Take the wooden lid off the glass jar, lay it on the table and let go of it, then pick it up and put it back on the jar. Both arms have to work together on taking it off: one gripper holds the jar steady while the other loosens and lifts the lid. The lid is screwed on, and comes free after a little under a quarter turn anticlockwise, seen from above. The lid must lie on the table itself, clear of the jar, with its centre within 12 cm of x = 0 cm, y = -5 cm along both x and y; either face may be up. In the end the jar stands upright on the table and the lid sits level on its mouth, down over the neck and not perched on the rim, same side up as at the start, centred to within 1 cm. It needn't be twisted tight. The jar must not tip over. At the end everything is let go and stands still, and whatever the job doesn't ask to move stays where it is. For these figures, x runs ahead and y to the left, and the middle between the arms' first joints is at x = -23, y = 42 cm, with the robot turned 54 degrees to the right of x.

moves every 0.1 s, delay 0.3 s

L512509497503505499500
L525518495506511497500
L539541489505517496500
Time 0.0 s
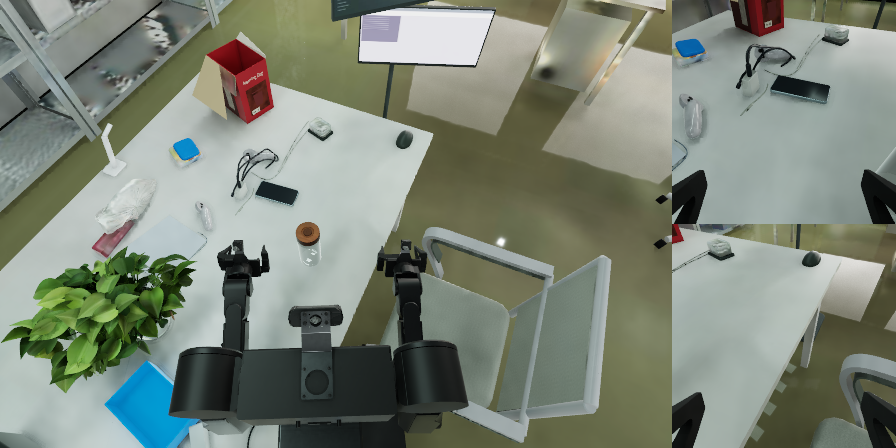C558 R546768397500538592600500501099e558778281 L429764396498535594600503502099e420777279

L545554487506520497500
L548559487505521496500
L547558490505521496500
L538552494504517497500
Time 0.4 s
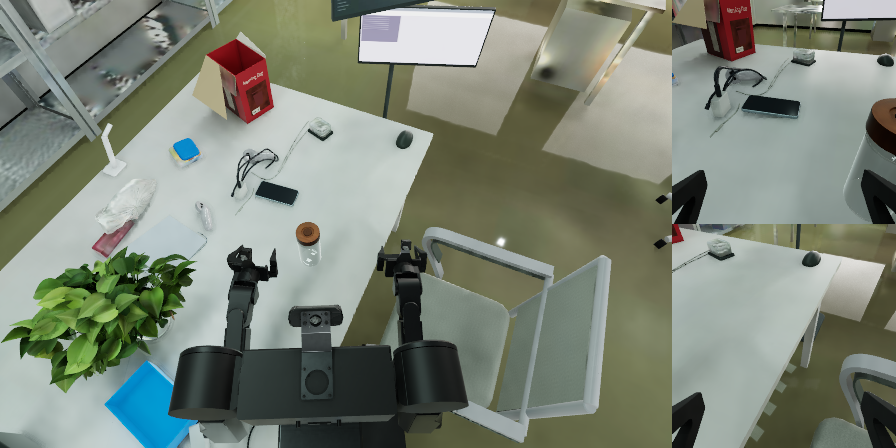C558 R546768397500538592600500501099e558778281 L443770395519517597598501481099e418777275

L530547498503514499500
L520532504503510500500
L513522508501507500500
L506513506501504500500
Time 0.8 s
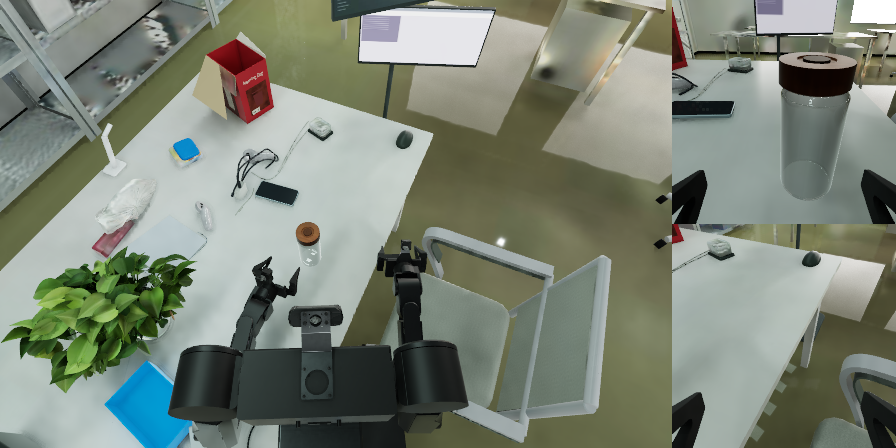C558 R546768397500538592600500501099e558778281 L459788391544505590590499456099e414776275

L504510504
L502506502
L502502502
L502501502
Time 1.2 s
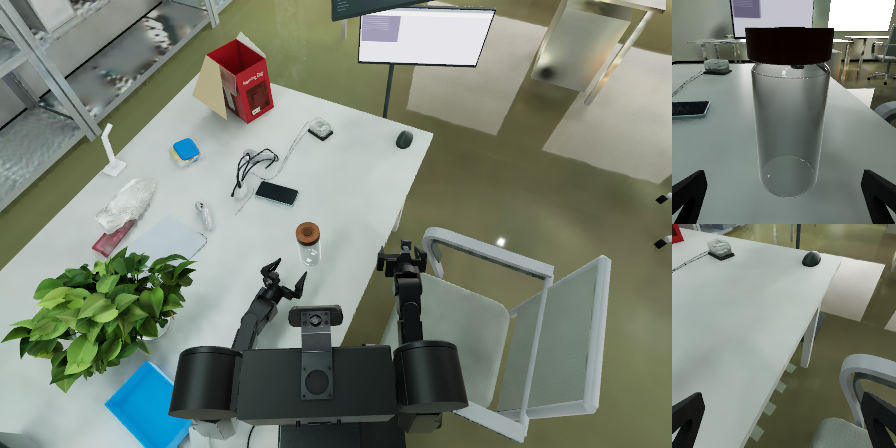C558 R546768397500538592600500501099e558778281 L462793393549503587587499451099e413776280

L502500502
L502500502
hold
hold
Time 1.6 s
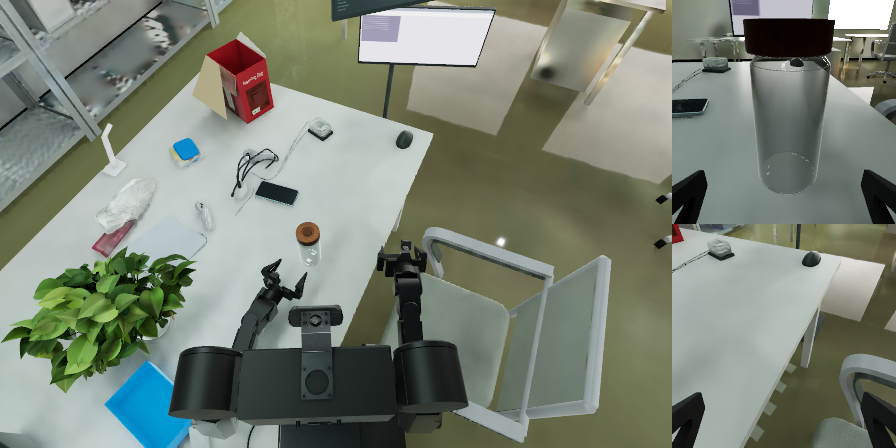C558 R546768397500538592600500501099e558778281 L462794393549503587587500451099e413776280

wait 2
R497499502e500500503
R489497507500499502500e500500510
R475493515499496505500e501500522
R461487523499494507500e501499536
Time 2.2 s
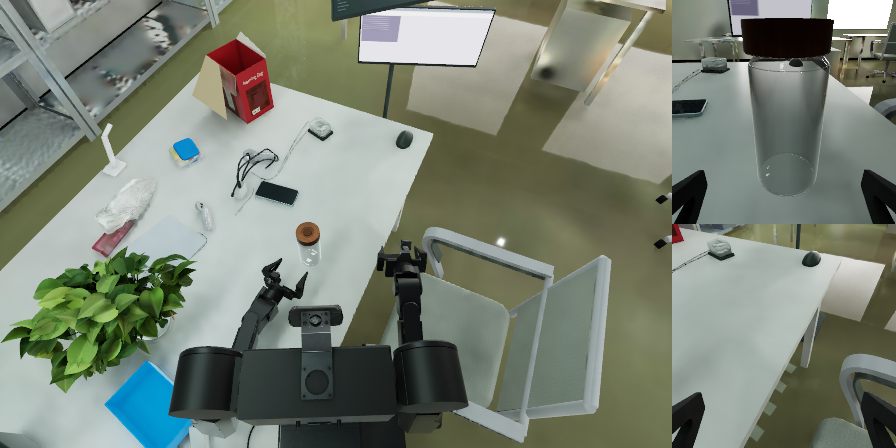C558 R546768397500538592600500500099e558778282 L463794394550504587587500450099e413776281

R450484528498493508500e501498546
R440484527496491508500e501494553
R433483525495489507500e501490559
R429483521493487505500e501485563
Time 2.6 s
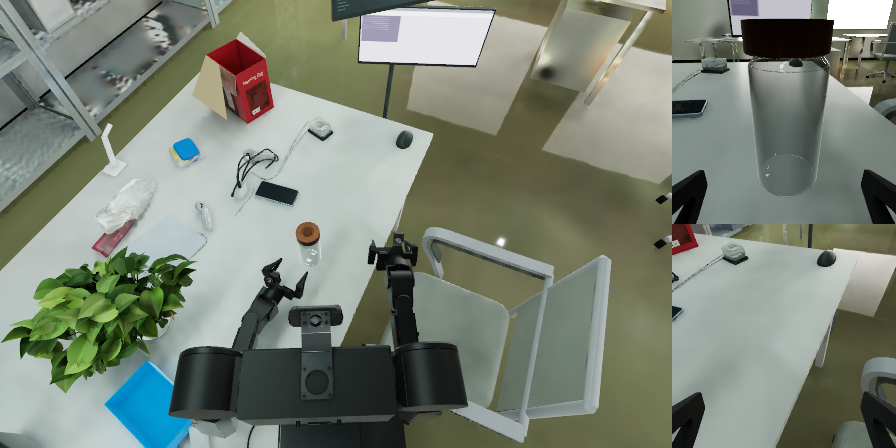C558 R533764403492540591599510505099e558777293 L463794394550503587587500450099e413776281

R428485516491487502500e501479566
R430487510490487500500e500474567
R434491504490487497500e500468565
R444496498489489493500e499464561
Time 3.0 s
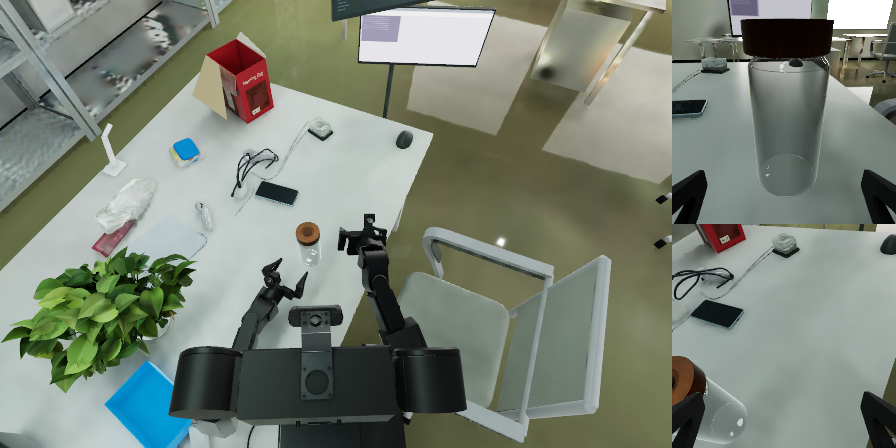C558 R506757410474549584596521517099e557772316 L463794394550503587587500450099e413776281

R454502495488491490500e498460558
R464505494489493489500e497458553
R476509493490495487500e497457547
R488511494491498486500e498458540
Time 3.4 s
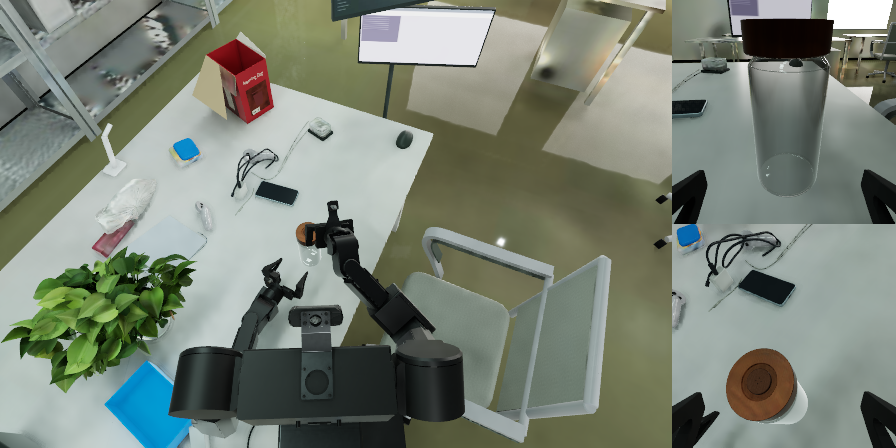C558 R481754408465563569594521528099e555759339 L463794394550503587587500450099e413776281

R496511496492500486500e498460534
R502510499494501487500e498464527
R506509501496502489500e499470521
R509508502497502491500e500477514
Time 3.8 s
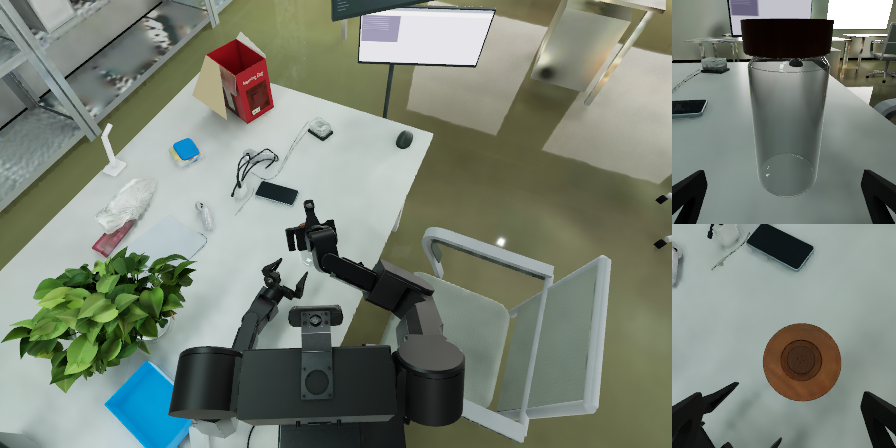C558 R473757403473578557595510530099e553744356 L463794394550503587587500450099e413776281

R508505503498502494500e501486508
R507503504499502497500e502493504
R505502503
R504502503
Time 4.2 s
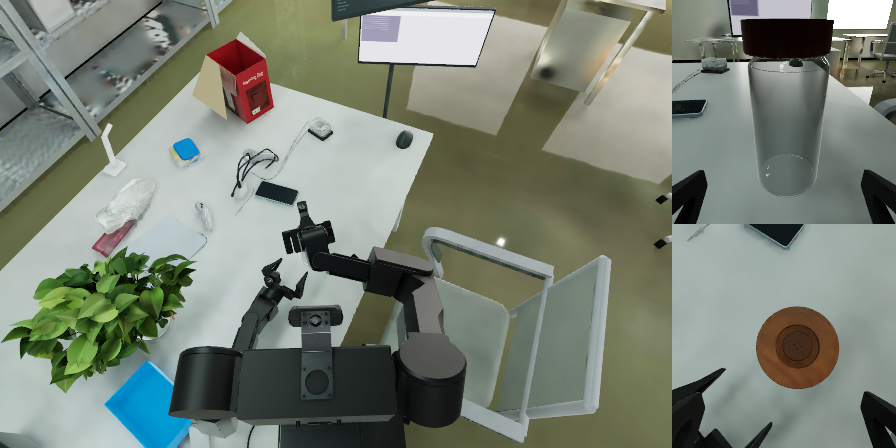C558 R474759403483582554596501529099e551735362 L463794394550503587587500450099e413776281

R504501503
R504501503
R504501502
R503501502
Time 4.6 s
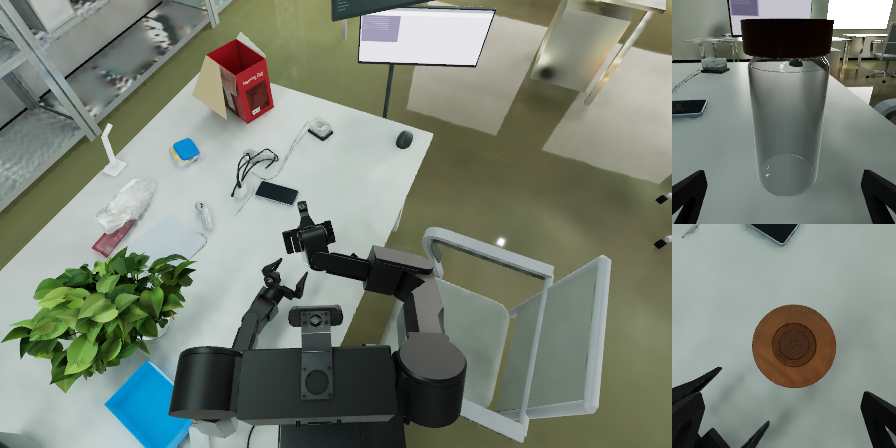C558 R474760403484583554596501528099e551734363 L463794394550503587587500450099e413776281

hold
hold
hold
hold
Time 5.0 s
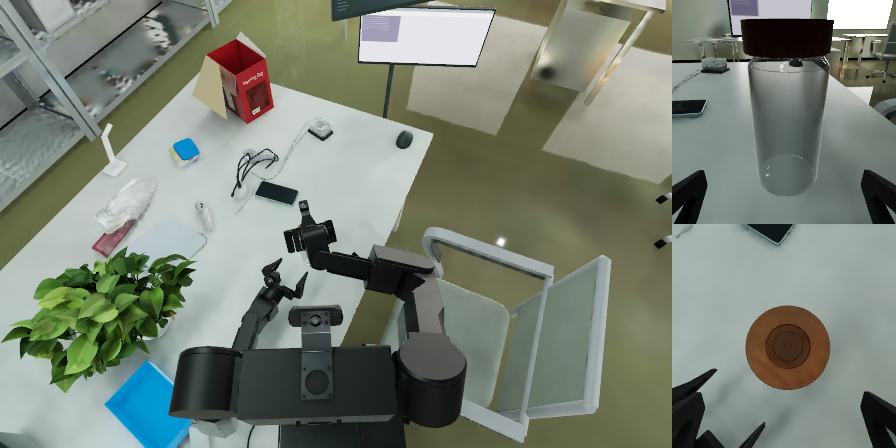C558 R475760404485583554596500527099e552734363 L463794394550503587587500450099e413776282

R500509506 L508508512
R500519513 L517516524
R500529518 L526515537
R498536516497501501500e494512494 L532511539
R495532512497501501500e491509496 L527507533
R494522511 L520506526
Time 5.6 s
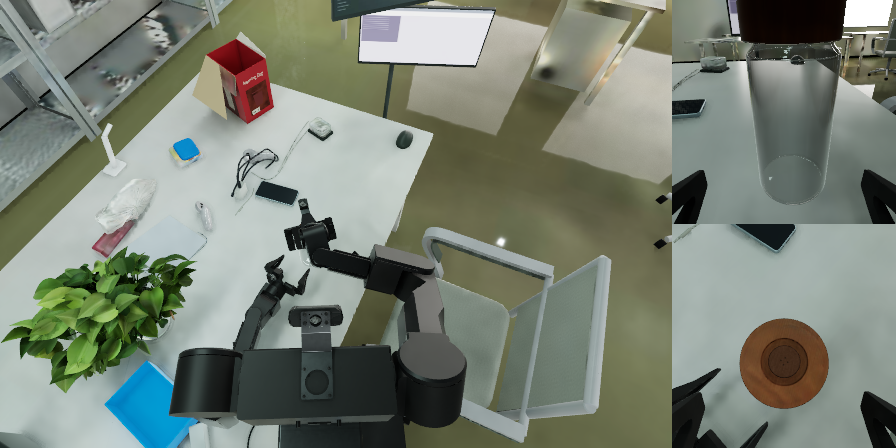C558 R476764409485582556596498528099e552735362 L467797402550504587587502450099e416776289

R491517504 L512506516
R492514499 L510505510
R494508498 L508502505
R494505498 L507501502
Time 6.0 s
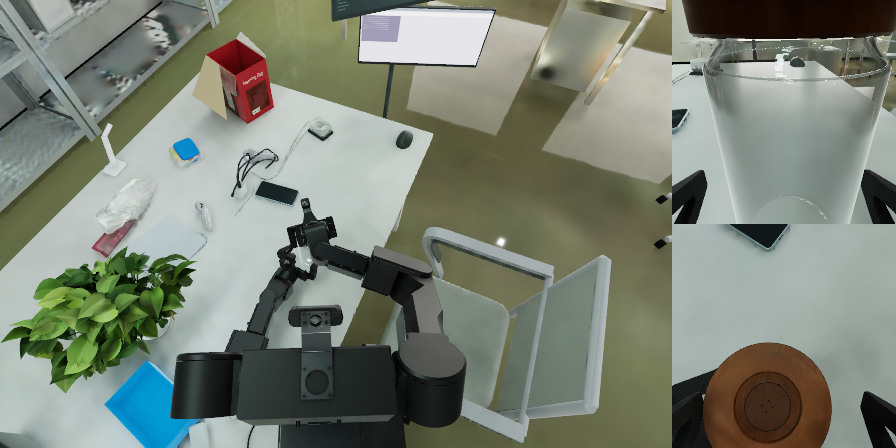C558 R475773415486582555596498528099e551737361 L474799414550504587587501450099e422776302

R493504496 L505500500
R493503495 L504499500
R493503495 L504499500
R493503495 L504499500
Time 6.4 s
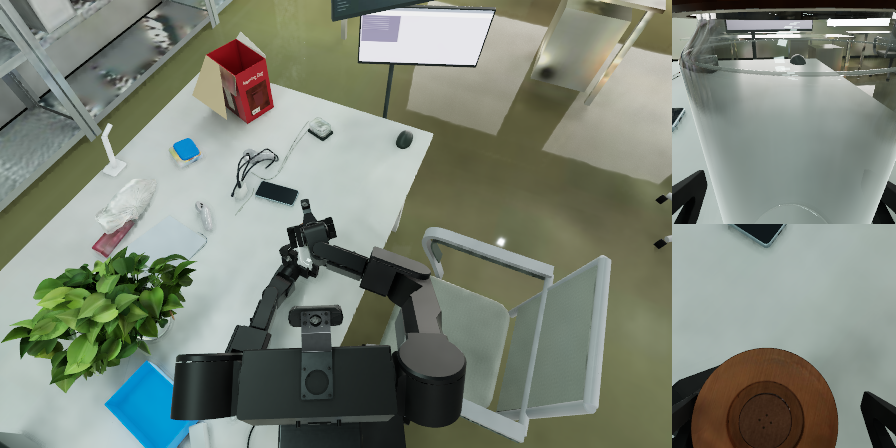C558 R476775416486582555596498527099e550738361 L475800415550504587587501450099e423775304

R494503496 L504499500
R497501498 L502499500
hold
hold
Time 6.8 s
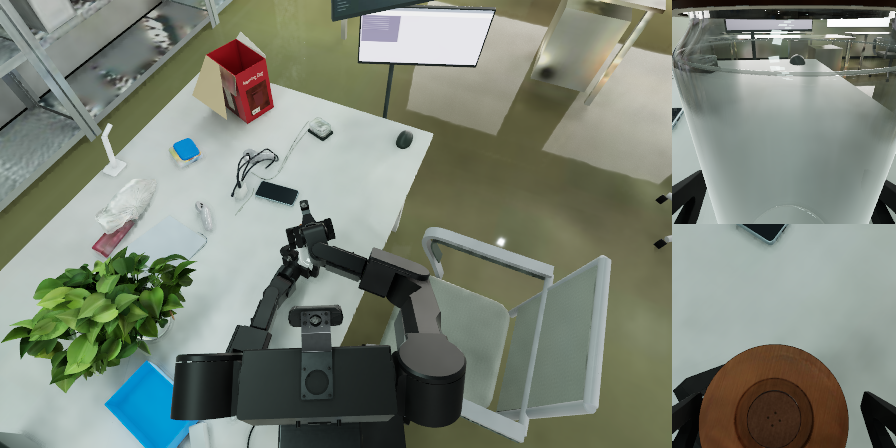C558 R474776414485583554596500528099e549739360 L476800415550504587587500450099e424775304

hold
R500500500500500500460 L500499500500501500460
R500500500500500500460 L500499500500501500460
R500500500500500500460 L499500501500500500460
R500500500500500500460 L498500501500500500460
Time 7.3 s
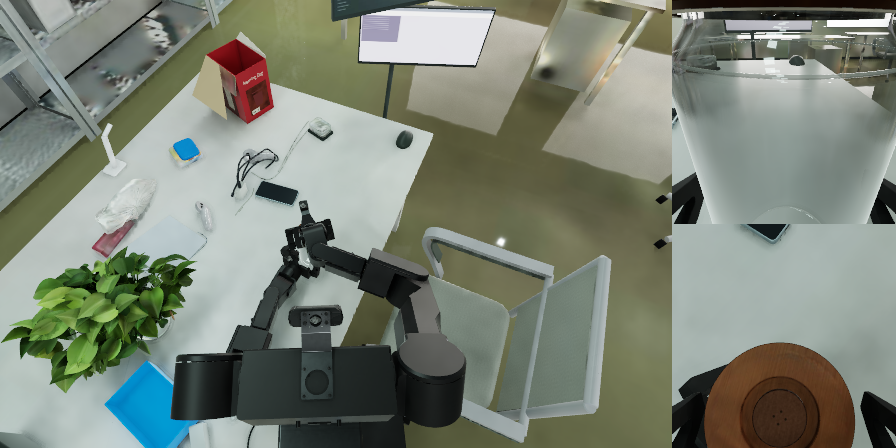C558 R474776414485583554596500528085e549739360 L476800415550504587587500450085e424776304

R500500500500500500460 L499500500500500500460
R500500500500500500460 L498500501500500500460
R500500500500492500490
R500500500500484500490
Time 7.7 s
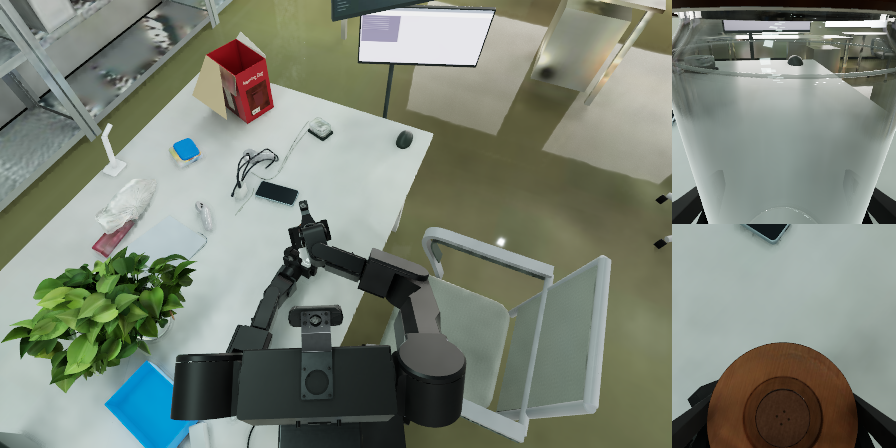C558 R474776414484583554596500528078e549739360 L476799415550504586586500450076e424775305

R502500499500481500490 L502499499
R503500498500481499490 L502500498
R503500498500481499490 L502500498
R502499498500480499490
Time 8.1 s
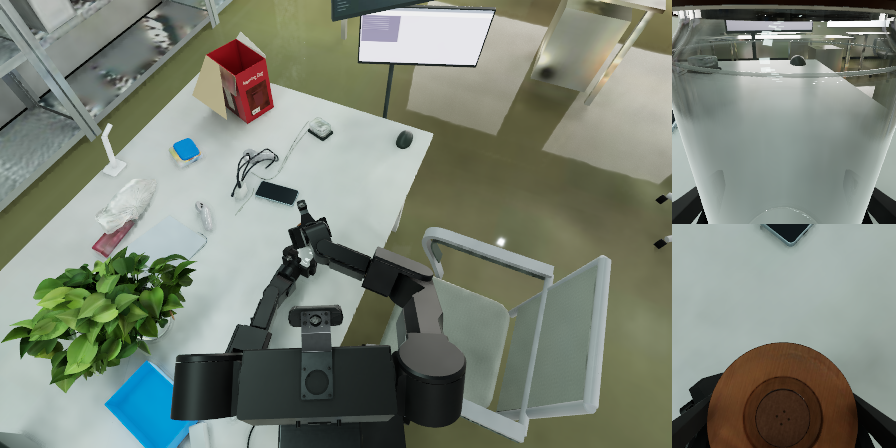C558 R473776415474583550589501545078e554738360 L475799416550504587587500450076e424775305

R503500499500480499490
R502500499501481499490
R502500500501481499490
R502501499500480498490
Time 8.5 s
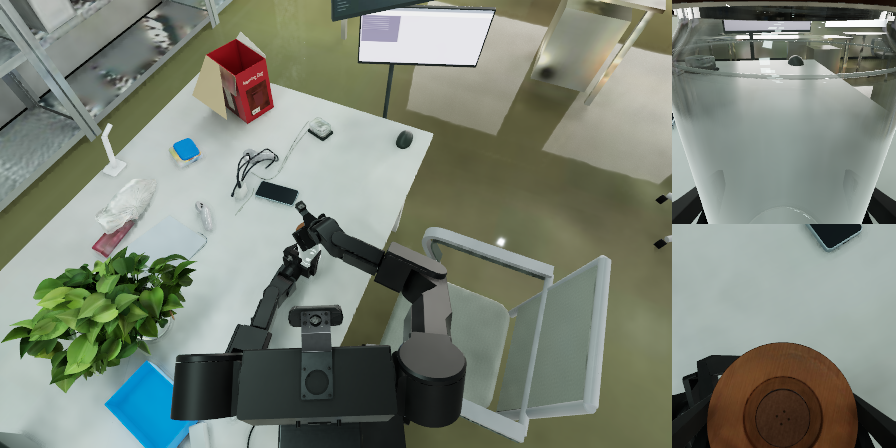C558 R473775414461583541573501568078e561734361 L476799415550504586586500450076e424775305

R503502499500481498490
R502502500500481498490
R503502500500481498490
R503503500500480498490
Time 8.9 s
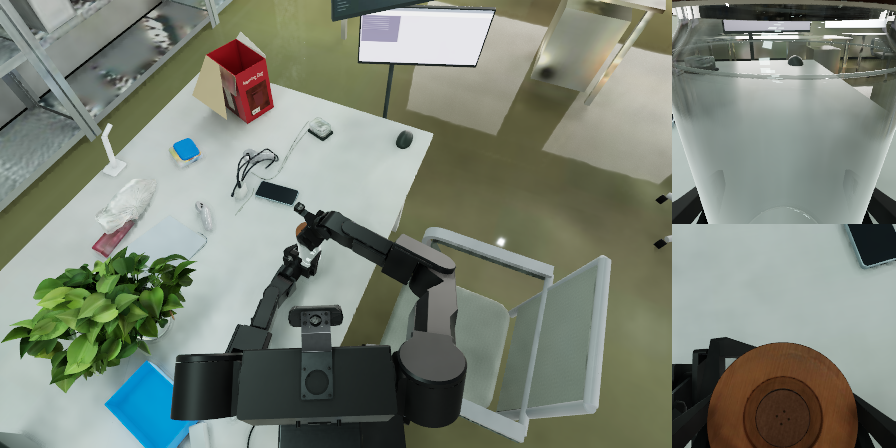C558 R473775414451582528551501586078e564728363 L476799415551504586586500449076e424775305

R503502500501481498490
R502502500500481498490
R500502500500480498490 L498499501
R500502501500481498490 L498500502
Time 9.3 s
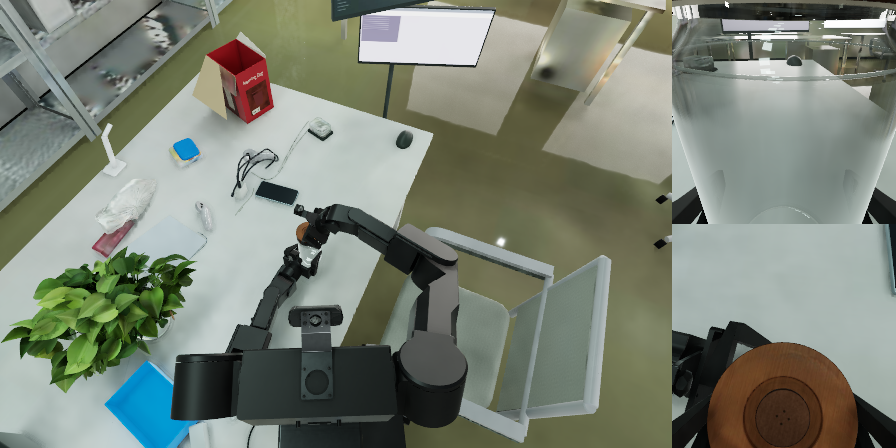C558 R473775413444582514525500597078e563722366 L477799415551504586586500449076e424775305

R501503502501481498490 L498500501
R500503501501481498490 L498501501
R500500502501489497490 L498500501
R501496502501497497490 L498501501
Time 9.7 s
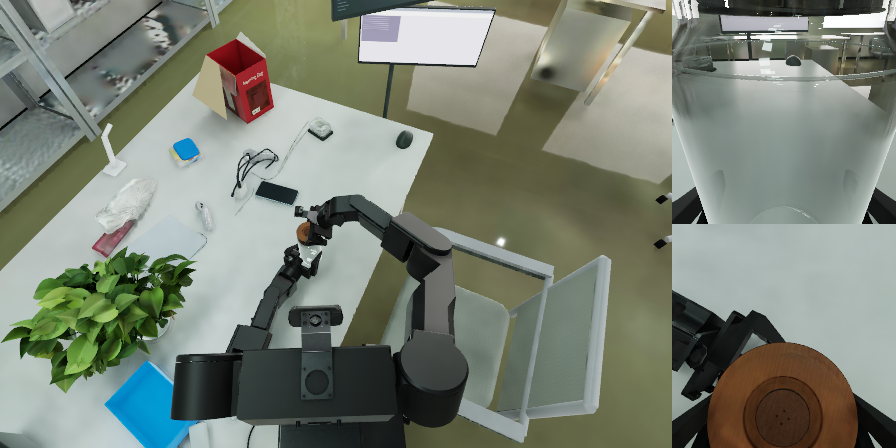C558 R473775413442582497496500600078e558715370 L477799415551504586586500449076e424775305

R502493501
R502491500
R502492500
R502493500
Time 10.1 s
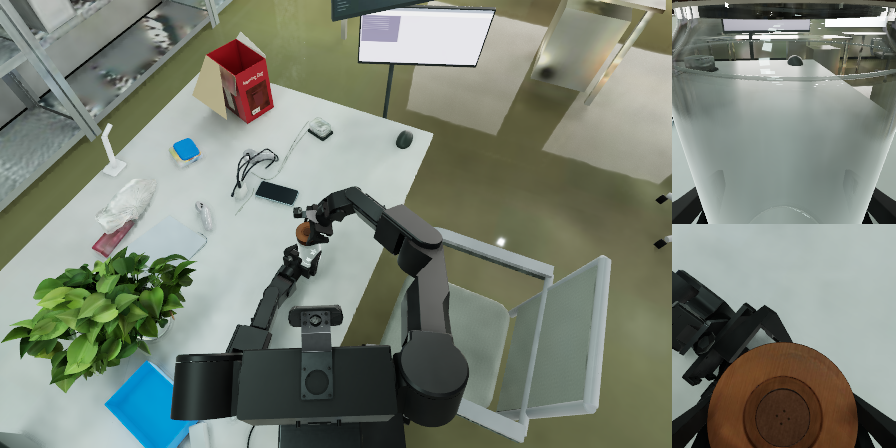C558 R473775413444582492488501599078e553712372 L476799415551504586586500449076e424775305

R502495500
R502495500
R502495500
R502495500
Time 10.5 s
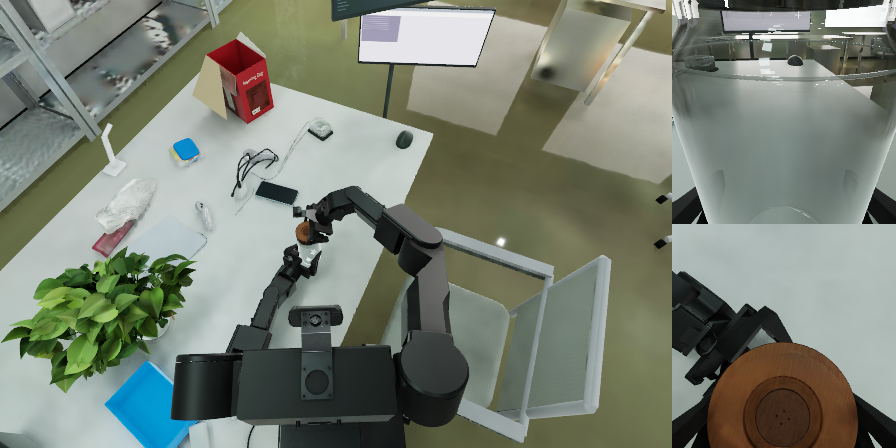C558 R472774413444583492488501599078e553712372 L476799415551504586586500449076e424775305

R502496500
R502498500
hold
hold
hold
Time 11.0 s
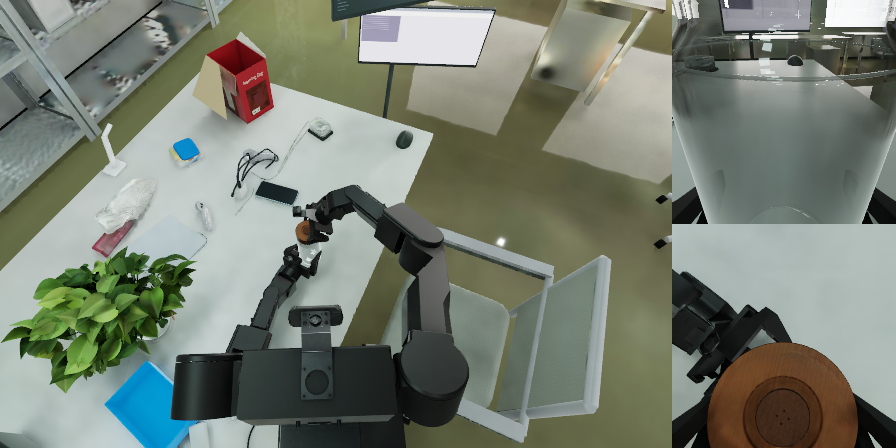C558 R472773413445583493486500599078e554711372 L476799415551504586586500449076e424775305

R501490500
R501480500
R510469501501501500490
R520464501501502501490
R544477503501504501490
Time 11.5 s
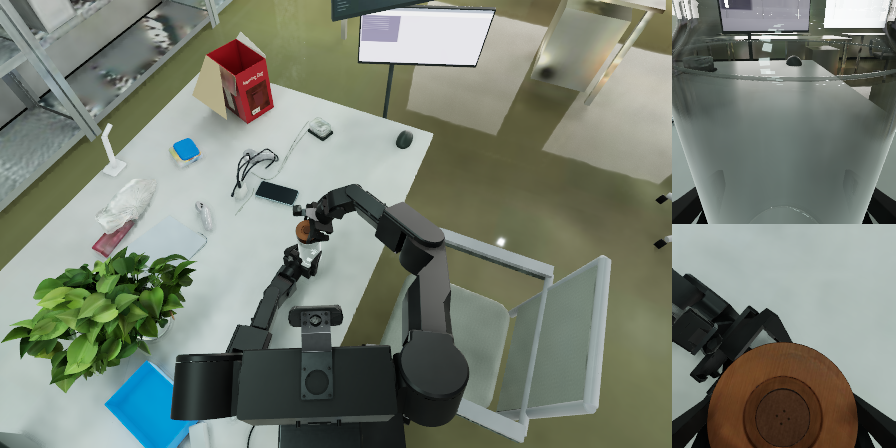C558 R473770412445583492486501599078e557709372 L477799415551503586586500449076e424775305

R560490504501505501490
R559521502500506500490
R549543501500506501490
R528566494498505501490
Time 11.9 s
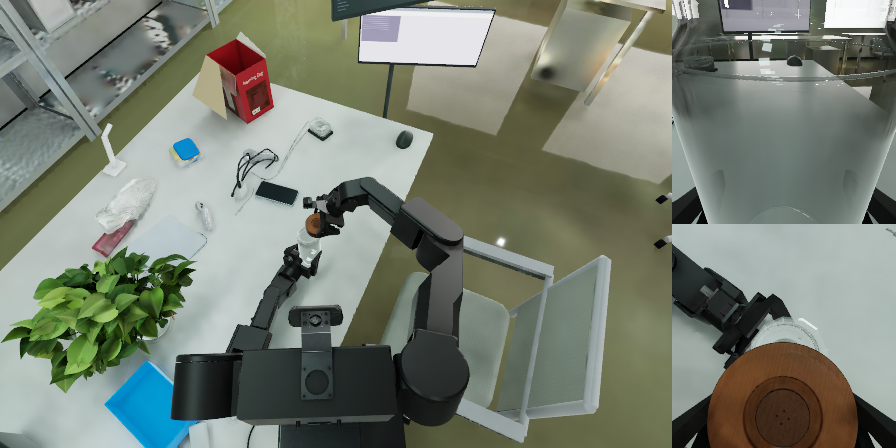C558 R489761413446584494490500599078e567707369 L476799415551504586586500449076e424775305

R520574496497506500490
R515572502498508500490
R508571505499508500490
R498562501498506501490
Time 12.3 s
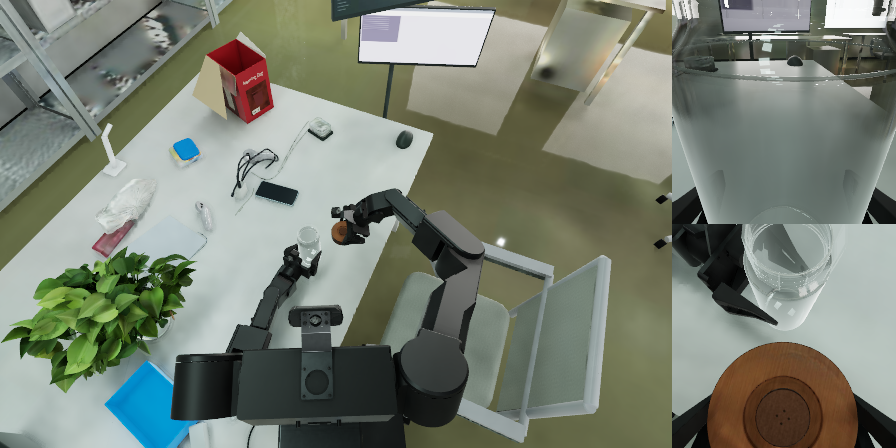C558 R504782412445583498495499600078e576714364 L476799415551504586586500449076e424775305

R495555499497505500490
R498541500499503499490
R500531501499502498490
R501522500
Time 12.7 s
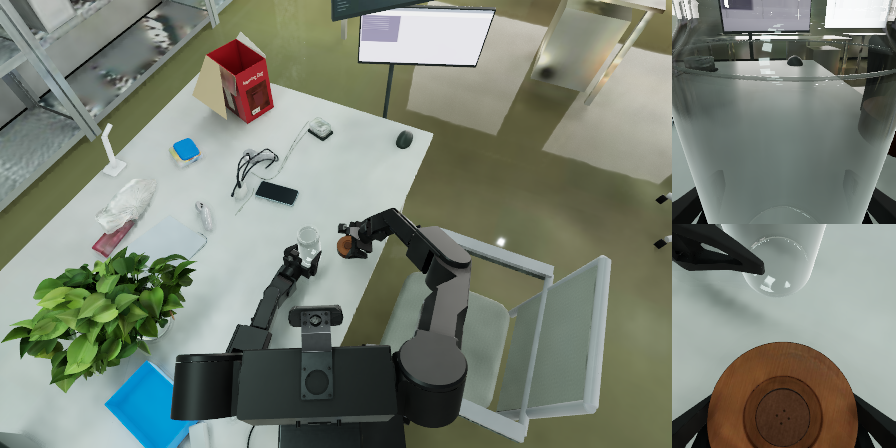C558 R505804413443582501501499600078e571723363 L476799415551504586586500449076e424775305

R499517500
R498513499
R498511498
R497509498
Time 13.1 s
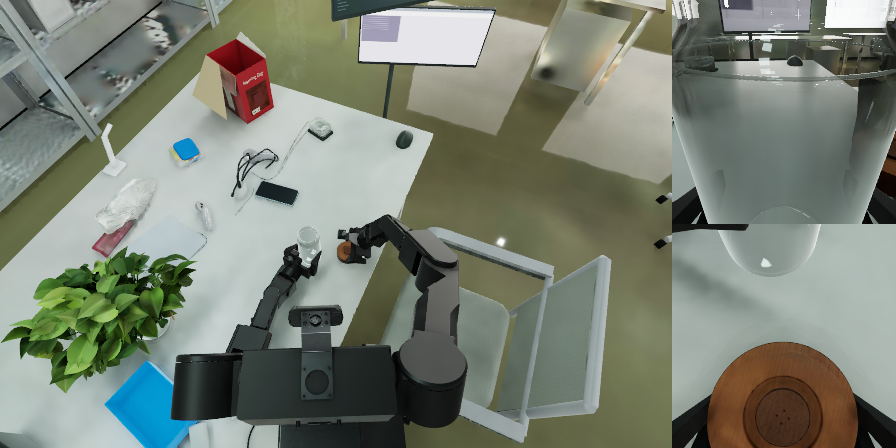C558 R506811414444583502503500600078e565726364 L476799415551504586586500449076e424775305

R497508497
R497508497
R496507497
R497507497
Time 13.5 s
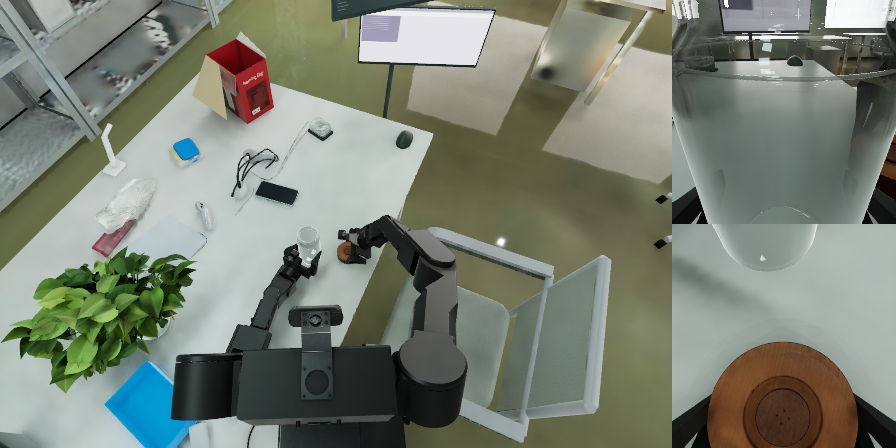C558 R506812414444583502503500600078e564726364 L476799415551504586586500449076e424775305

R496505498
R499503500
hold
hold
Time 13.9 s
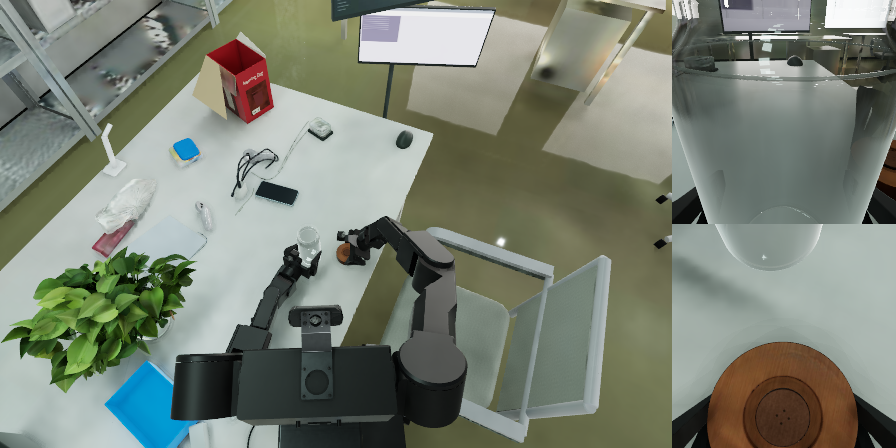C558 R506814413444583501503500600078e563727364 L476799415551504586586500449076e424775305

R499500501
R499499501
R499499501500501500523
R499499501500501500523
R499499501500500501521
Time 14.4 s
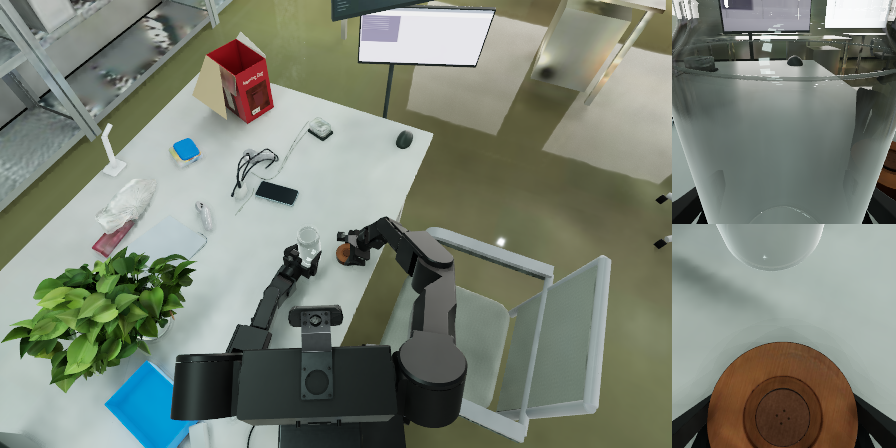C558 R506814413444583501503501600078e563727364 L476799415551504586586500449076e424775305

R498499499
hold
hold
hold
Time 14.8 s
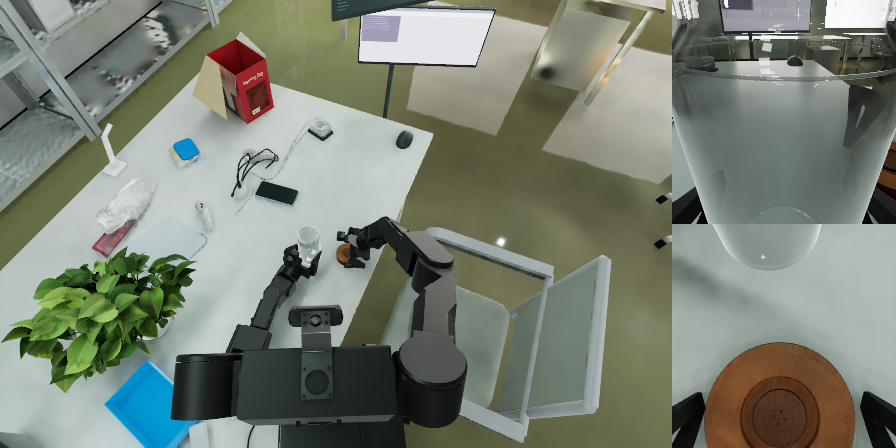C558 R505814414444583502503500600099e563727364 L476799415551504586586500449076e424775305

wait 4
R500499501501501500460
R500499501501501500460
R500500499500500500460
R499499498500500501460
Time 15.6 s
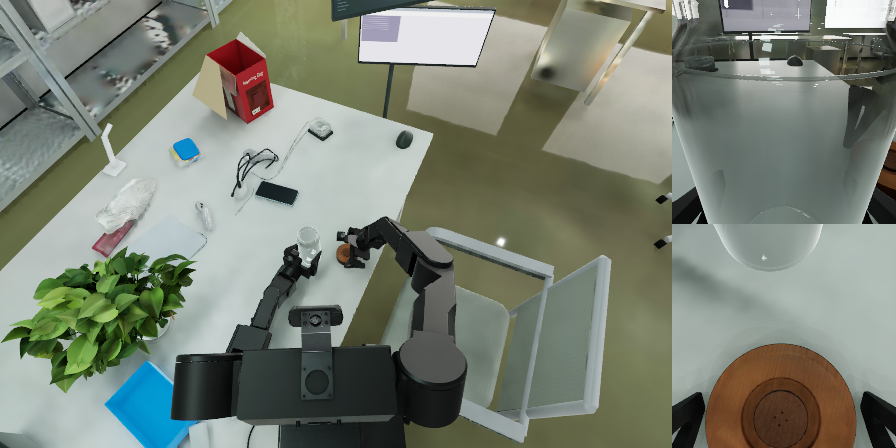C558 R506814414445583502504500600085e563727364 L476799415551504586586500449076e424775305

R499500499500500500460
R500500499500500500460
R502482500
R503465500
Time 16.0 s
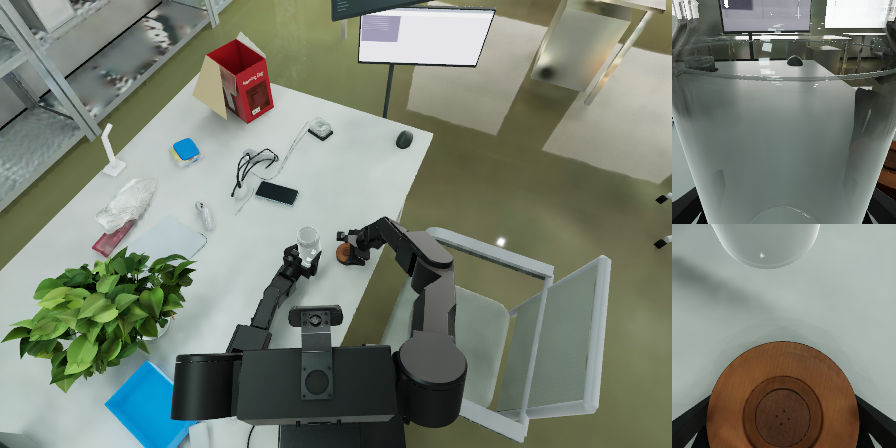C558 R505814413444583502503500600078e564727364 L476799415551504586586500449076e424775305

R502441503502497504490
R498428504503494505490
R489416510506494505490
R484415509506494505490
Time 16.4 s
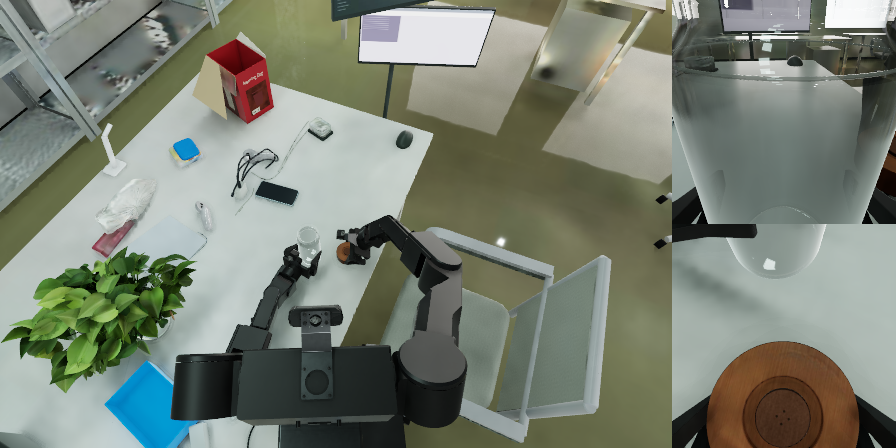C558 R507805411445583499504504600078e570724362 L476799415551504586586500449076e424775305

R475424503505493504490
R470430502505493504490
R453444502505493504490
R440457503504494504490
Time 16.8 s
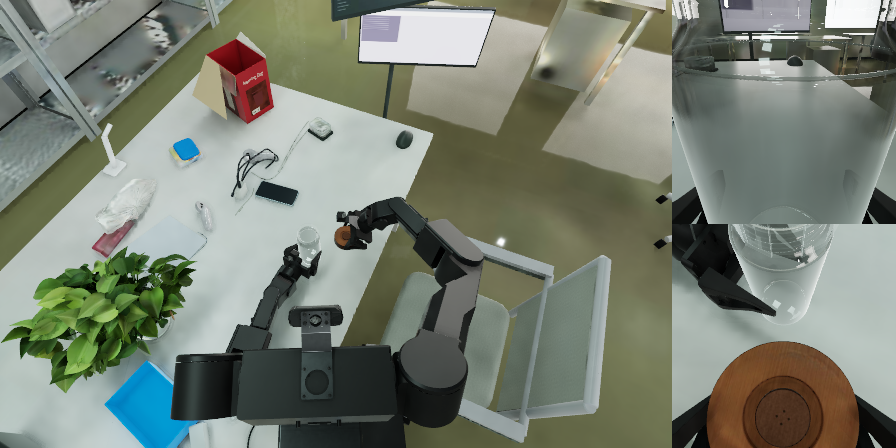C558 R502776412440580498497500600078e577715363 L476799415551504586586500449076e424775305

R436484498503493504490
R445505497503494503490
R474517503
R492522505499501500490
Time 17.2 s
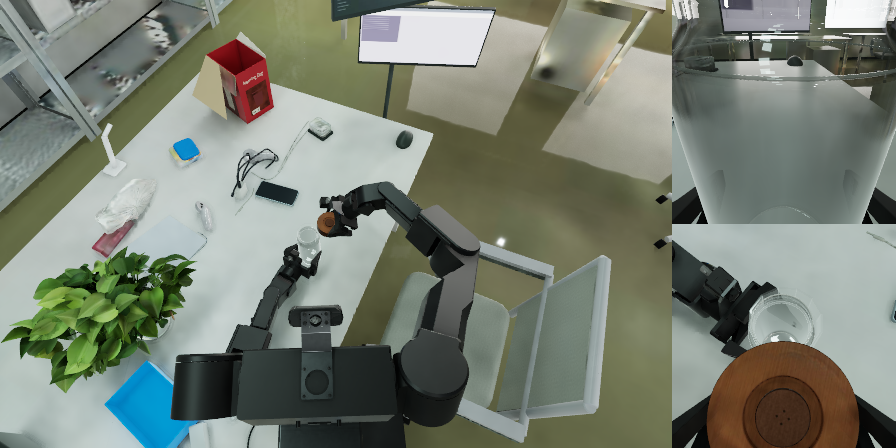C558 R482760411435576496488495599078e572710367 L476799415551504586586500449076e424775305

R501518506
R500511505
R497504502
R497502501
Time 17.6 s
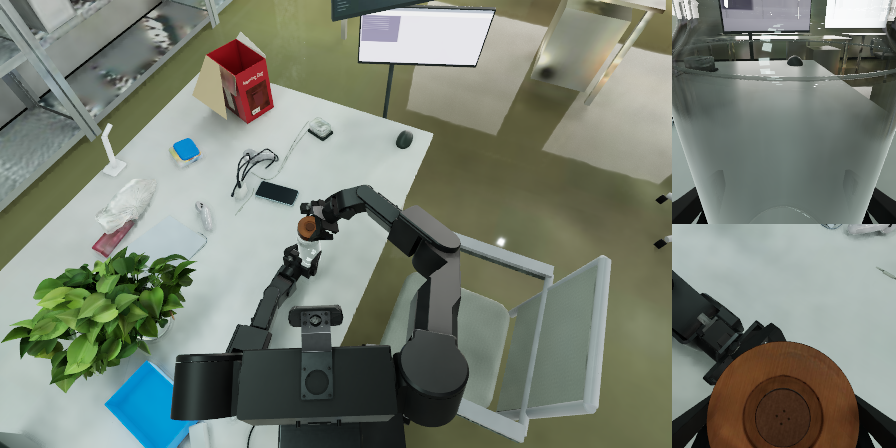C558 R476766411434575495487495599078e564712369 L476799415551504586586500449076e424775305

R499502502
R499502502
R499502502
R499502501
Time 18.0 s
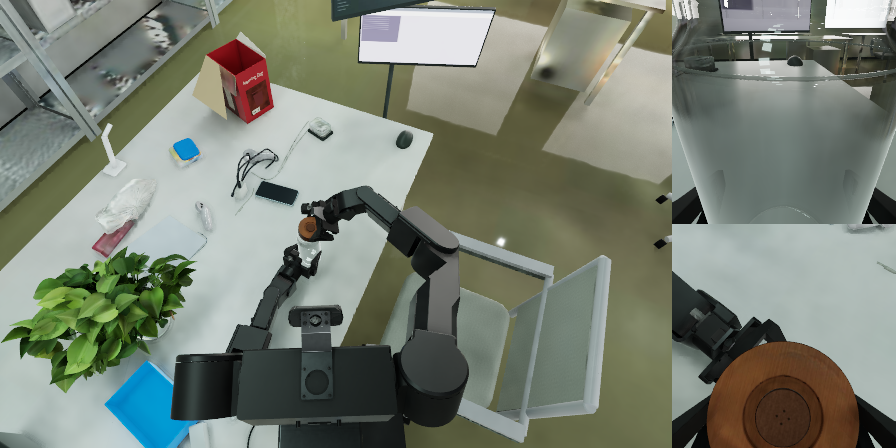C558 R475766412434575496487494599078e563713369 L476799415551504586586500449076e424775305

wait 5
R500505500
R500510500
R497512500499500498490
R494511501498500495490
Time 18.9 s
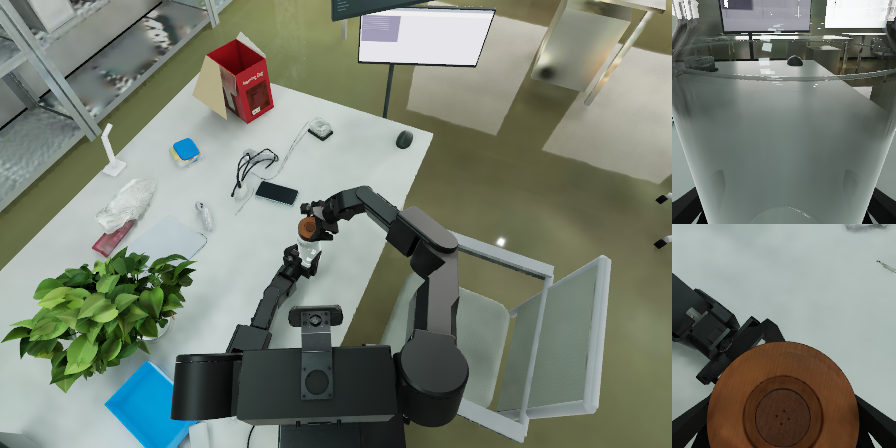C558 R475767412434575496487494599078e562713369 L476799415551504586586500449076e424775305

R494509501497499491490
R499509501496500488490
R501510499497500492490
R501507500
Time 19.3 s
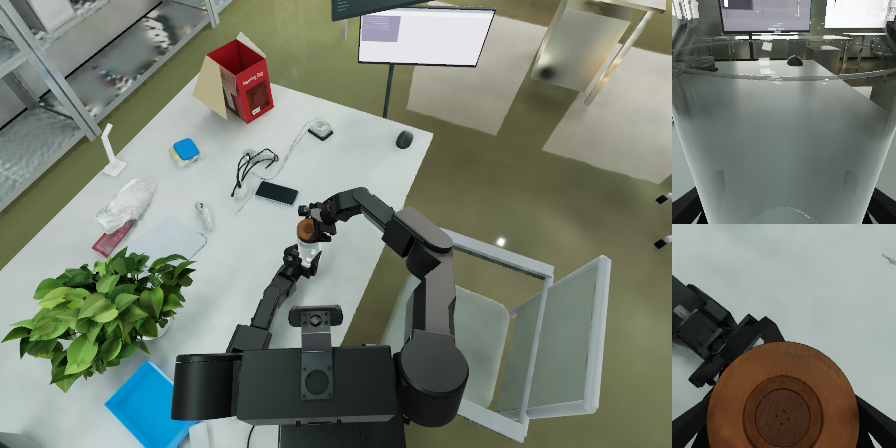C558 R473771413439579495487496599078e559714370 L476799415551504586586500449076e424775305

R501508499
R502505500
R502506500
R502508500
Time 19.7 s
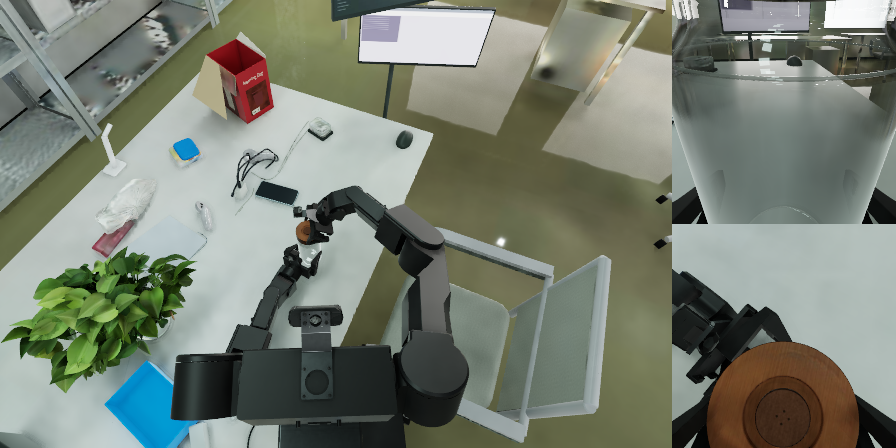C558 R473774413444583493487499599078e554712371 L476799415551504586586500449076e424775305

R502511500
R502508499
R502505499
R502505499
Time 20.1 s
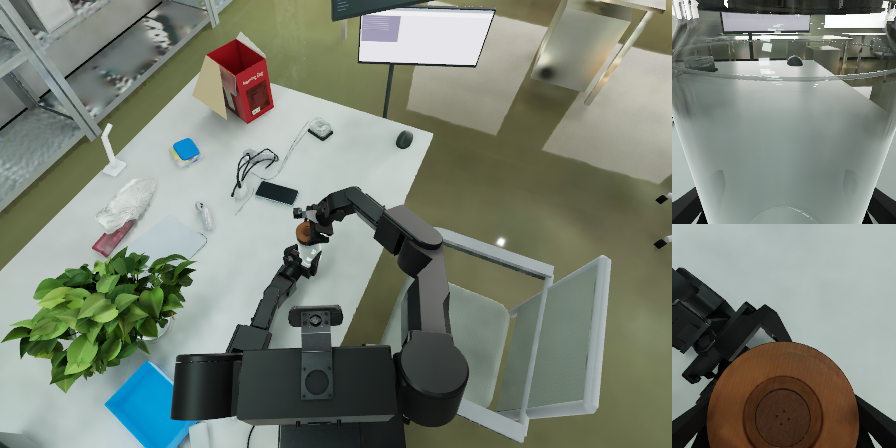C558 R473776413444583493486499599078e553713371 L476799415551504586586500449076e424775305

R502505499
R502505499
R502505499
R502505499
R502505499
R502505499
R502505499499500499523 L500500500500500500525
R502505499499500499523 L500500500500500500525
R502504499500500499521 L500500500500500500523
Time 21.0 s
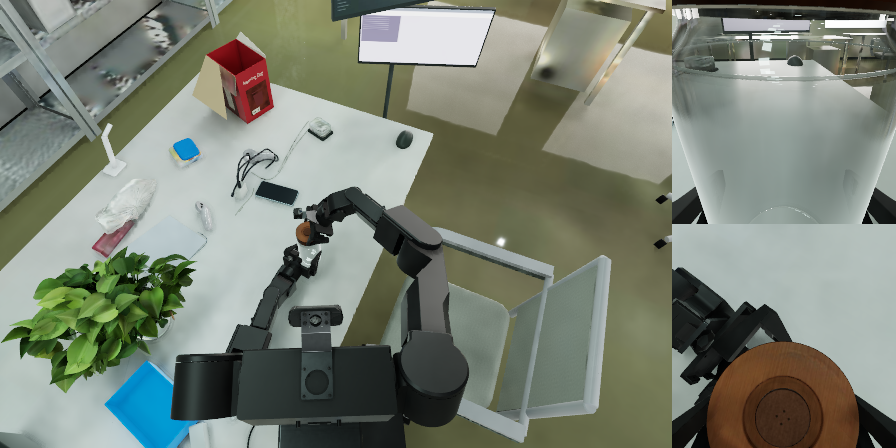C558 R473776413444582493486499599078e553713371 L476799415551504586586500449076e424775305

L500499500500500500505
R499496500 L500500500
R500497501
R500497500
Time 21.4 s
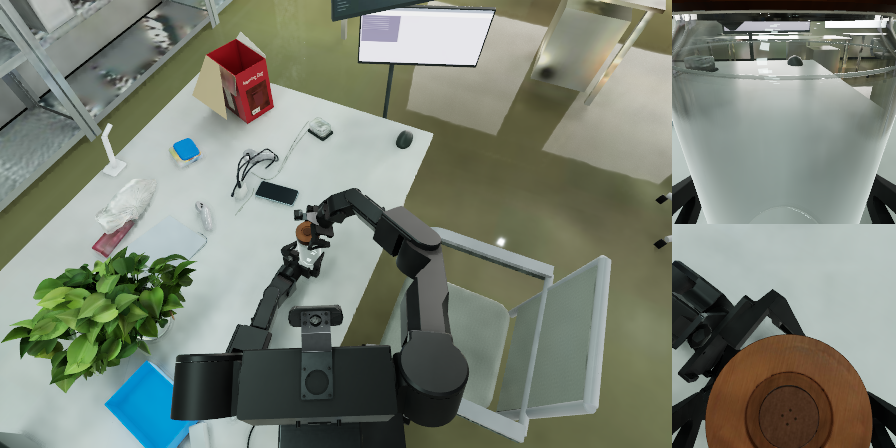C558 R473778412445583492487500599099e553714371 L476799415551504586586500449099e423775304

R501489501 L494497490
R502481500 L488495480
R505469502 L480490468
R509462506 L474495459
R508463507 L475492462
R505467505 L480489468
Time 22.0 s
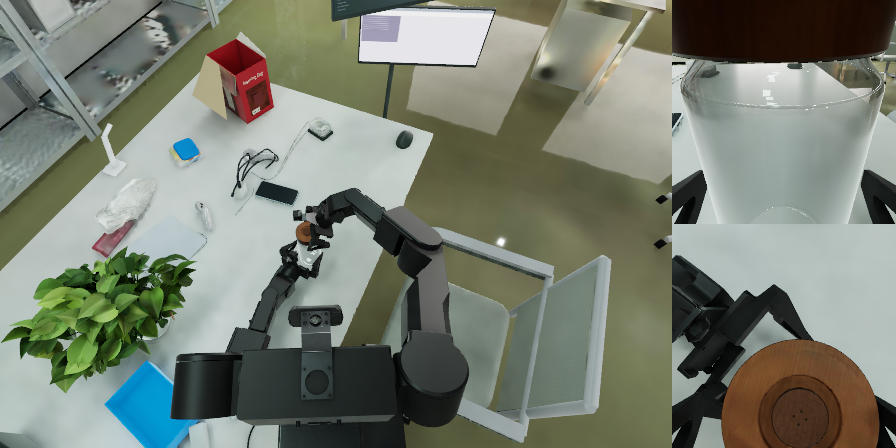C558 R474774411446584491486502599099e555712371 L473797410551504586586500449099e421776299

R503478502 L488488480
R502484502 L493492487
R502489503 L497496493
R501491503 L498499495
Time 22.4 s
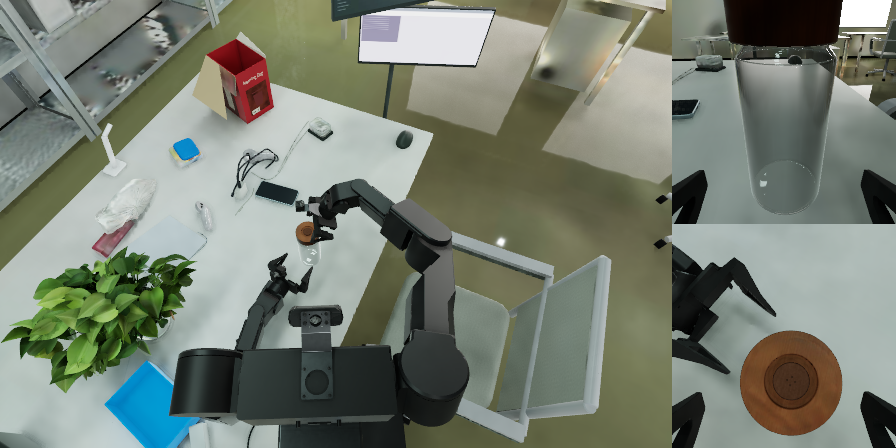C558 R476764412446584492485500599099e558708372 L466795398550504586586500450099e416776287

R501492503 L498501496
R501493503 L498501496
R502493504 L498501496
R502493504 L498501496
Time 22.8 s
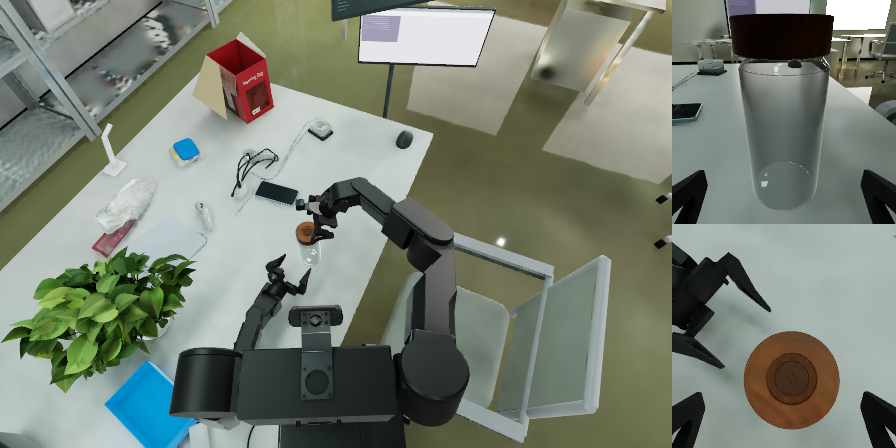C558 R476763412446584492485500599099e559707372 L465794397550503586586500450099e415776285

R501494503 L498501497
R500497501 L499500498
hold
hold
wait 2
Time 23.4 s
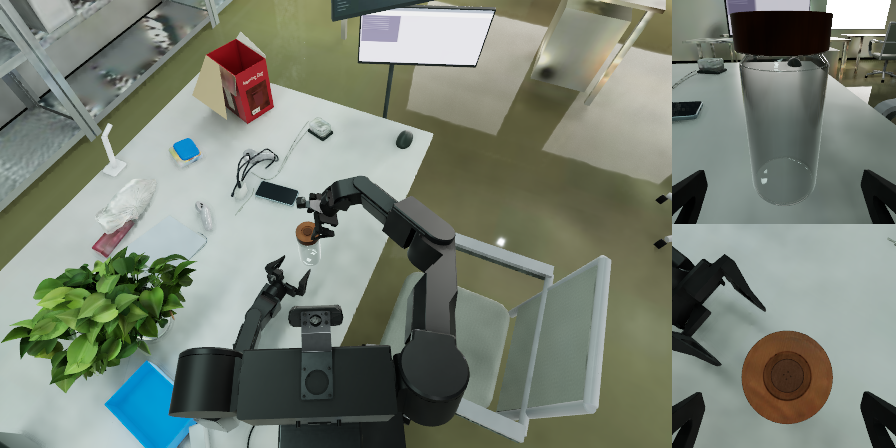C558 R477762413445583492486500599099e560706372 L465794396550503586586500450099e414776284

hold
hold
hold
hold
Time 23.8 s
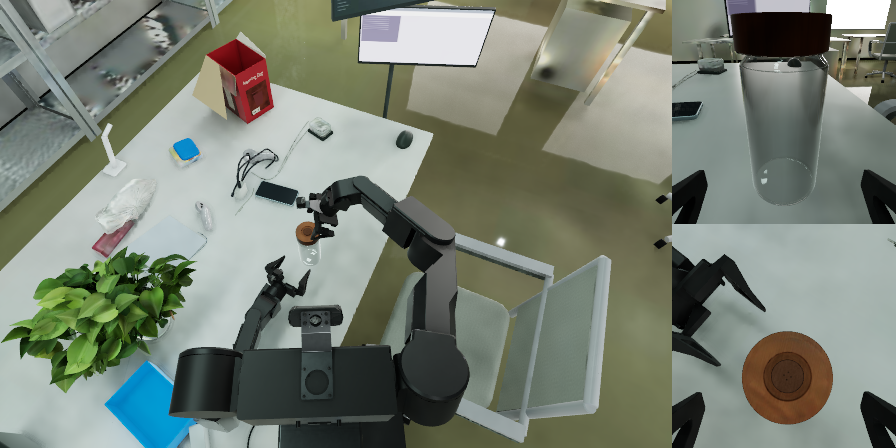C558 R477761413445583492486500599099e560706372 L465794396550503586586500450099e414776284

hold
hold
hold
hold
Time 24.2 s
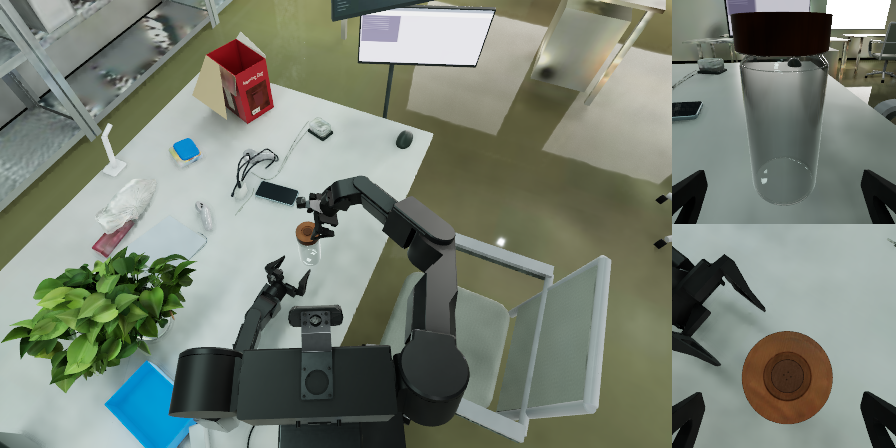C558 R477761413445583492486500599099e560706372 L465794396550503586586500450099e414776284

hold
hold
hold
hold
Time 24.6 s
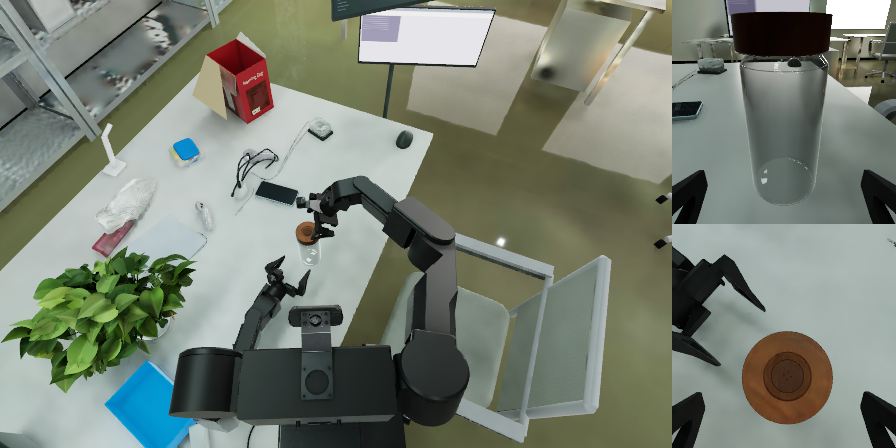C558 R477761413445583492486500599099e560706372 L465794396550503586586500450099e414776284

done
